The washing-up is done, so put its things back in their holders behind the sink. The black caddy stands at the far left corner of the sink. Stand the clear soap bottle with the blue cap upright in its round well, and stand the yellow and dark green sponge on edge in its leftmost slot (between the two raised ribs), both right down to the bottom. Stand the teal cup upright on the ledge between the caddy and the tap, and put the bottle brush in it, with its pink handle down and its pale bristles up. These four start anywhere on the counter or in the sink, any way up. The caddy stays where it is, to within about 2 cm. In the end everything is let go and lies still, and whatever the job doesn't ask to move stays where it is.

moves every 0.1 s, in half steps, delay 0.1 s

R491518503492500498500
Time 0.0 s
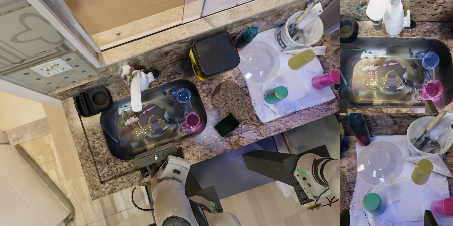C584 R657712304482587547595502533088e698665158 L489714243485588546594498533089e557666108

R481536507483498495500
R470560510473498492500
R461576513468498488500
R457572516468498488500
R456572520468500488500
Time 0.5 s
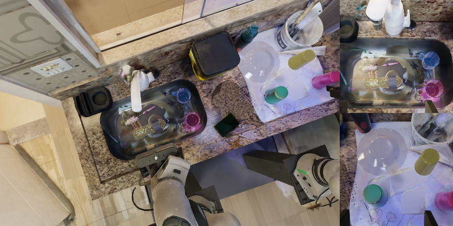C584 R654724304486593535594501534088e696658166 L489714243485588546594498533089e557666108

R456572522468500488500
R456572522469500491500
R453576524469500491500
R451580525469500491500
R451580525472500489500
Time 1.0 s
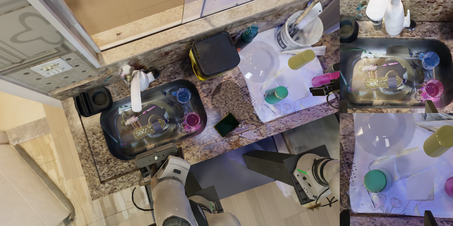C584 R648739305493598516594501535088e691646184 L489714243485588546594498533089e557666108

R450582527474500490500
R450584529474502490500
R450582529474502490500
R450582529476502491500
R452576527478502491500
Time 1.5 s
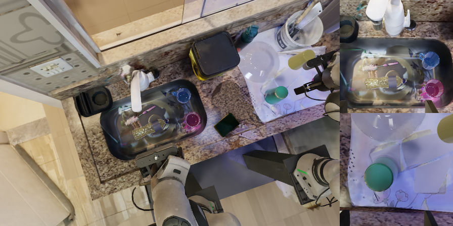C584 R641757306501600498593500536088e681638207 L489714243485588546594498533089e557666108

R456566527480502492500
R461554524483502495500
R466536521489502497500
R470526518490502497500
R473520515492502498500
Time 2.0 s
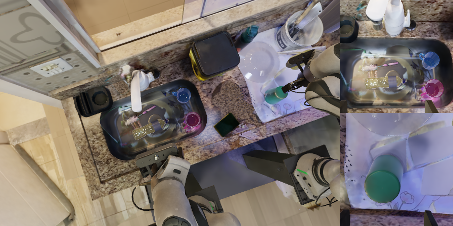C584 R637767309505599488593499537088e673637222 L489714243485588546594498533089e557666108

R474516511492502500500
R477514508492504500500
R479512506492504500500
R479510506492502498500
R478510504492502498500
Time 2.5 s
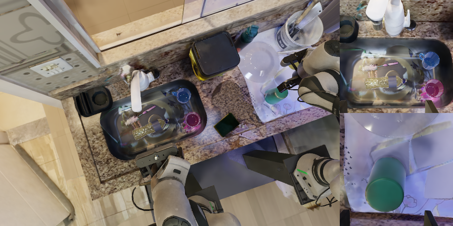C584 R635771310507599485593499537088e670638228 L489714243485588546594498533089e557666108

R480506502492502498500
R483500501494504500500
R485496502496504501500
R487492500
R488490498
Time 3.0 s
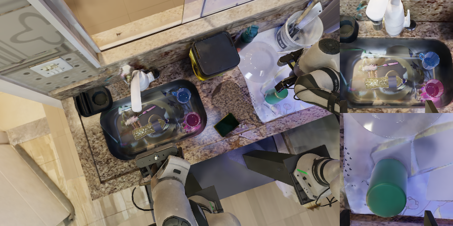C584 R634773310507598484593499537088e668639231 L489714243485588546594498533089e557666108

R488490498
R490492499
R494494500
hold
hold
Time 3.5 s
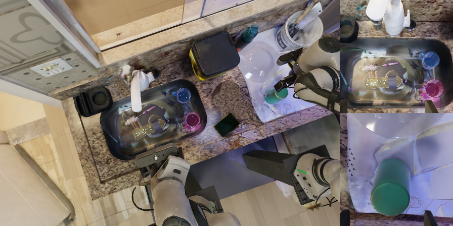C584 R633771310507598482593500536088e668639231 L489714243485588546594498533089e557666108

hold
hold
R501514498
R501524496
R502544494
R502562494500498500500
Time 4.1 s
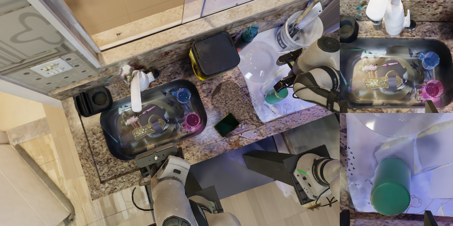C584 R633773310507598481594500535088e667639233 L489714243485588546594498533089e557666108

R502576492
R503582490
R505580489
R505574489503496503500
R505562491505496504500
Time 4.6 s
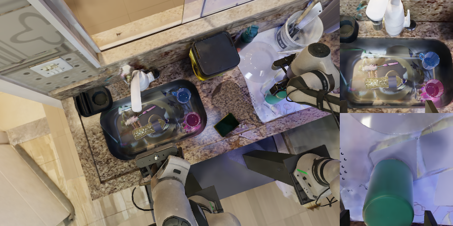C584 R634787307508597479594499535088e663642240 L489714243485588546594498533089e557666108

R502552492505496504500
R502536494505496506500
R501526496505496506500
R502516499505496504500
R502508501505494504500
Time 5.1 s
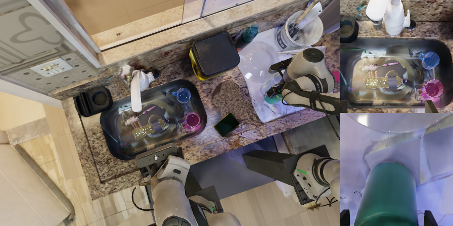C584 R634793307508597479594500534088e661643244 L489714243485588546594498533089e557666108

R502504501505494504500
R502504501505494504500
R502504501505494504500
R502504501505494504500
R502502499503496503460
R503500497503498503460
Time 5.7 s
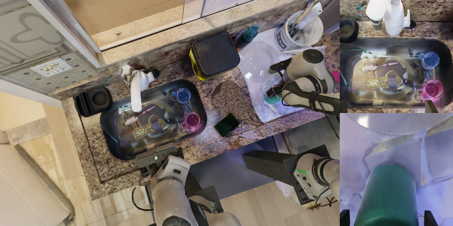C584 R634794307507598481593500536087e661643244 L489714243485588546594498533089e557666108

R503498497501498502460
R502494499501500502460
R502494499500500500460
R502494499500500500460
R502494499500500500460
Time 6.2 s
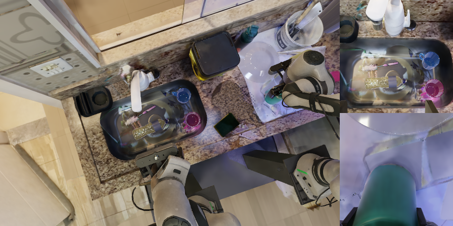C584 R634794307507598481593500537070e661643243 L489714243485588546594498533089e557666108

R502494501
R502488501
R502482501
R502464499
R505450497
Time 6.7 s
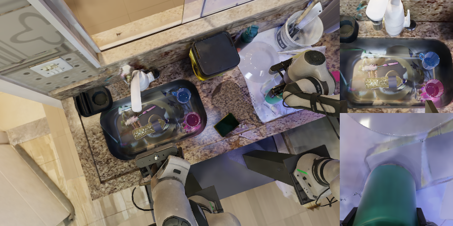C584 R633792307506598483593501537070e663642241 L489714243485588546594498533089e557666108

R506438495
R506434495
R507450496
R509470497
R509486497
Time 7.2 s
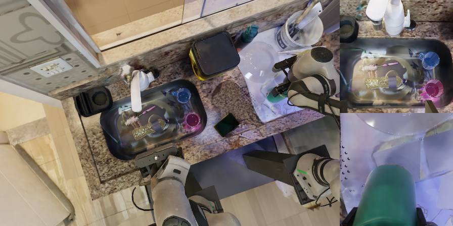C584 R633783307505598483593502537070e665640236 L489714243485588546594498533089e557666108

R511498497
R511500497
R511500497
R508500500
R505500504
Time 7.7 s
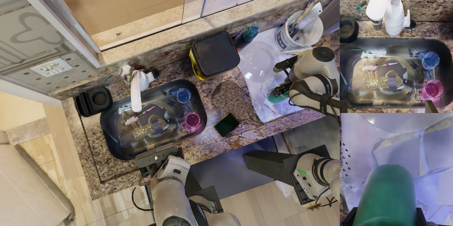C584 R634783306506598482593502537070e666640235 L489714243485588546594498533089e557666108

R505500506
R502500507
R502500507
R500500506
R499502504
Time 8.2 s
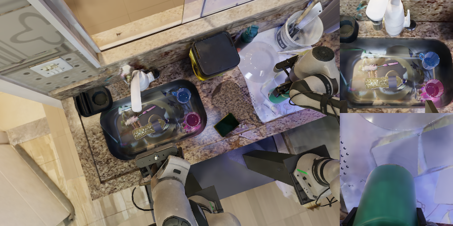C584 R634782306507598482593501537070e666640235 L489714243485588546594498533089e557666108

R499502504
R499504502
R499504502
R498504499
hold
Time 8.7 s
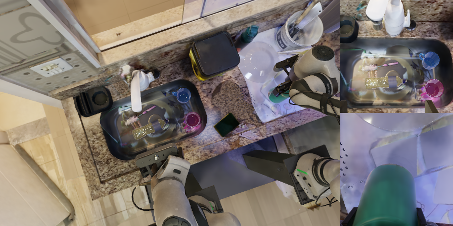C584 R634782307507598481593500537070e666640235 L489714243485588546594498533089e557666108

hold
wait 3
R488498498499502504490 L508508507498496493500
R476496495498504508490 L517518513494492484500
R457494491495506515490 L530532524490484472500
R438492485494510521490 L544544534485480460500
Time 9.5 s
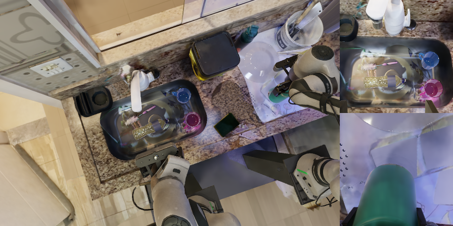C584 R632782307504598481594503534070e666640235 L490717244489589544592493538089e555663111

R424490481494508525490 L554548543482476455500
R418490480494508527490 L558546549479476452500
R417488479494508527490 L559542553480476450500
R417488479494508527490 L557540553478476449500
R416486481496506528490 L557540553478474449500
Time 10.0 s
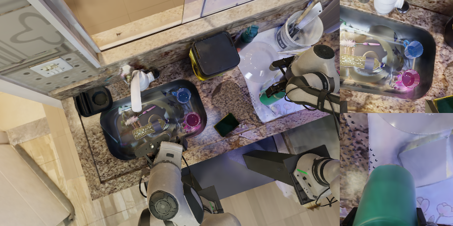C584 R621780304491597477595515527070e665640235 L499726250506593536582474551089e550654119

R416486481496506528490 L557540553478474449500
R416486481496508528490 L557540553480474448500
R416486481496508526490 L555538552480476448500
R415486483498508527490 L555538552480476448500
R415486483498508527490 L553538552480476448500
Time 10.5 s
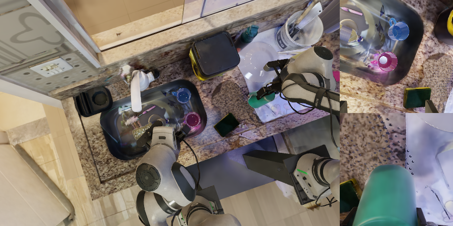C584 R605777299475593474593531520070e664640234 L509736257531591529560458568089e540644135

R417486485498510527490 L555538554480474448500
R418488488499510525490 L553538554480474448500
R419488490501512525490 L552538555480474450500
R419490490501512525490 L552538555480476450500
R419492490501512523490 L552538555480476450500
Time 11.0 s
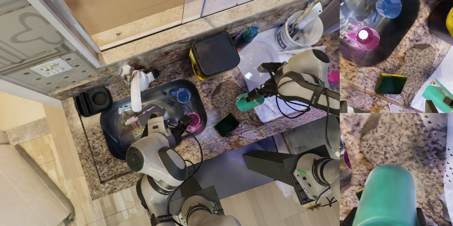C584 R590774296460588473589544512070e662640234 L519745265552581527534451580089e532639150

R421492491501512523490 L552538557481476451500
R423492493501512523490 L550538557481474451500
R425492494501512523490 L550538557481474451500
R426492496502512521490 L548538556481476451500
R428492497502514521490 L547540558481476451500
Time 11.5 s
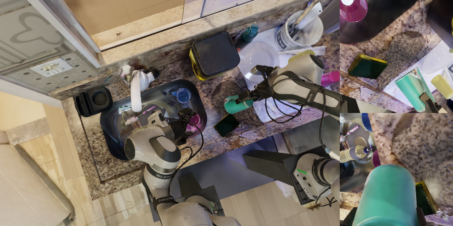C584 R578771293448581473583555505070e660640234 L527753271568567529508454588089e526637165

R428492497502514521490 L547542560483476451500
R434494499502514521490 L543540559484478456500
R453500503502510515490 L530530547490484466500
R461502505502510513490 L525526543492486470500
R467502507505510512490 L521518540494488473500
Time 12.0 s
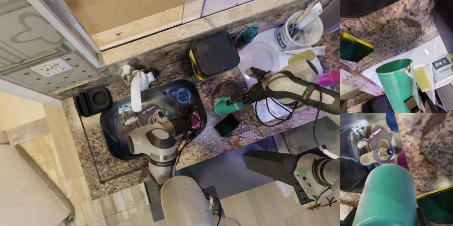C584 R566769290437574475576564498070e658641235 L535761278579551534483465592089e522639182

R467502507505510512490 L522516538495488475500
R471502506505510510490 L519514535496490478500
R477504506505508506490 L516510530499494483500
R481506507505508506490 L512508529500496485500
R483506507507508506490 L512506529500496487500
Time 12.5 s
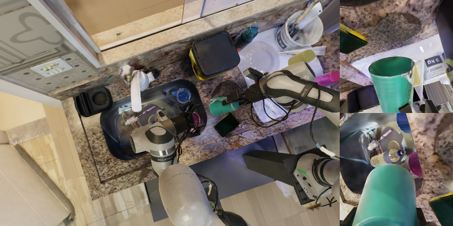C584 R562768290433570476573568495070e657641235 L538764280582544536475470592089e520641189

R483506507507508506490 L513506527500494487500
R484506506507508506490 L515508527500494487500
R486506506505506504490 L515506525500494487500
R491508508506506502490 L512504522501496490500
R495508509506506502490 L509500519502498494500
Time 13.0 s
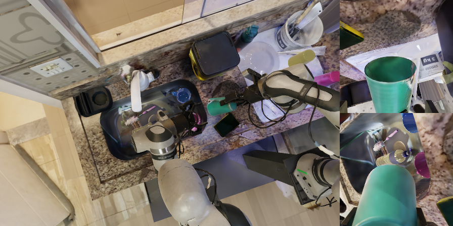C584 R559767289431568477571570493070e656642236 L540766282583540539469474592089e520643193

R497510510506506502490 L507498517
R497510510506506502490 L507496517
R498510508506504500490 L507494517
R498510506506504500490 L506498514
R499506502 L503500509
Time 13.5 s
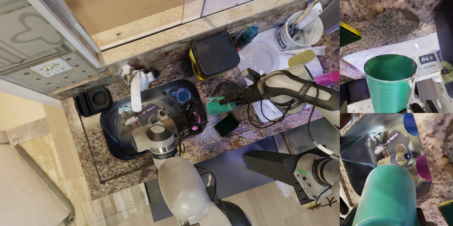C584 R559768291430568480571570493070e656642236 L540765284583539540469474591089e519643194

L501502504
hold
R504500499
R505500497
R505500497
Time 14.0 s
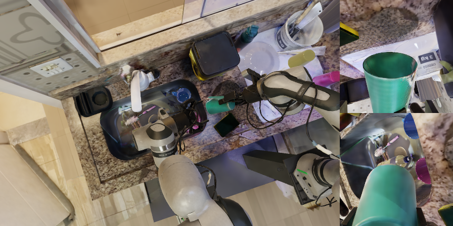C584 R558768291430569481571570493070e656642236 L541765285584538539469473591089e519644195

R505498497
R502498499
R502496499
R502496499
R502496499
R502496499
R502496501
R502496501
R502496501
R502496501
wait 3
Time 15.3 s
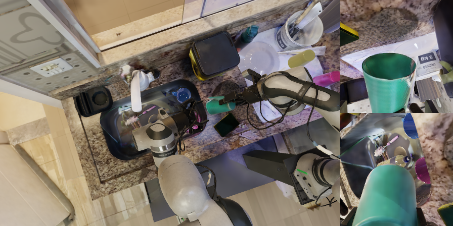C584 R559768291430569481571571494070e656642236 L540765285583538540469473591089e519644196

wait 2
L513504504502502499500
L526512510
L548522521503504497500
L565534526503506497500
L556536523501506498500
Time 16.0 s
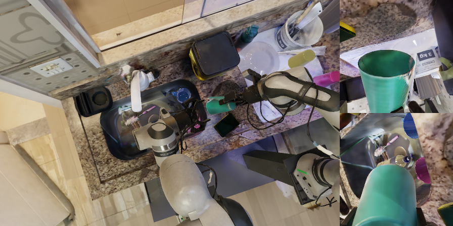C584 R559768291430569481571571493070e656642235 L546766287585535540469472591089e520644197

L551540526
L542540527
L538538528499502502500
L530536524
L525536520
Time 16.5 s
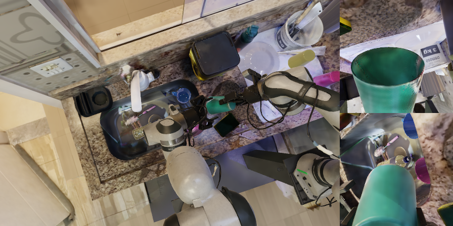C584 R559768291430569481571571493070e656642236 L554768290586533539470472591089e521646202

L521534519
L521534519
L520534518498500506500
L518534518498500506500
L516534515498500508500
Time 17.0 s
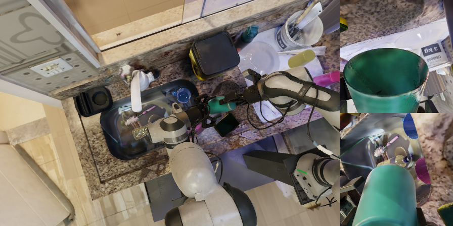C584 R559768291430569481571571493070e656642236 L557769291587532539470472591089e522647204

L516534515498500508500
L514530515498500508500
L509528513498500508500
L505528510498500508500
L503528509498500508500
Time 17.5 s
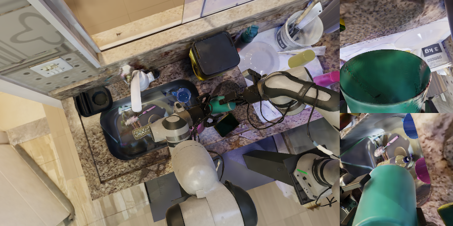C584 R559768291430569481571571493070e656642236 L559770292587532539470471591089e523648205

L503526509496500507460
L503526509496500505460
L504520507496500505460
L505514506497500503460
R497498497 L501512504499500504460
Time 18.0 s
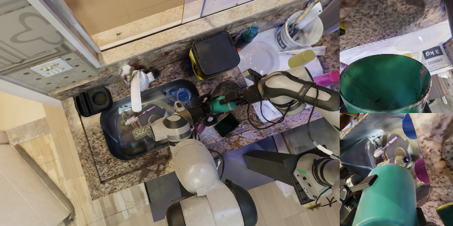C584 R560769291430569481571570493070e656642236 L559772293586534538471471591077e523649206

R495498496 L499512504499500502460
R493496496 L497510503
R493496496 L497510503
R493494496 L497508503
R493494496 L497508503
R493494496 L497508503
R493494496 L497508503
R493494496499498502519 L497508503
R493494496499498502519 L497508503
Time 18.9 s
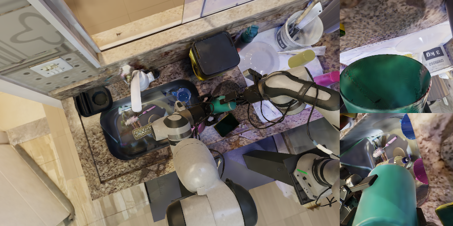C584 R560769291430569481571570493072e656642236 L559773293586534538471471591077e523649207

R493494496499498502519 L497508503
R496496499500498500513 L498506501
R511498505501500498505 L501498498
R522496509 L504490495
R533484514 L504488493
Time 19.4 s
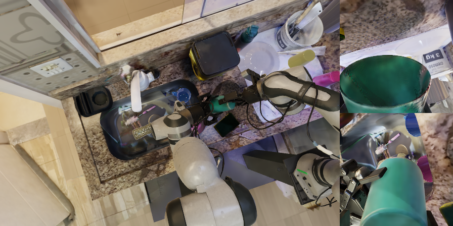C584 R558767290430568479570571495089e657641235 L559774294586535538471472591077e523649208

R547472518 L504488493
R561458520 L502488492
R573448522499506498500 L503488490
R580444518499506498500 L503488490
R585446515499506498500 L500488492
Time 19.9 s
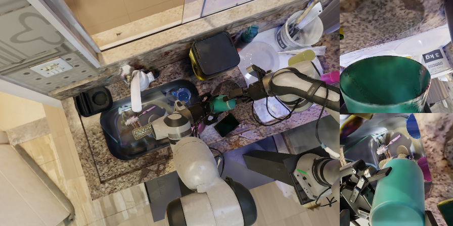C584 R564760294430568479570571495089e661640231 L559774294586535538471471591077e523649208

R577462507497506497500 L483490493508502502490
R571478500495508494500 L468492495515502505490
R552504493490508493500 L438496498528502512490
R539524487486510490500 L414500501535502517490
R530528490488508490500 L427500499529502513490
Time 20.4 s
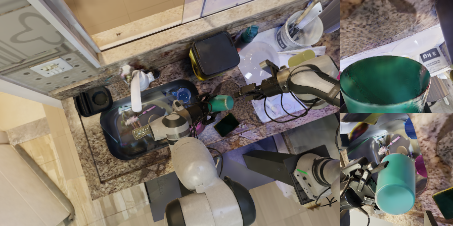C584 R572753294430568479571570491089e667638225 L553774295584536542474460588077e521649207

R526534491488510490500 L423502493531502516490
R521536492487510488500 L421506491534504519490
R519534493490510491500 L436506489527504514490
R514538494489510488500 L428508489528504517490
R513542491488512486500 L422510489533504521490
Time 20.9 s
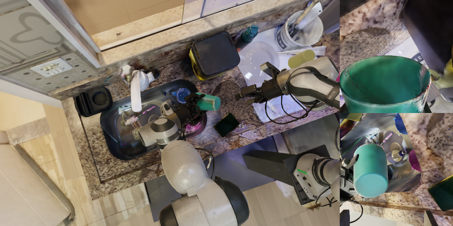C584 R574756292432570478573566483089e667638225 L538775296578537550480439576077e518650206

R512540495489510486500 L437510487527504514490
R512542495490510484500 L429512487528502517490
R511544497491512483500 L422512487532502520490
R510542501494512486500 L438508490526502516490
R510544501493512483500 L430508491528500519490
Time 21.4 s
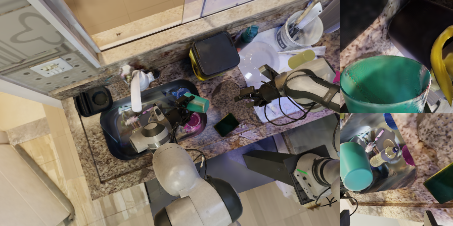C584 R573759289435572475576560476089e666638226 L525778295573538557490424564077e514650206

R511546499491514483500 L423508491533500522490
R512542502494512484500 L439506494526500516490
R512544502494512484500 L430508496528496519490
R511546499493514481500 L421510497530496524490
R512542502494512484500 L437506500526496518490
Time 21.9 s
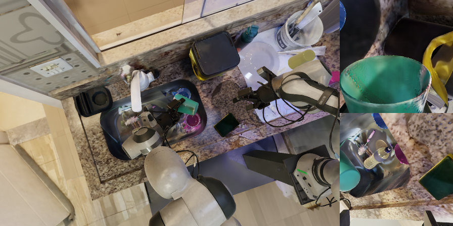C584 R573762287439575474578554468089e665638227 L513780294566539564504413550077e511651206

R510542501495512482500 L429510500527496523490
R513544500494514479500 L420510501530496526490
R511546499494516477500 L408512501534494533490
R509546497495518475500 L397516502535494536490
R509548497495518475500 L394516506534494540490
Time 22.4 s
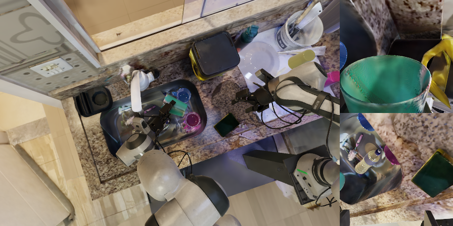C584 R573765286444579474581545462089e663639227 L500781293557539572519408534077e508652206

R510548495495518474500 L395516508533494541490
R510548495495518474500 L397516511532496541490
R510546495495520474500 L398516511531496543490
R510546495497520474500 L399516516528496544490
R509544497499520475500 L399516516528498544490
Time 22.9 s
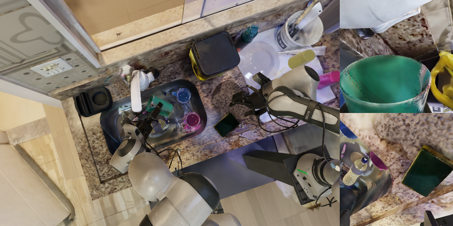C584 R573769283453585475582532452089e662639227 L482783294544538581545412517077e504654207

R510544495499520475500 L401516518526498545490
R510544495499520475500 L400516520526498545490
R510544495501520475500 L403516523525500547490
R508544494503520476500 L405516526524502547490
R509544492503522476500 L405516530524502547490
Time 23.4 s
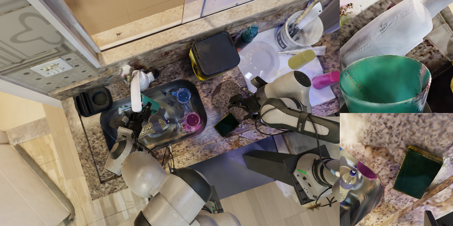C584 R573774280464591479580518443089e660639227 L465785297531537588572431503077e500658210

R507542492503522476500 L407514532521504548490
R507542492505522476500 L409514537521504548490
R507542492505522476500 L411512540521506548490
R505542489507522477500 L414512543521508548490
R505544489507522477500 L415514547519510548490
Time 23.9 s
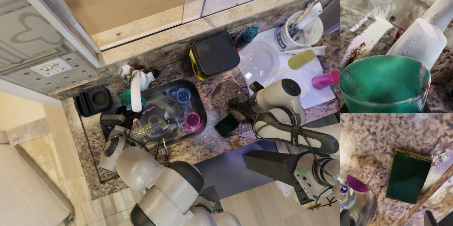C584 R573777277475595483576508435089e658640228 L453786303524535591589455494077e497663214

R504544487509524478500 L415514552519510549490
R503546484509524478500 L418514557517512549490
R502546480508524480500 L426522559516512544490
R503546478508520481500 L435526556513512539490
R501542482506518487500 L444530546509510532490
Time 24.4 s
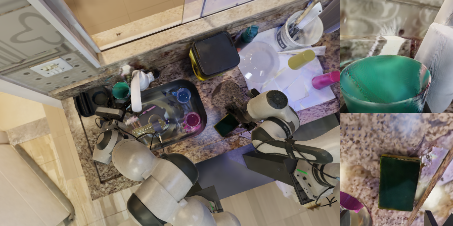C584 R573782272489599491567501425089e655640228 L441787314521533592598488482077e493670219

R502538486505514491500 L456534535508508523490
R501534490504510493500 L465536527506506516490
R502532492504508495500 L469536520505504512490
R502530492503506497500 L473532515504502507490
R501526496 L478522510
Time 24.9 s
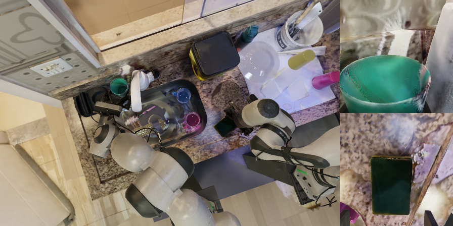C584 R573785270493600493563499422089e653641229 L438792318521533592598498479077e492676223

R502522499 L481520507
R502520501 L482518505
R503520503 L484518504
R503520503 L484518504
R503520503 L485518502
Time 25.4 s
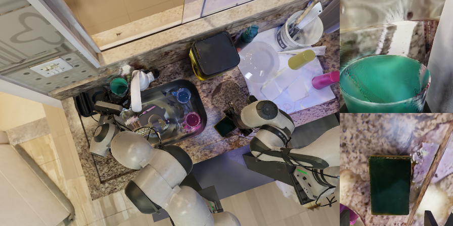C584 R573786270493600494562500422089e653641230 L437795319521533592598500478077e491679224

R504518501 L485514502
R502512501 L487514500e495522511
R501506502 L487514500e495522511
L488514498
L488514498
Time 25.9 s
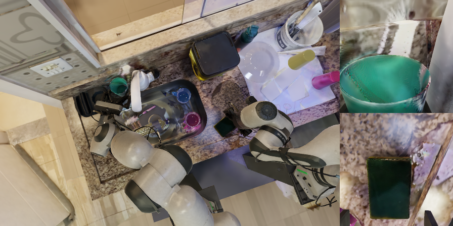C584 R573788270493600494562500422089e652642231 L436795319520532592598500479077e491680224

R501496502 L489514497
R501496502 L490514497
R501496502 L492514498
L495512496
L497512497
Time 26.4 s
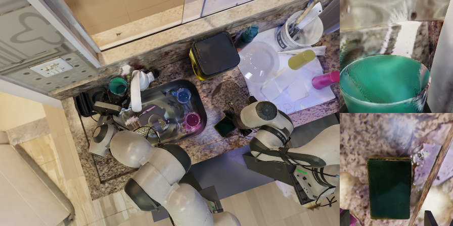C584 R573788270493600494562500421089e652642231 L435795319521530593598500478077e490681225

L497512497
L497512497
L497512497
L497512495
L497512495
L497512495
L497512495
L497512495
L497512495
L499512496
R499512498 L497512495498500499514
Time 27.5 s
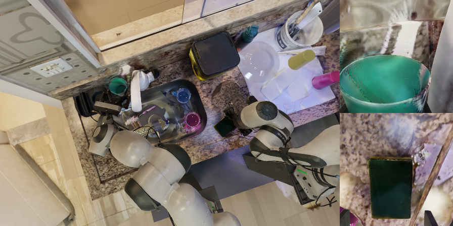C584 R573788270493600494562500421089e652642231 L435795319521531593598500478077e490681225

R497522497 L497512495498500499513
R494544498 L499512496498500499513
R494566498 L499506498498500499507
R492584500 L497492495
R490596499 L497482491
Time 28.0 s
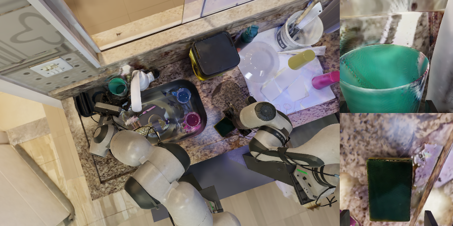C584 R573794270493600495563500422089e648644234 L435798318521532592598499478089e490683226

R490596499 L493478475
R486592498 L493472460
R484578499 L495466442
R481566501 L499460429
R482550503 L506454418e502448467
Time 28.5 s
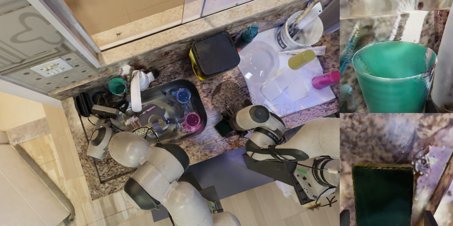C584 R573806269494600494563499422089e641648240 L431798313519533593598500480089e489682225

R484540504 L509448413501504496500e501444463
R486528504 L529452419500508487500
R486522504 L549456429498512480500
R486516504 L574464443493516469500
R488516505 L587470453491518460500
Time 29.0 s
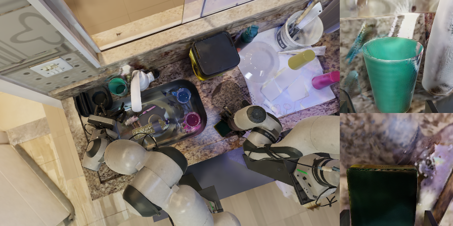C584 R573809269494600494563499422089e638651242 L433795301526534590596492475089e489678222

R489516503 L594472459488520457500
R491516503 L597474462489522455500
R491514502502500501460 L596472464488522457500
R494510500500500500460 L594470466488522457500
R496506501500500500460 L593470468487522459500
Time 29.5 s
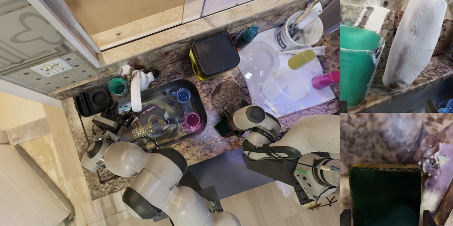C584 R571811269493600494562500422072e637652243 L448795296545532583588467465089e488677221

R498500501500500500460 L593470468487524461500
R500498500500500500460 L595470470486524462500
R500498500500500500460 L596472473488524463500
R502498501500500500460 L597472477488524465500
R502498501500500500460 L597472477488524465500
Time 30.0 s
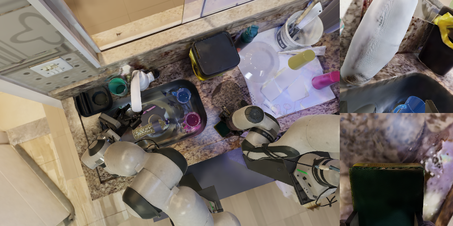C584 R571811269493600494562500422065e636652243 L463793293562528573574448457089e489678222

R502490501 L585474480488522469500
R502482501 L575476481489520474500
R502468501 L553478483491514481500e492488485
R502458499 L536480486496510486500e492488485
R505450497 L523480486497508491500
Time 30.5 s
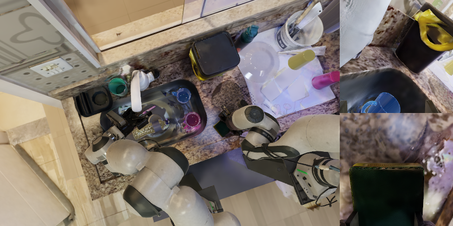C584 R570810270492600495562501422065e637652243 L472792292570525567565439455089e489678222

R510454495 L514478488498506491500
R511456491 L512478487500506492500
R514460488 L512478489500506494500
R517462486 L509478490500504494500
R517462486 L506480495
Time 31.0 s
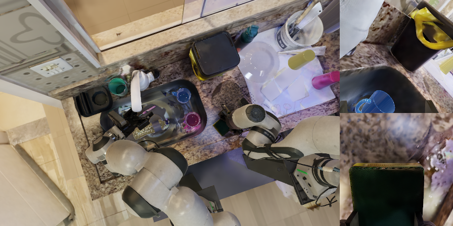C584 R569804271492600496563502422065e639649241 L473792290572523565562436454089e488678221

R517462484 L504482499
R517464484 L504488501
R518470482 L504494499
R518476482 L504500499
R518480480 L505504497
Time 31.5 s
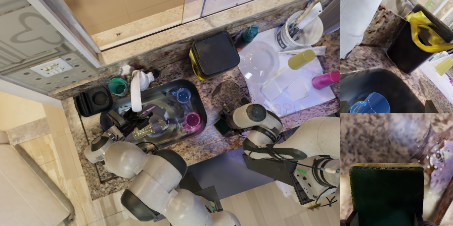C584 R569802272492600496563502422065e641648239 L473789291573522565561436453089e488677220

R518482480 L503504497
R518484480 L503504497
R518484480
R515484484
R511486491
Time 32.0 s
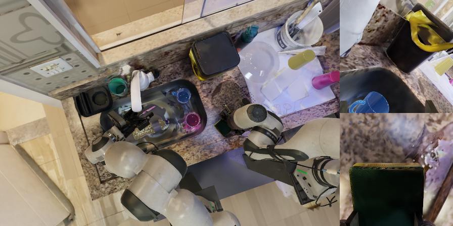C584 R570801269493600495562500422065e642647238 L474790290573522565561435454089e488677220

R507492498
R503498503
R501502502
R498504501
R498504501
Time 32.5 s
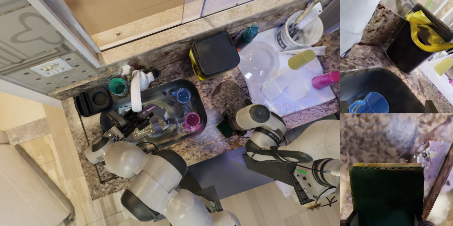C584 R572799269493600495562500421065e644646237 L474790290573522565561436454089e488676220

R496504501
R496504501
R496504501
R496504501
R496504501
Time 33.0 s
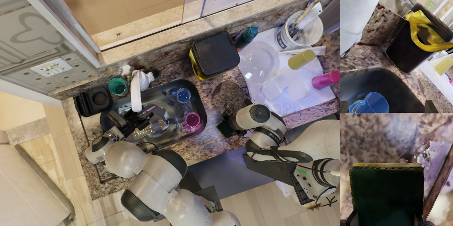C584 R572799269493600494562500422065e644646237 L474790290573522565561436453089e488676220

R496504501
R496504501
R496504501
R495504503
R495502503
R495502503
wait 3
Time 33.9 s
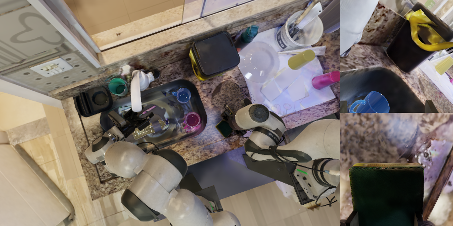C584 R571800269493600494562500422065e643646237 L474790290573522565561436454089e488676221

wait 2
R495492511504496501490 L517496499497506495500
R489484522506492502490 L536494498493512489500
R480476538510484501490 L564488496487522481500
R478468552515480500490 L588484491480530475500
R486474546513484498490 L576484490484528476500
R488472547514482496490 L577482488482530476500
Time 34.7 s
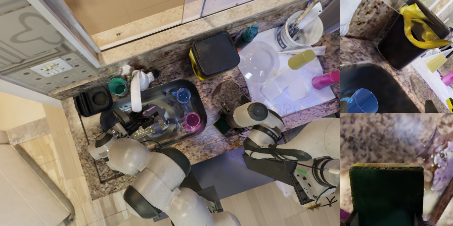C584 R567796275491600498568505427065e643646238 L484789291579521558553429453089e491676222

R486470546514478494490 L580478484481532473500
R488472540514480494490 L569480485482530476500
R483468541514480494490 L575480487480532475500
R482466540517478493490 L581480487479534473500
R485468537517480493490 L573484486482532476500
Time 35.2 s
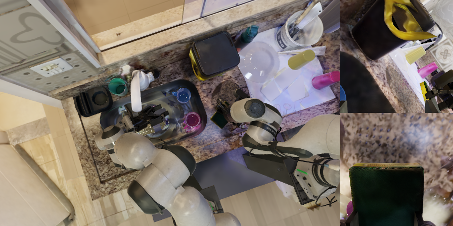C584 R562791283491599506577510437065e643646238 L500786290589515542535418455089e494677225

R482466538517478491490 L575486485480534475500
R481464542519476491490 L578488484478536475500e495530517
R485468537517480491490 L568490483480534477500e491532516
R487470538516480490490 L563492486482532478467
R490472534516482490490 L552492486482530478467
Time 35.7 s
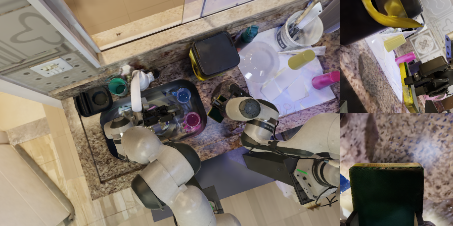C584 R557785289493599513584513448065e643647237 L515783289596508527519411459081e497678227

R490476533515484492490 L544492486484528478470
R491480529513486491490 L538496486485526481479
R496484522511488493490 L527498487488522486489
R498488520511490493490 L521498487489520486500
R499490518509492492490 L515496486491518487500
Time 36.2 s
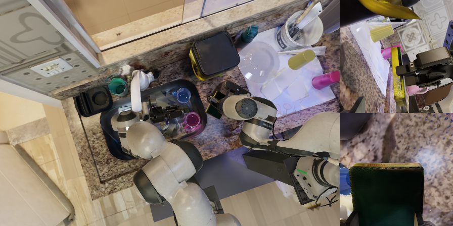C584 R555782292493598518588514454065e643647237 L522782289598503519510407464055e498680229

R501492519509492492490 L512496487491518487500
R499492518509492492490 L512496487491518489500
R499492518509492492490 L512496487491518489500
R499492518509492492490 L514496488491518489500
R500494515508494494490 L508498488493516489500
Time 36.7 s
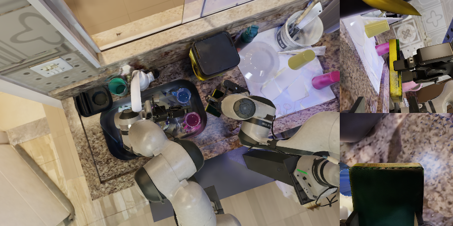C584 R554780294494598520589514458065e642647237 L526781288599500515505406467056e498681230

R502496513508496494490 L502500488494516492500
R505498510506496495490 L497500489496514493500
R505498510506498495490 L493498489496512493500
R506498508506498495490 L493498489496512493500
R506498508506498495490 L493498489496512493500
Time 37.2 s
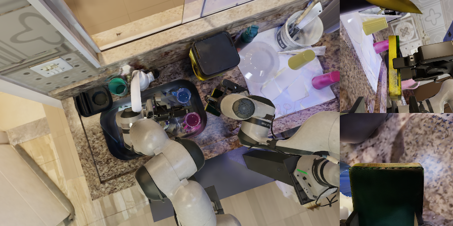C584 R554780295495598521590514459065e642647237 L527781288599500513504405468056e498682230

R505498506 L492500493498510493500
R503498503 L492500500499506496500
L493500502
L495498503
hold
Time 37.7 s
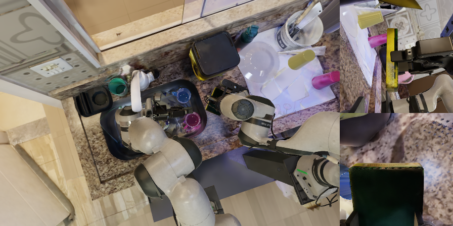C584 R554780296496597523591513460065e642647237 L526782287600497509500405469056e497685231

hold
hold
L502498499
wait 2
L515498500
L524498503
L545496503
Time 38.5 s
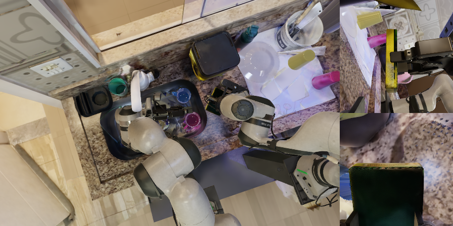C584 R554780296496597523590513459065e642647237 L527781287600496508499405468056e497685232

L561496504499496502500
L576498504499494504500
L579498509500492506500
L562498510500490506500
L553498512502490507500
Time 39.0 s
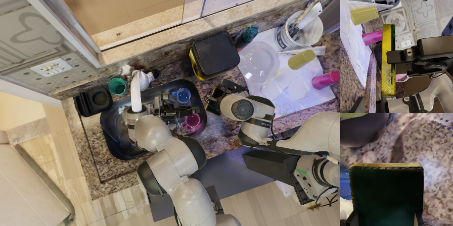C584 R554780296496597523590513459065e642647237 L539780287600494505496405470056e501683232

L543498511502490507500
L538500512502488507500
L532502512502488507500
L530502511502490507500
L528502511502490507500
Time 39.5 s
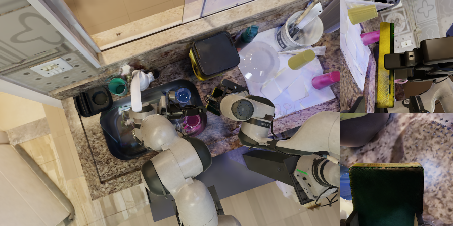C584 R554780296496597523590513459065e642647237 L544780287600495506496405470056e504681232

L528502511502490507500
L526504510502490507500
L524504509502490507500
L524504511504490507500
L517504512504490507500
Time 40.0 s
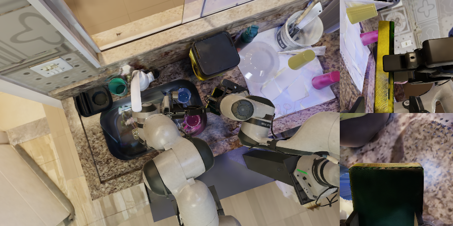C584 R554780296496597523590513459065e642647237 L547780287600495506496405470056e505680232

L514504510504490507500
L512504510502490507500
L510504509502490507500
L510504509502490507460
L510504509502490507460
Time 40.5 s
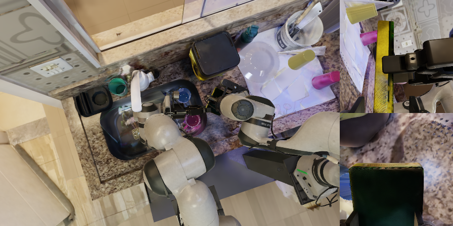C584 R554780296496597523590513459065e642647237 L547780288600495507497405470053e506680232

L509502505503492505460
L506500502503494503460
L502500501501496502466
L498502499501498502475
L496500499500500500484
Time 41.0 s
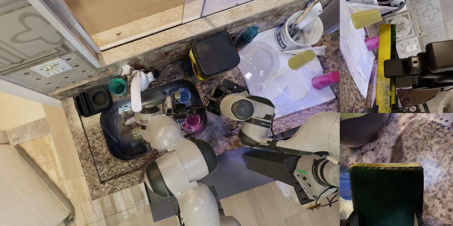C584 R554780296496597523590513459065e642647237 L549780289599498511501405469013e507678231

L496500499500502500487
L496500499500502500487
L496500499500502500487
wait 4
R500500500500500500524
R500498500500500500524
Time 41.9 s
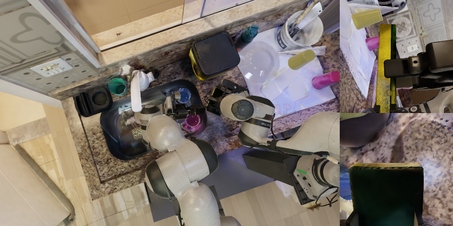C584 R554780296496597523590513459065e642647237 L549780289599498510502405469013e507677231

R500498500500500500524
R500500500500500500518
R501492498500500500510 L504498499
R499484496 L508498500501500498490
R500468492 L508498500
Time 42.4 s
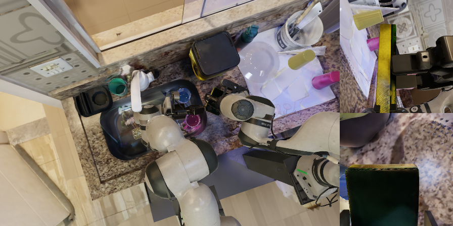C584 R554779296496597523590513459088e643646236 L548780289599499511502405469013e507677231

R502454488 L506500500
R503438482 L506500500
R503428476 L506500500
R504422472 L504500499
R505420470 L504500499
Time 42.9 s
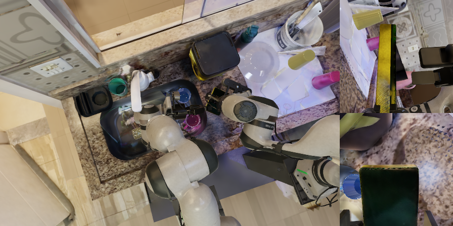C584 R554769295497597525590514459088e647644232 L548780289599498511502405469013e507677231

R509428471496496501500 L484502497500498500490
R512436472496492499500 L464504495501494502490
R516456474496490499500 L433506492502490507490
R520472477497488497500 L410508487502488509490
R521484477497486497500 L400506485503488509490
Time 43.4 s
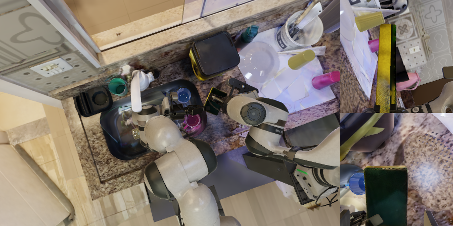C584 R557756292497596526592513463088e655640227 L540781289599501515506405468013e505677230

R523488480497486497500 L397502481503488511490
R522488482497486497500 L399498482503488511490
R524486482499486498500 L399496482502488513490
R519490485498488499500 L427492486502492509490
R522488488498488499500 L427490484501492511490
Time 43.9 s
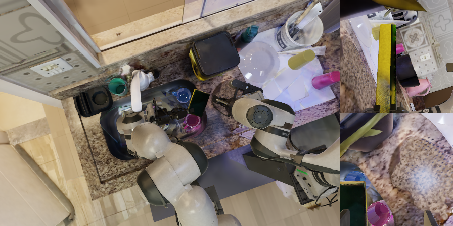C584 R560754291497596527595511469088e659639224 L523782286597507524515406468013e500676227

R524488489499488498500 L423492485500492513490
R528486490499486498500 L412492482500490515490
R523488492498490499500 L427494484498492512490e475480472
R526486495500488500500 L423494485498490514490e474478467
R530484497501488498500 L417496485497488516490
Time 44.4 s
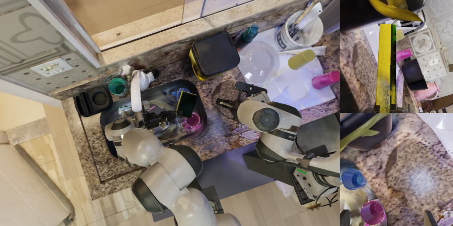C584 R564752289497596528596510475088e663638221 L509781284595512530522407469013e496674223

R534482498501486498500 L406498486496486520490
R527486500501490498500 L426498490497490518490
R529484500501488498500 L422498489494490519490
R532484499501488498500 L417500490494488521490
R535480500502486499500 L405502488493486523490
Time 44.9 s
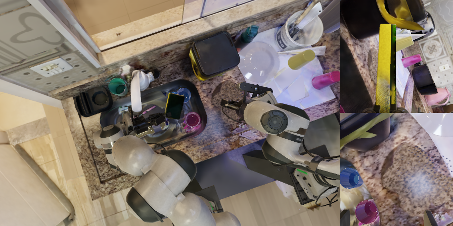C584 R569749289497596529598509481088e668637218 L495781282590520538532410471013e493671219

R529484500500488500500 L424500490492488519490
R531482501502488499500 L420498488492488520490
R534482500502488499500 L414498489489486522490
R537480501502486499500 L403498490489484524490
R531482501502488499500 L421496491490488520490
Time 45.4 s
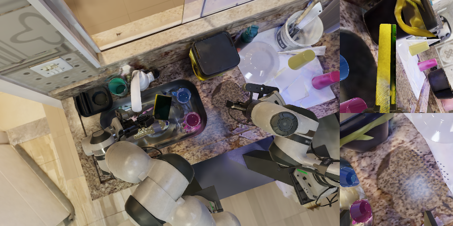C584 R573746288496595530599509487088e673637215 L482781280585530544543413475013e492669217

R535480502502488499500 L417496490490486520490
R537480503504486499500 L411498490489484524490
R541478504504484499500 L401498489486482525490
R532482503504488499500 L421496491488486519490e496476472
R534480504504488499500 L419494492487486521490e497476470
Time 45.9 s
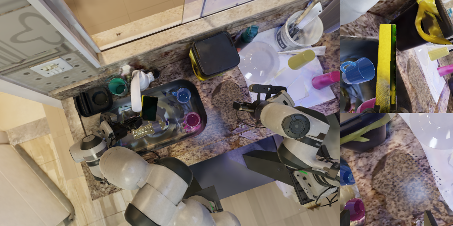C584 R580743288494594532599508494088e679637210 L466780279576542550556419482013e492666213

R536478505505486497500 L411496492489484524490
R541476504505484497500 L399496495488482528490
R532480505504486499500 L422494495489484522490
R534478504504486499500 L420494495489484522490
R536478505506486500500 L412496494488482526490
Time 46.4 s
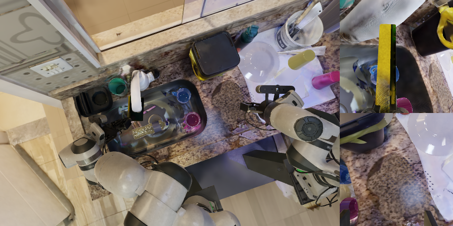C584 R585740288493594534600507500088e685638206 L453780279566553554567427489013e491664211

R539476503507484498500 L402498493485480529490
R543474504507484498500 L395498495484480531490
R545472503507484498500 L392498497484480533490
R541474504506484500500 L400498499484480531490
R541474502508484500500 L399500501486480533490
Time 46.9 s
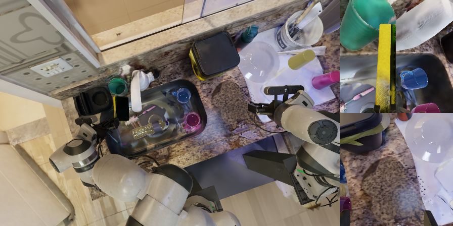C584 R592735288491592537599506508088e694641201 L434780279547568557581442502013e493662210

R541474502508482500500 L397502502486480533490
R539476501506484500500 L405500503486480531490
R539476503507484498500 L402502506486478531490
R539474503509482498500 L397504509486478533490
R533476502508484500500 L406504507488480532490
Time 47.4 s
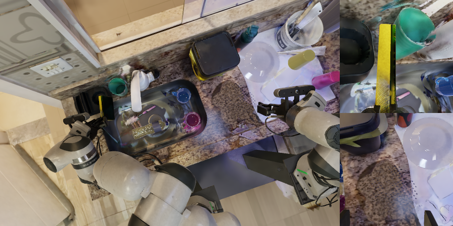C584 R598732288489591541598504517088e702644196 L418781281527579555591460513013e495662211

R535476502508484500500 L403508510488478532490e502512515
R537476503508482500500 L396514513488478534490e498518520
R532478503506484500500 L404516513489478530490
R530480503506484500500 L407518516491480531490
R527482502506486500500 L414518516491482529490
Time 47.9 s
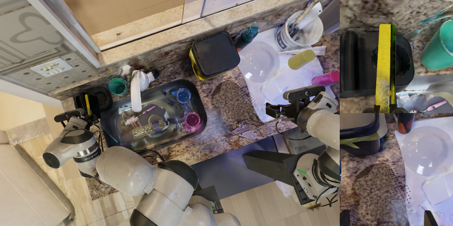C584 R603728288486589543597503524088e709648192 L405781282508585552595478522013e496663213

R523482501506486500500 L420518518492482525490
R518484501506488500500 L428516516496482522490
R514488502504490499500 L442512514497484518490
R511490503504492499500 L447510511498486514490
R511490505502492499500 L452508508498486512490
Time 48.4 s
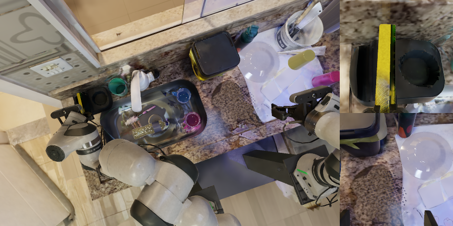C584 R607726287485588546596502528088e714652189 L396783285494587549596492526013e496667217

R511492505502492501500e520512504 L452506508500486513490
R508490507502492501500 L454508507500486513490
R507492504502492501500 L456508508500486513490
R504492501502492501500 L458508508498488512490
R502492499502492501500 L460506507499488510490
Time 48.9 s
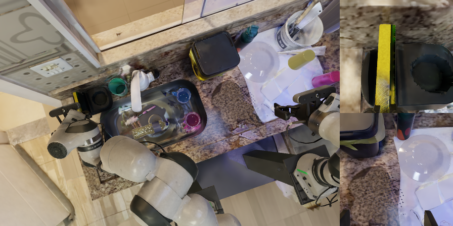C584 R609726288484587547595501530088e716654188 L392784286489587548596497529013e495668219

R500494500500492500500 L465506504500488508490
R498494499500492500500 L470504501500490506490
R496496501500494500500 L473502498501490504490
R496496501 L475502499503490505490
R496496501 L475502499503490505490
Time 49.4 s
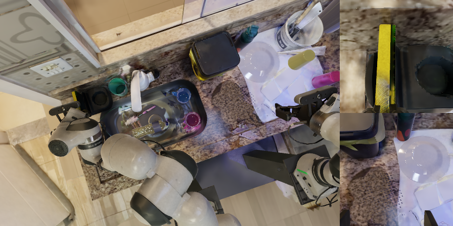C584 R609725288484587547595501531088e717654188 L390784286486587547595499531013e495670220

R496496501 L480502498501492502490
R496496501 L487502500
R496496501 L492500500
R496496501 L494500498
R498496501 L497498497
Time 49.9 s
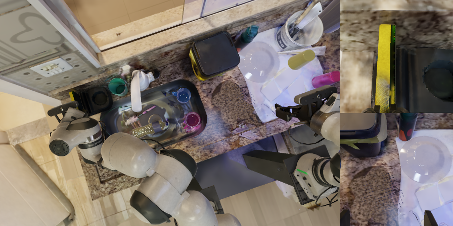C584 R609725288483587547594501533088e717655188 L388785287483587547594500533013e495671220

R498496501
R499496502
hold
hold
hold
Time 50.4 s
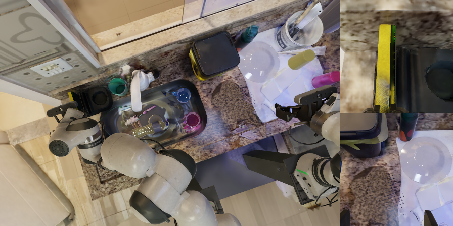C584 R609725288482587547594501533088e717655188 L387785286483587547594500534013e495671220

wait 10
L502504501
L502508501
L502514501
L504520501
L504522501
L503526503
L503528503
L501524504
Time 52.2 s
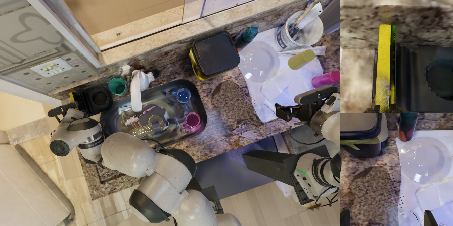C584 R609725288482587547594501533088e717655188 L388787286484587546594499534013e494672221

L499526504
L495526503
L495524503
L493524504
L491524503
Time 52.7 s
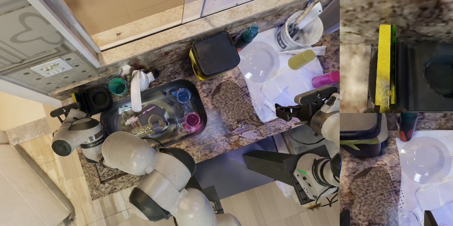C584 R609725288482587547594501533088e717655188 L389790286485587546594499534013e494673222

L490524505
L490526505
L490528505
L490526505
L490526505
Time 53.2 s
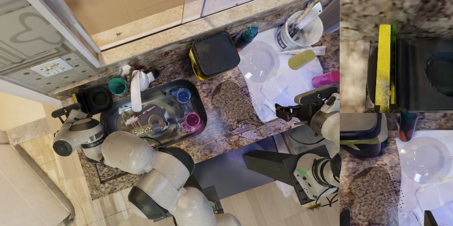C584 R609725288482587547594501533088e717655188 L389793286485587547594498533013e493674222

L490526505
L490522505
L488524505
L488526505
L488528505
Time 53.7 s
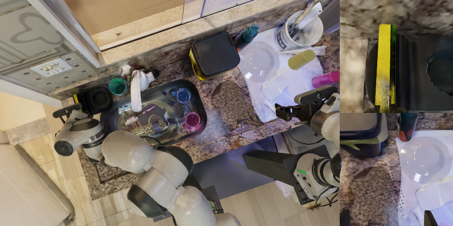C584 R609725288483587547594501533088e717655188 L389796286486587547594498533013e492676223

L488530505
L488530505
L489530503
L489528503
L491526503
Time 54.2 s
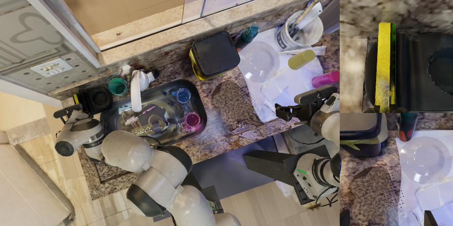C584 R609725288483587547594501533088e717654188 L389797286486587547594498533013e492677223

L491524503
L491524503
L491524503
L491524503
L500500500500500500490
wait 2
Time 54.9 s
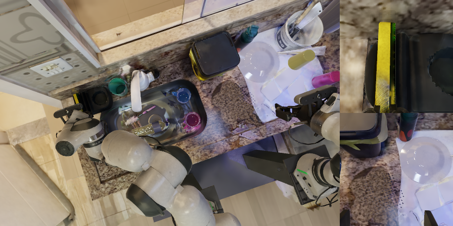C584 R609725288483587547594501533088e717654188 L389797286485587548594498533013e491677223

hold
L500500500500500500540
L500500500500500500540
L500500500500500500540
L500500500500500500533
L500492494500500500525
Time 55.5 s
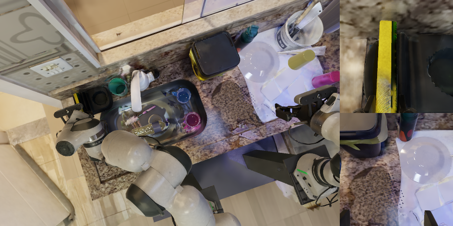C584 R609725288483587547594501533088e717654188 L389798286485587548594498533044e491677223

L501484490499500502516
L503470484499500502507
L507456477
L512438466
L520428454
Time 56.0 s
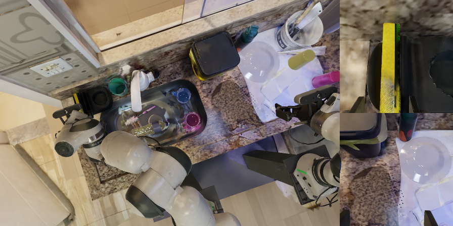C584 R609725288483587547595501533088e717654188 L388794286484586548594498533056e492674221

L528422448
L538420444497504497500
L555442450496512499500
L570462454496520501500
L588502466496534505500
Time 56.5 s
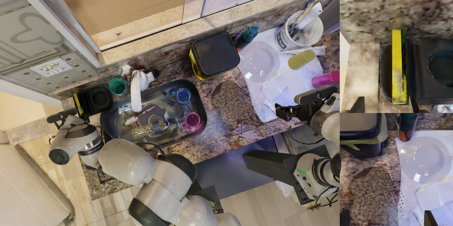C584 R609725288483587547595501533088e717654188 L390783278484586548596502528056e495666216

L598532473493542508500
L579530480496532505500
L576538490498534508508
L573542493498538512508
L560532495499530510506
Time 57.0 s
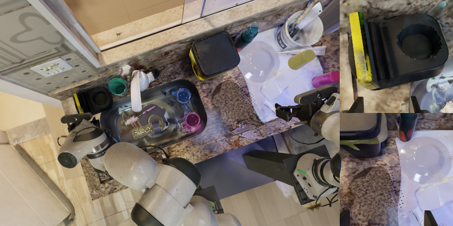C584 R609725288483587547595501533088e717654188 L402790277491587548600507506064e497663215

L560540495497532511500
L560546495495536515500
L564558494495540517500e501502502
L567566493492544519500e500508508
L565570492490544520500
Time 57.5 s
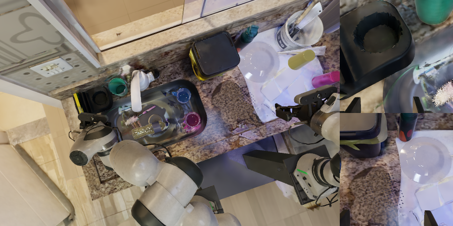C584 R609725288483587547595501533088e717654188 L413800278496588547597515481064e497664216

L561570491488544519500
L559570493485544521500
L557568492485544521500
L554566493483544522500
L554566493481544521500
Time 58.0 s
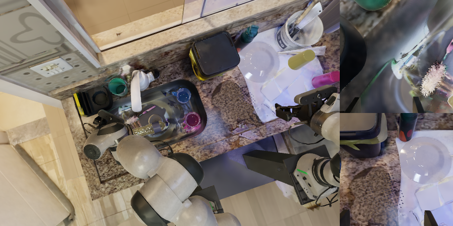C584 R609725288483587547595501533088e717654188 L426813278499592540583523450064e499669221

L556564494477544522500
L554564493473544521500
L554562493467542519500
L550558492466538517500e543534544
L532542491473526513500e534526533
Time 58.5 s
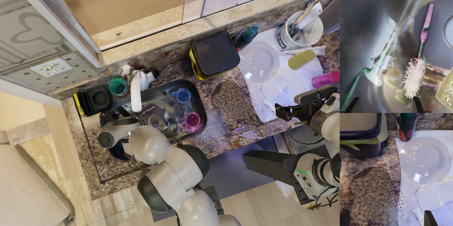C584 R609725288483587547595501533088e717654188 L436823280498596527566522428064e503673226

L521534492474520509500
L515528492475516507500
L510526495474512505500
L511524499476510503500
L509520498481508501500
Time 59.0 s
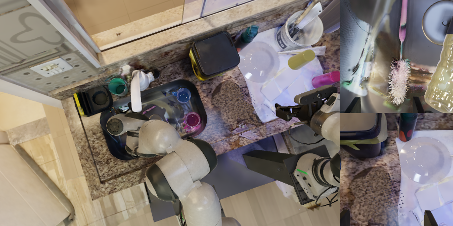C584 R609725288483587547595501533088e717654188 L442828281497599513556513418064e509677232

L507518498483506501500
L506516495484504499500
L506514495484504497500
L507514498482504497500
L505512497484504497500
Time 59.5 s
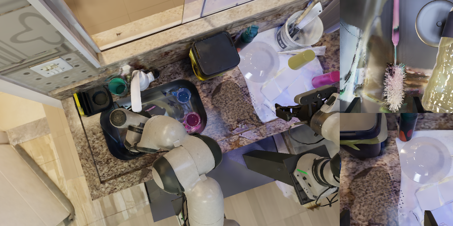C584 R609725288483587547595501533088e717654188 L444831282498600507553507416064e512681235

L502508494487502500500
L498506491489500501500
L497504489492500500500
L497502489492500500500
L497500489492500498500
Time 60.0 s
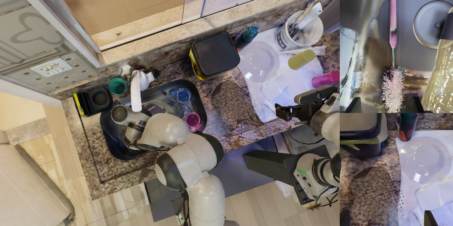C584 R609725288483587547595501533088e717654188 L444832282498600504553505415064e514683236

L497498489492500498500
L496498493
L499500496
hold
hold
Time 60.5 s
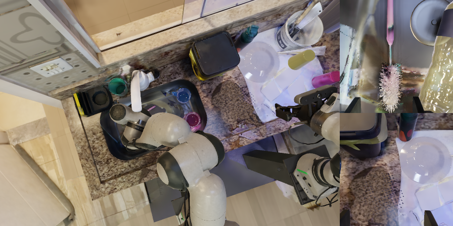C584 R609725288483587547595501533088e717654188 L444832281499600502553502415064e515683237

hold
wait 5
L500516500
L500532500
L499558502
L498578506504498501500
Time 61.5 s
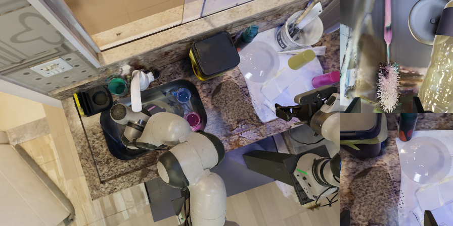C584 R609725288483587547595501533088e717654188 L444834280499600500552500415064e514686238

L497592510
L492596512506496502500
L489586516507498504500
L487574517507498504500
L488556519509498505500e470544503
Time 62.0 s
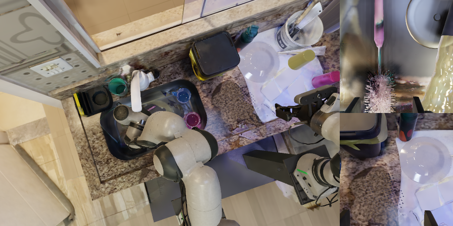C584 R609725288483587547595501533088e717654188 L445849279500600498553498415064e511695241

L488540517509498505500e473532500
L490524518510498503500
L490512514508498502500
L492504514507500504500
L492504512507500504500
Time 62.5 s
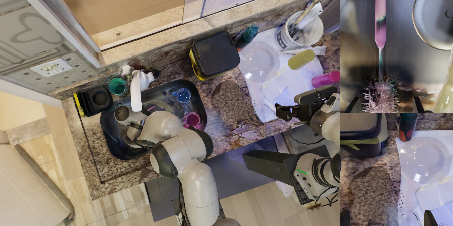C584 R609725288483587547595501533088e717654188 L444854280500600499553499415064e509700241

L495504511507500504500
L495504509505500504500
L496504505506500502460
L497502503504500501460
L498500501502500501460
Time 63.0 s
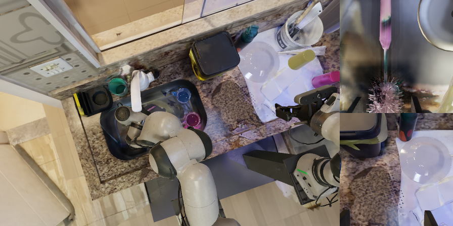C584 R609725288483587547595501533088e717654188 L444855281499600501553502416046e508700241

L499498502502500501460
L501498502502500501460
L501498502500500500467
L502498501500500500473
L502498501500500500472
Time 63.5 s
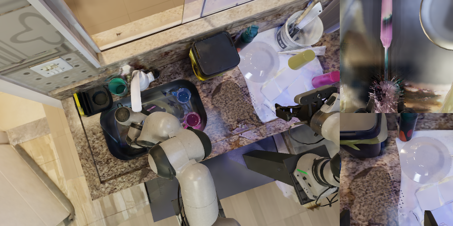C584 R609725288483587547595501533088e717654188 L443854282498600502553503416027e507700241

L502498499500500500472
hold
L502490499
L502482499
L502464499
L502446499
L503430497
L507422490
L512438483
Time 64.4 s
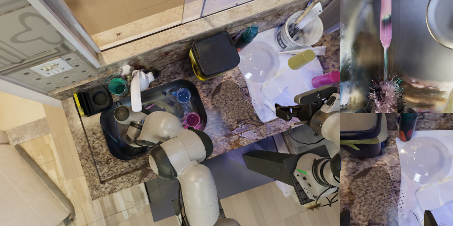C584 R609725288483587547595501533088e717654188 L442849284496600504553506415027e508697240

L517458478495500494490
L518474474493500494490
L516484474493500494490
L513486477493500494490
L513486479493500494490
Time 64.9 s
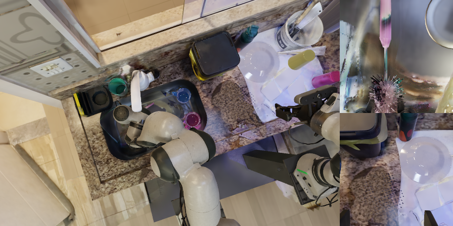C584 R609725288483587547595501533088e717654188 L443845283497600504554505416027e510693239

L511484484495500496490
L507486490
L506492493
L503498497
hold
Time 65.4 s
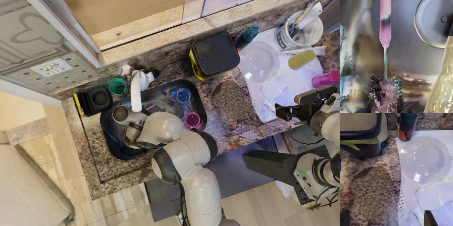C584 R609725288483587547595501533088e717654188 L444843281499600502553503415027e510691239

L498504501
L498504501
L497504503
L497504503
L497504503
L497502503
L497504503
L497502503
L497502503
L497502503
L497502503
L497502503
L497504503
L498504501
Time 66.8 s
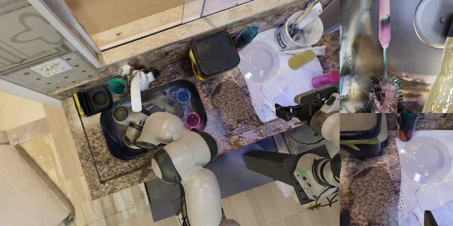C584 R609725288483587547595501533088e717654188 L444843281499600502554502416027e511691239

L498504499
L498504499
hold
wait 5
L501492490497492497490
L503486478493484494490
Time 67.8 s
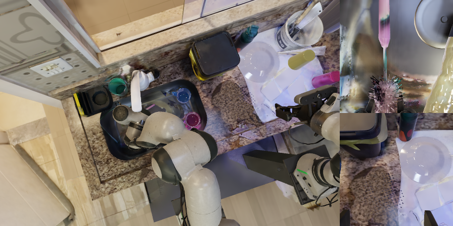C584 R609725288483587547595501533088e717654188 L444843281499600501555502417027e511691239

L507476462488472490490
L512468453486462485490
L516460448482458482490
L521454446483454480490
L522446448483454480490
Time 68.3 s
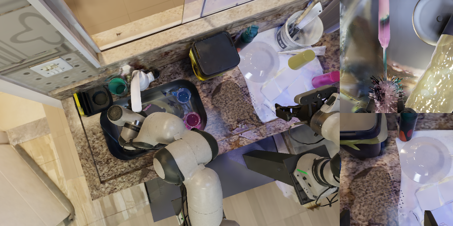C584 R609725288483587547595501533088e717654188 L443839273507599492574489434027e511689239

L524442449484452478490
L527438452484452478490
L528438454484452476490
L529436459484454476490e477454472
L528434462487454475490e471456470
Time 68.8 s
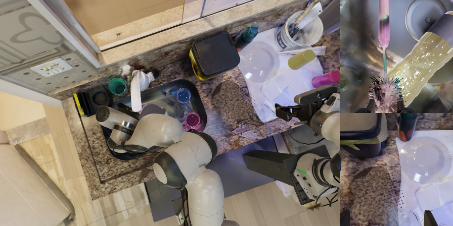C584 R609725288483587547595501533088e717654188 L444832264520597485587475458027e510686237

L526430468487454473490
L525426472487452473490
L523424478487452473490
L522422482487452473490
L522420488490454472490
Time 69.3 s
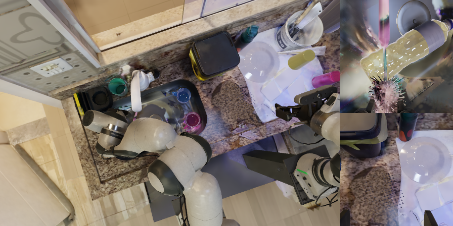C584 R609725288483587547595501533088e717654188 L446821258538591484591460490027e506682233

L521418492490454472490
L520416496490454472490
L520412502490454472490
L520408508490454470490
L520406517490454470490e458470458
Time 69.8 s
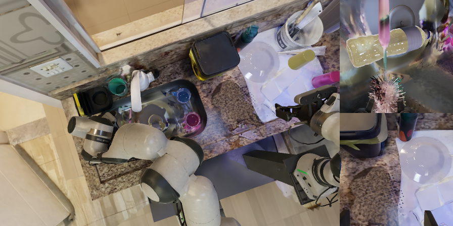C584 R609725288483587547595501533088e717654188 L448807254556582489581447524027e499679229

L518404524492454470490e458470458
L516402530492454470490
L518398539493454469490
L517396547495452469490
L516396557495452467490
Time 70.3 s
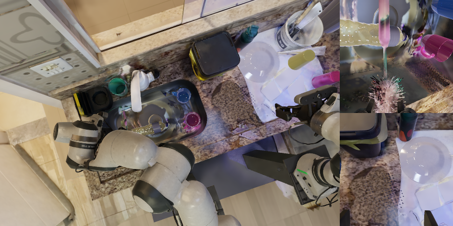C584 R609725288483587547595501533088e717654188 L449792256570571499561440552027e494677224

L515396561495452467490
L511394566495454467490
L508392569495454469490
L507392575495454469490
L505390579495454469490
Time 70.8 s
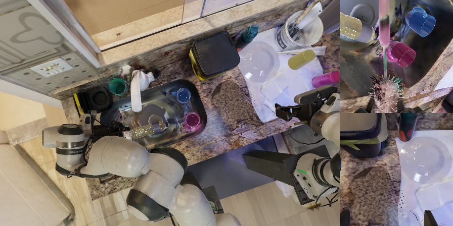C584 R609725288483587547595501533088e717654188 L450777264579560512536439571027e490675221

L502390582495454467490e476476461
L501392586495454467490e478476462
L498392589495454467490
L496392591493456467490
L493396592493456467490
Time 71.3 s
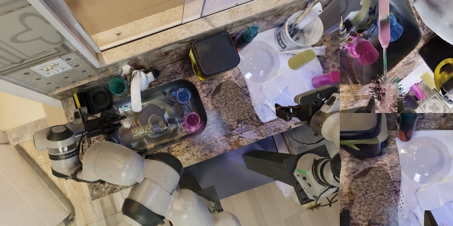C584 R609725288483587547595501533088e717654188 L449763277582548530503444583027e487673217

L493400594491458466490
L491408593491458466490
L489412593491458466490
L485418592491458466490
L481424590489458467490
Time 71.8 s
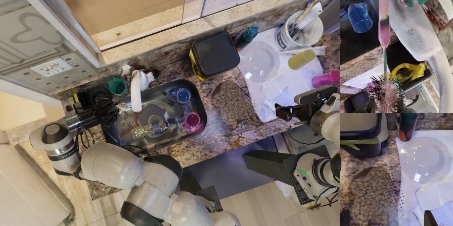C584 R609725288483587547595501533088e717654188 L448750292581537546471457586027e487672216

L475434591488458469490
L472442592486456471490
L468450591486456471490
L468454591484456470490
L468464586484456470490
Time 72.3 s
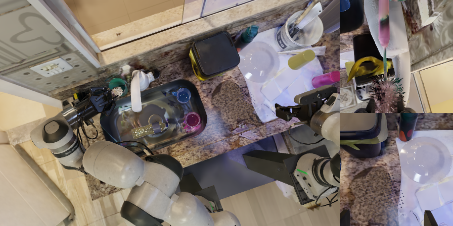C584 R609725288483587547595501533088e717654188 L444744306574530560444479580027e487672216

L469470581483460474490e505484489
L475474561489468480490e505484489
L476476551493472483490
L474474544494472484490
L473476542496474486490
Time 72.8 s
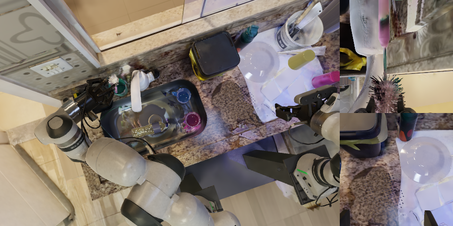C584 R609725288483587547595501533088e717654188 L441744315567529568430498571027e488672217

L476478539497476489490
L482478532498480491490
L483480530500482492490
L484482533500482492490
L481484534498482491490
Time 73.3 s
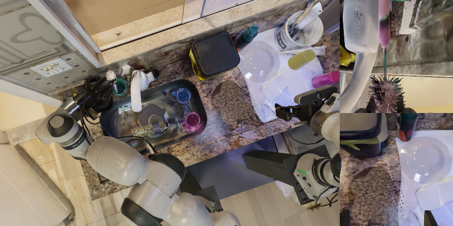C584 R609725288483587547595501533088e717654188 L438745319564529571424507565027e488672217

L484486533498482493490
L485484529501484496490
L486482525504488499490
L489482522506490500490
L488482519506490500490
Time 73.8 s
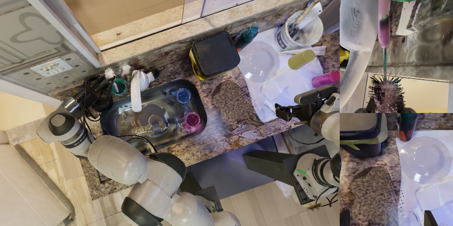C584 R609725288483587547595501533088e717654188 L438745320562530573422512562027e488673217

L488482519508490500490
L488482517508490500490
L493484515506492502490
L498488508504496501490
L500490500
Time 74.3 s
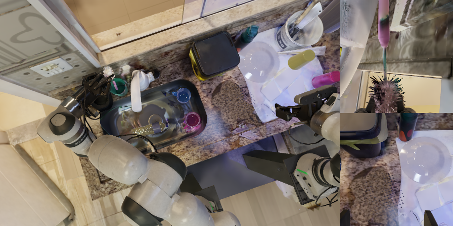C584 R609725288483587547595501533088e717654188 L436744323559528576420510559027e488672217

L501492496
L501496496
L501498496
hold
hold
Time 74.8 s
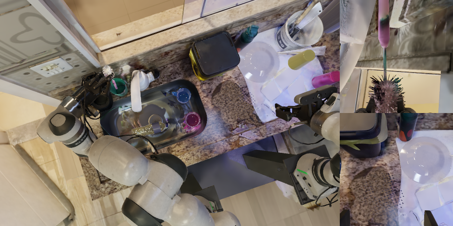C584 R609725288483587547595501533088e717654188 L436743323559528576419510558027e489671217

hold
hold
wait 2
L500510500
L500520500
L500540500
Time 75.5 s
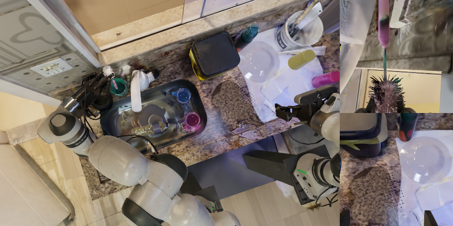C584 R609725288483587547595501533088e717654188 L436743323559528576419510559027e489672217

L499558502501500502490
L497574503
L496584505
L494588505
L494584505
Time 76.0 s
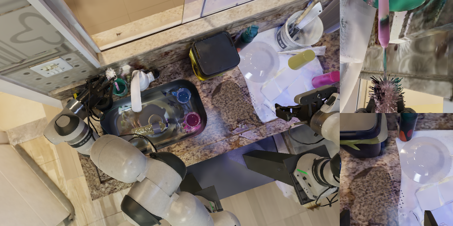C584 R609725288483587547595501533088e717654188 L437754322558528577419508558027e488674218

L492564506
L491554508
L491548510
L489544509
L489538509
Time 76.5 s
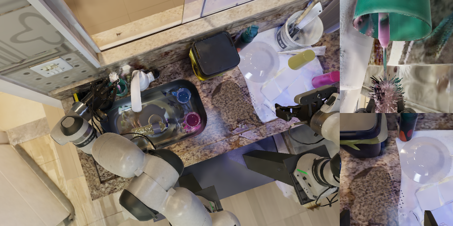C584 R609725288483587547595501533088e717654188 L438763322558527577419509558027e486679220

L488536511
L488534511
L488534511
L488532511
L488532511
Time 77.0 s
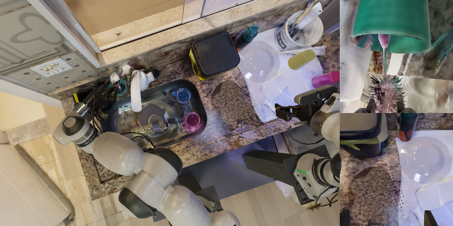C584 R609725288483587547595501533088e717654188 L438767322558528577419509558027e485681221

L490530512
L490526512
L491520510e482528503
L489516509
L489514507
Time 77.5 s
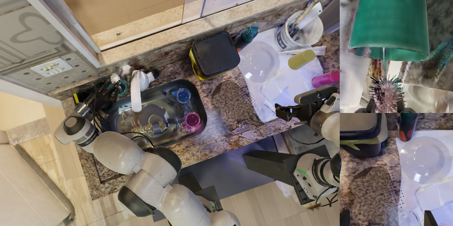C584 R609725288483587547595501533088e717654188 L437769322557527578418509557027e484683221

L490514505
L492516506498506501490
L494516505498506501490
L499514502496506499490
L502510499
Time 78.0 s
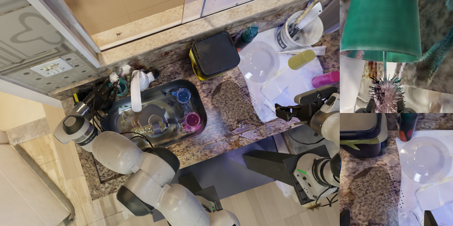C584 R609725288483587547595501533088e717654188 L436771323558528577419507558027e483684222

L503502497
L504496495
L504496495
L504496495
L503496497
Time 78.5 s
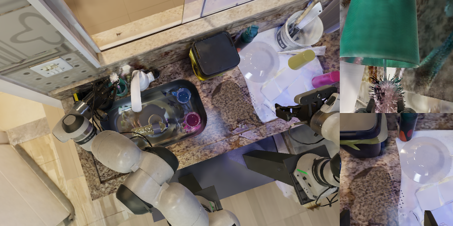C584 R609725288483587547595501533088e717654188 L436771323559528576420509559027e482686222

L502496499
L502496499
hold
hold
hold
L500498500501498502537
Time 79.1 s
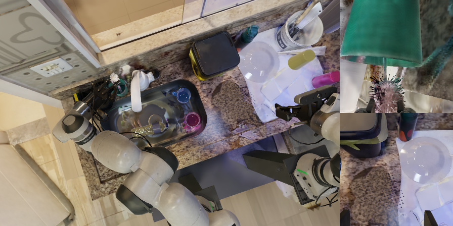C584 R609725288483587547595501533088e717654188 L436771323559528576420509559027e482686222

L500498500501498502537
L500498500501498502536
L500498500501498502529
L495498496501498502520
L488498492501498502511
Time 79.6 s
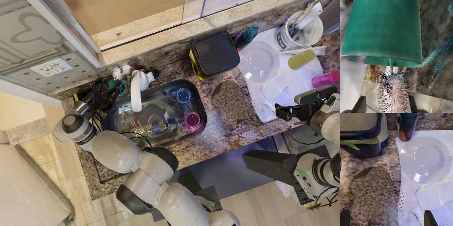C584 R609725288483587547595501533088e717654188 L436771323559528576420509559061e482686221

L479494479
L470488468
L464482454
L460476444
L459474435
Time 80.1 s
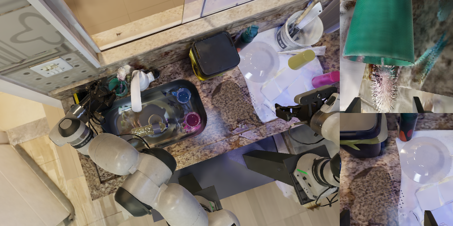C584 R609725288483587547595501533088e717654188 L431770318558528577419509558064e480685220

L459474433501502504500
L477494432498500512500
L495514432496500522500
L525538439492500525500
L546556445489500528500
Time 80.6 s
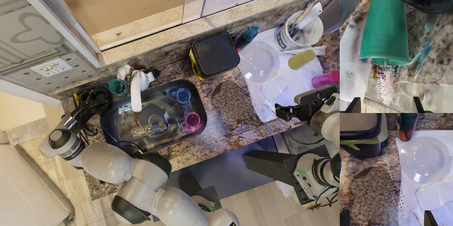C584 R609725288483587547595501533088e717654188 L424770305556533576419504558064e480682217

L556566454487498529500
L563572458485498529526
L563572456485500529526e552442499
L564572453483502528522e549446496
L548548460487500521514
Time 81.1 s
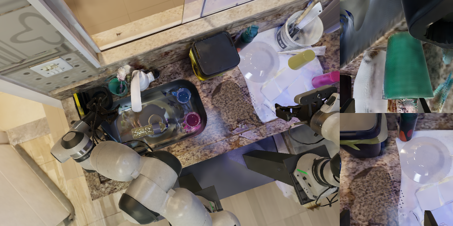C584 R609725288483587547595501533088e717654188 L434784298551548571420497560084e486676219

L547544462487502521505
L549550461487502523500
L557562457484504526500
L548546464487504521500
L551548461485506523500
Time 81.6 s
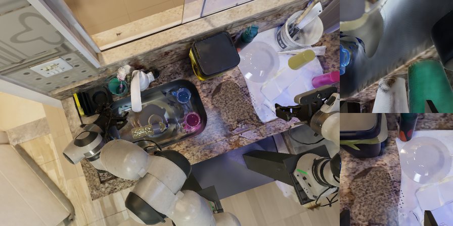C584 R609725288483587547595501533088e717654188 L441795293546560566422492562089e492672220

L549552456482506526500
L548554452479506527500
L554558445476510530500
L557560442473512534500
L547546449479510529500
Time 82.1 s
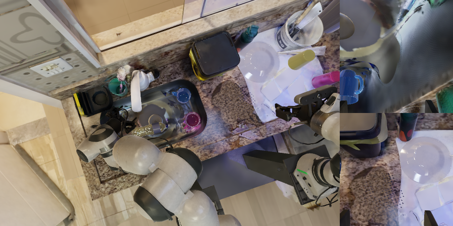C584 R609725288483587547595501533088e717654188 L449807287539574555427488567089e500670223

L549544448476512532500
L548546445473514536500
L551550442469516539500
L555550443469518541500
L554548445467518540500e570490511
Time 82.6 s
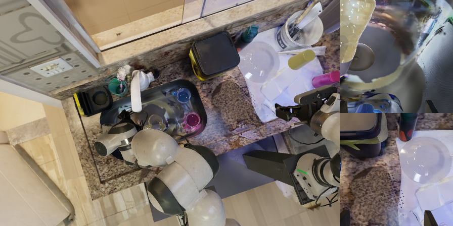C584 R609725288483587547595501533088e717654188 L459819279524590537437486576089e512669226

L552548447467518540500e571496513
L550546450467518540500
L547544454468518538500
L534536462474512530500
L526534468477510527500
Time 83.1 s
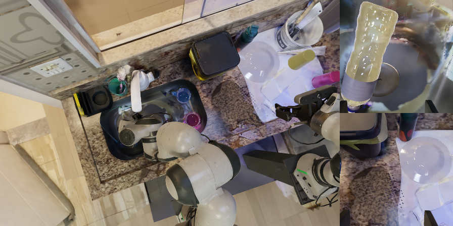C584 R609725288483587547595501533088e717654188 L468826274508598519449488585089e524670230

L516532469480508523500
L513530471480506523500
L511528472483506520500
L509522478487504517500
L506520479487502515500
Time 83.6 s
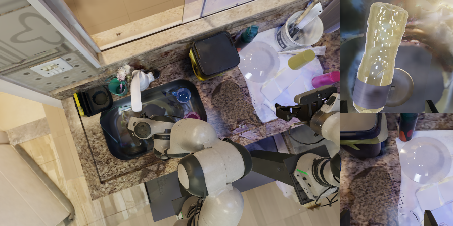C584 R609725288483587547595501533088e717654188 L473830271499599510455490589089e532673233

L504518478489502516500
L504518480489502516500
L506518479488504517500
L506516481489502516500
L501512482492500512500
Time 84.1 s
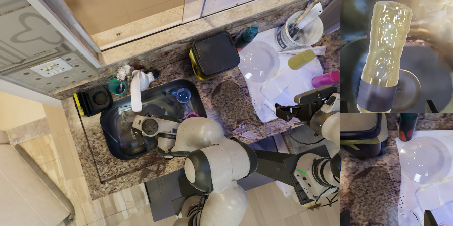C584 R609725288483587547595501533088e717654188 L475833270493600505459493591089e536676234

L496506484495500511500
L490502484495498509500
L490500484496498507500
L492500485496498507500
L493500488498498506500
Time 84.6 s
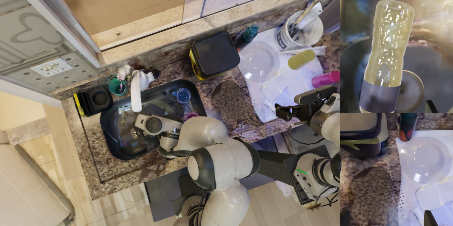C584 R609725288483587547595501533088e717654188 L475834269491600503459493591089e538677235

L497500491
L499500496
hold
hold
hold
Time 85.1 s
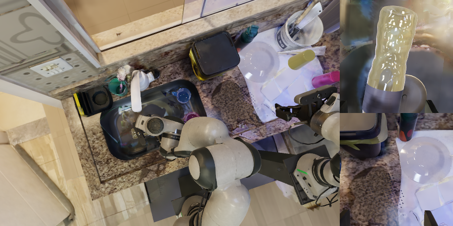C584 R609725288483587547595501533088e717654188 L474834268489599503458493591089e539678235

hold
L499512498498506501500
L497524495494512505500
L495542494489522507500
L495558496486530511500
L491572502487530509500
L489578503489528507500
L486580506493520504500
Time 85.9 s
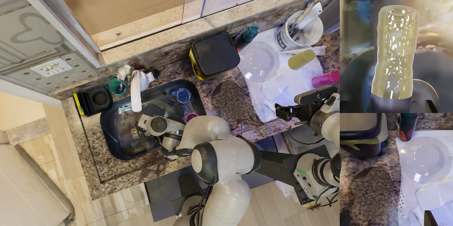C584 R609725288483587547595501533088e717654188 L474841265484599497470498595089e541685238

L483580509495514503500
L482572511500508500500
L483566514e454552522
L487552515
L491540516
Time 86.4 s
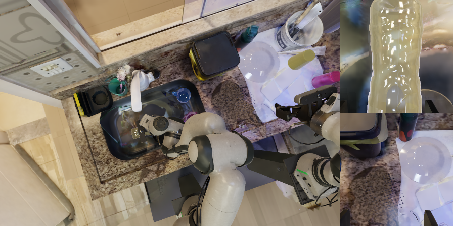C584 R609725288483587547595501533088e717654188 L472853264481598495475501597089e539695242

L495526517
L499516516
L502512515
L502510513
L502510513
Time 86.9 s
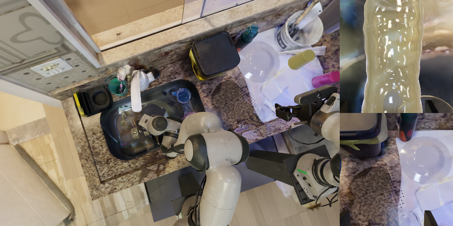C584 R609725288483587547595501533088e717654188 L471855265481598495475500597089e537697243

L500510513
L499508510503502497460
L498506506501500498460
L499502504501500498460
L501500502500500500460
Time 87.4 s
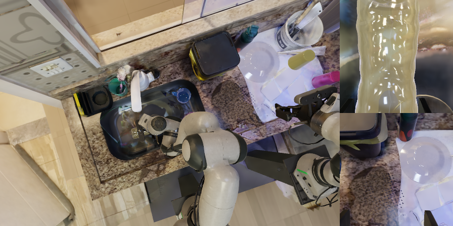C584 R609725288483587547595501533088e717654188 L471856266483598497476499597063e535697244

L504500501500500500460
L504500499500500500460
L504500499500500500460
L504500499500500500460
L504492499
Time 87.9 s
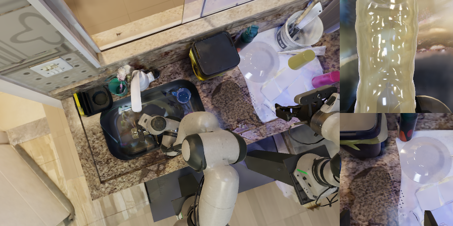C584 R609725288483587547595501533088e717654188 L471856266483598497476499597060e535697243

L504484499
L504466499
L504446499
L503430497
L504418493
L508430488
L513448483495498494490
L514464481496498493490
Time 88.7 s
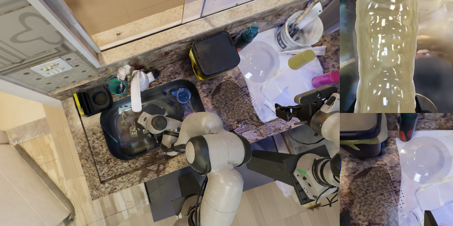C584 R609725288483587547595501533088e717654188 L470848269480598499477497597060e538692242

L512474481495498494490
L510478480495498494490
L510480482495498494490
L510480488497498495490
L508484494
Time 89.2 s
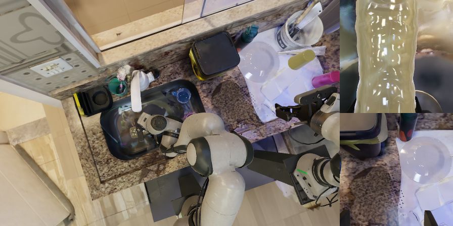C584 R609725288483587547595501533088e717654188 L471846267482598497476499597060e538690241

L505490497
L502496499
hold
L498504501
L498504501
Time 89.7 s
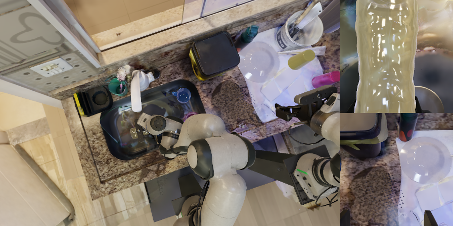C584 R609725288483587547595501533088e717654188 L472844266483599497476499597060e538688240

L497504503
L497504503
L497504503
L497504503
L497504503
L497504503
L497504503
L497504503
L498504501
L498504501
L498504501
L498504499
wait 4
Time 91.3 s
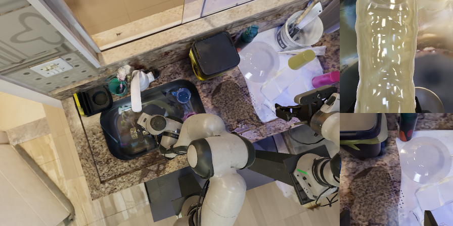C584 R609725288483587547595501533088e717654188 L471845266483599497475499597060e535687240

hold
L489490507504494493490
L479480515510490486490
L461464524518482476490
L448448534525476466490
L440428540531472461490
L438412546535472458490
L443398550539472460490
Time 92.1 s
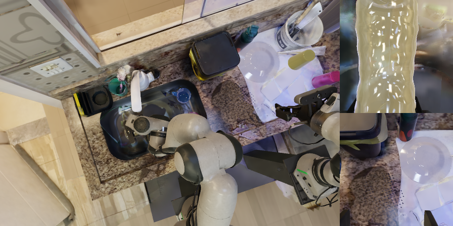C584 R609725288483587547595501533088e717654188 L460839270498600505461495592060e525682237

L449392551539472460490
L451382550541472462490
L451376550542472465490
L450368550542472465490
L448360549541472467490
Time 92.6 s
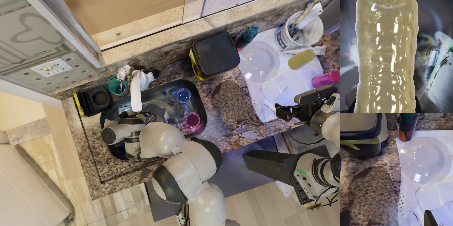C584 R609725288483587547595501533088e717654188 L448821277517595527442487581060e510672228

L445354550541470467490
L445348552543470467490e446444421
L444348554543470467490e450450424
L442346555543470467490
L441350557545470468490
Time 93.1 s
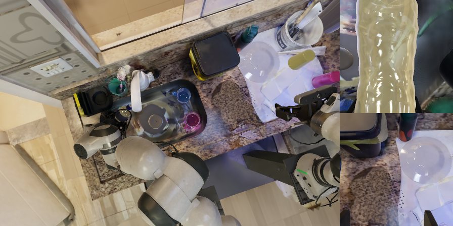C584 R609725288483587547595501533088e717654188 L434794285528580554424484563060e500664217

L442356562545472468490
L443368564545472470490
L443378564545472470490
L444396567545472470490
L444408567545474470490
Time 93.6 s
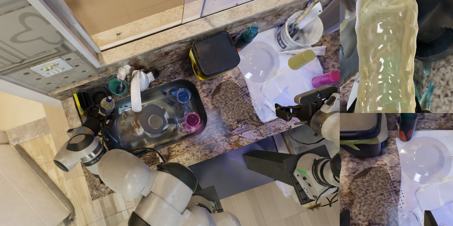C584 R609725288483587547595501533088e717654188 L423773295529558577411487544060e493663210

L444430567545474470490
L443452564542476473490
L453472551532482478490
L459484546529486481490
L462486543527486485490
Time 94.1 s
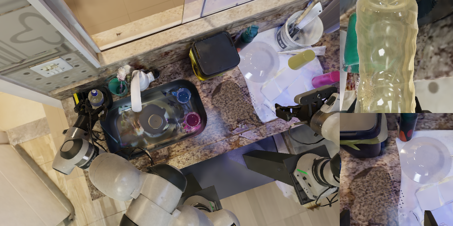C584 R609725288483587547595501533088e717654188 L417768302526539589405494530060e487666210

L463484541527486485490
L466486538524488489490
L470484529519492491490
L472484525517492493490
L472484523517492493490
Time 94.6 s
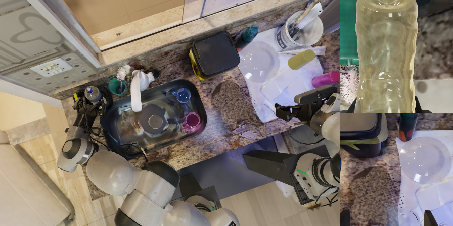C584 R609725288483587547595501533088e717654188 L414768307522528593403499524060e483671211

L472484525519492493490
L474486525519492493490
L475486522516492494490
L478486516514494496490
L479482513513496498490
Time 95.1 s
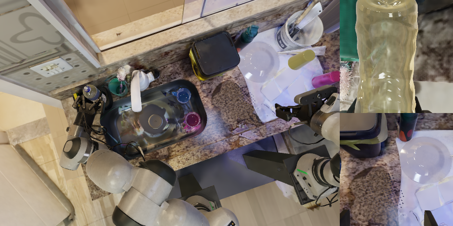C584 R609725288483587547595501533088e717654188 L412769310521522595402501521060e481674212

L481480509511496499490
L481480509510496501490
L483480507508496500490
L488484507508498500490
L493490504
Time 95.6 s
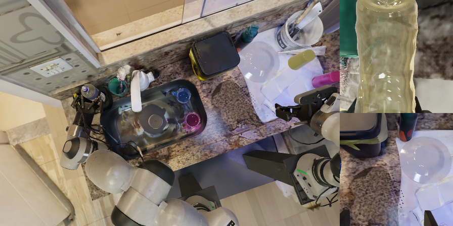C584 R609725288483587547595501533088e717654188 L410767311519519596402502519060e480675212

L495496503
L499502502
L502502501
hold
hold
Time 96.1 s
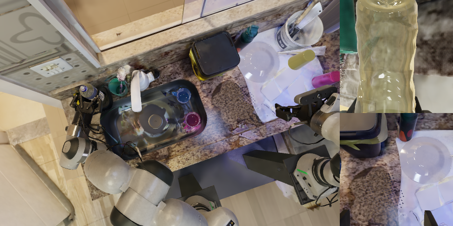C584 R609725288483587547595501533088e717654188 L410767311519517597402501519060e479675211

hold
hold
L501504498
L499510498
L499514498
L499518498
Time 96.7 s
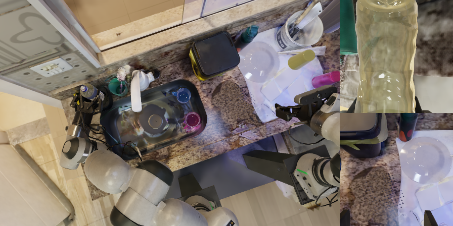C584 R609725288483587547595501533088e717654188 L410768311519517597402501519060e479676212

L497518497
L497518497
L496518499502500501490
L496516499
L498518501
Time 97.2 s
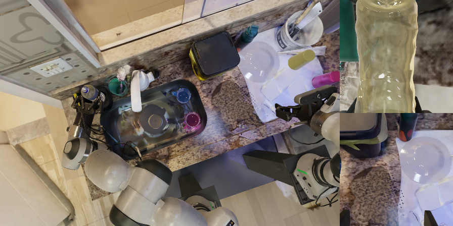C584 R609725288483587547595501533088e717654188 L410771310519517597402500519060e478678212

L498518501
L498516501
L498516501
L498518501
L498516501
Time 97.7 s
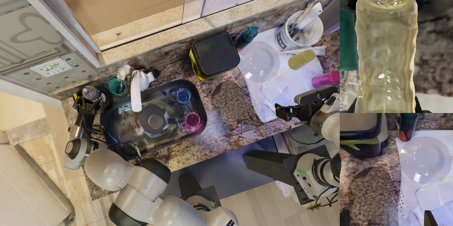C584 R609725288483587547595501533088e717654188 L410774310519517597402500519060e477680213

L498518501
L498518501
L498516501
L498516501
L498518501
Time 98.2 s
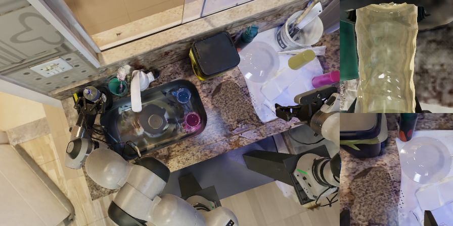C584 R609725288483587547595501533088e717654188 L410778310519517597402500519060e476682213

L498514501
L496516501
L496516501
L496516501
L498520501
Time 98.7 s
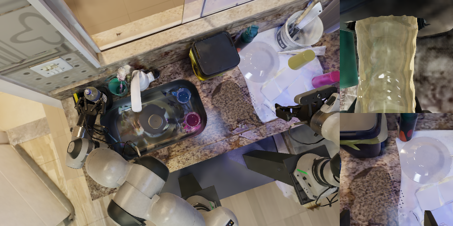C584 R609725288483587547595501533088e717654188 L410779310519516597402500519060e475683214

L498524501
L498526499
L498526499
L500528500
L501528498
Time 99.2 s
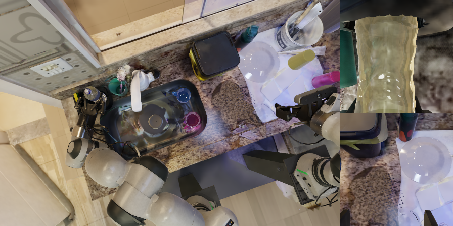C584 R609725288483587547595501533088e717654188 L410779311519515597402500520060e475684214

L499528498
L499528498
L499528498
L500500500500500500490
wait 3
L500500500500500500529
L500500500500500500529
L500500500500500500529
L500500500500500500522
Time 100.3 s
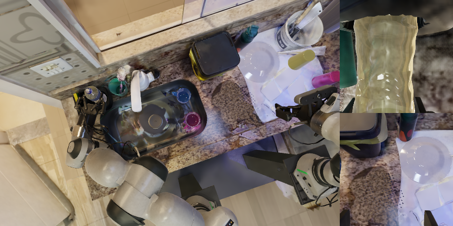C584 R609725288483587547595501533088e717654188 L410779311519514597402500520076e475684214

L498498493500500500513
L496496486500500500505
L494494471
L496492459
L496490443
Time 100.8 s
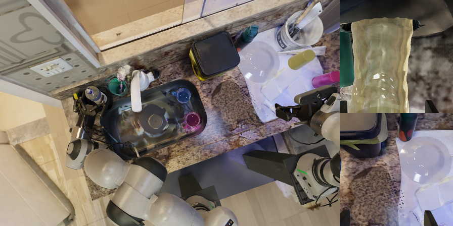C584 R609725288483587547595501533088e717654188 L407779308518514597402500518089e474684212

L500488429
L504486418
L506480412496504501500
L512468405496504501500
L517456401496504499500
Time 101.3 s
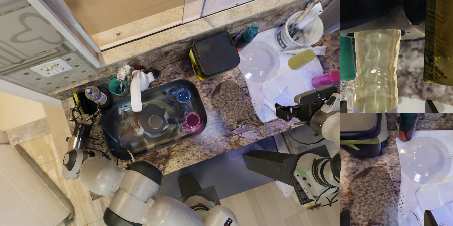C584 R609725288483587547595501533088e717654188 L403778295517513598402499518089e472682208

L524456421496506499500
L529444411496504499500
L534432400
L537430396
L536430400
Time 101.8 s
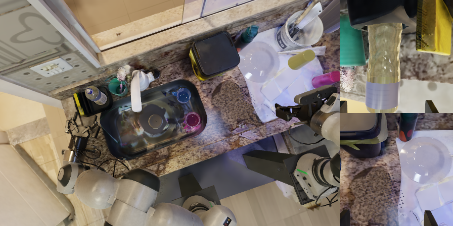C584 R609725288483587547595501533088e717654188 L402770279518514597402499518089e472676202

L536448429
L535464458
L537480480
L534488490499506498500
L534490491496506499500
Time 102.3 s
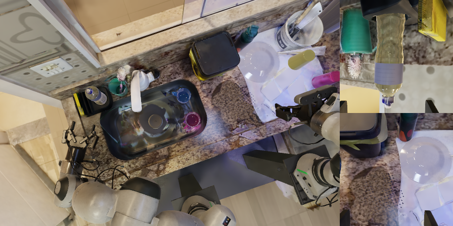C584 R609725288483587547595501533088e717654188 L403766273517513598402499517089e474670198

L530490490496506499500e512478487
L525488493e512478487
L514488494
L507492496
hold
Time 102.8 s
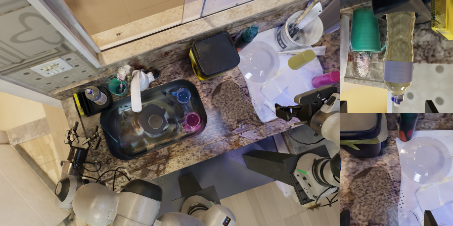C584 R609725288483587547595501533088e717654188 L408764272520514597402500521089e475668197

L496506501
L493508502
L491508502
L494506500
L494504500
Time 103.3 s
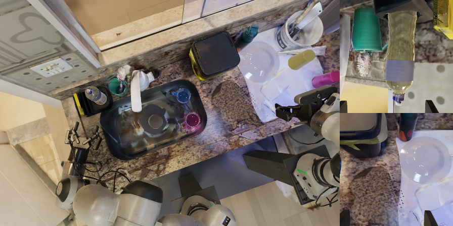C584 R609725288483587547595501533088e717655188 L408765272520515597402500520089e476667197

L496502501
L496502501
L497502503
hold
hold
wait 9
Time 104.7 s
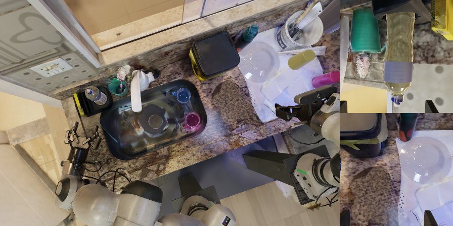C584 R609725288483587547595501533088e717655188 L407765272520515597402500520089e475668197

done
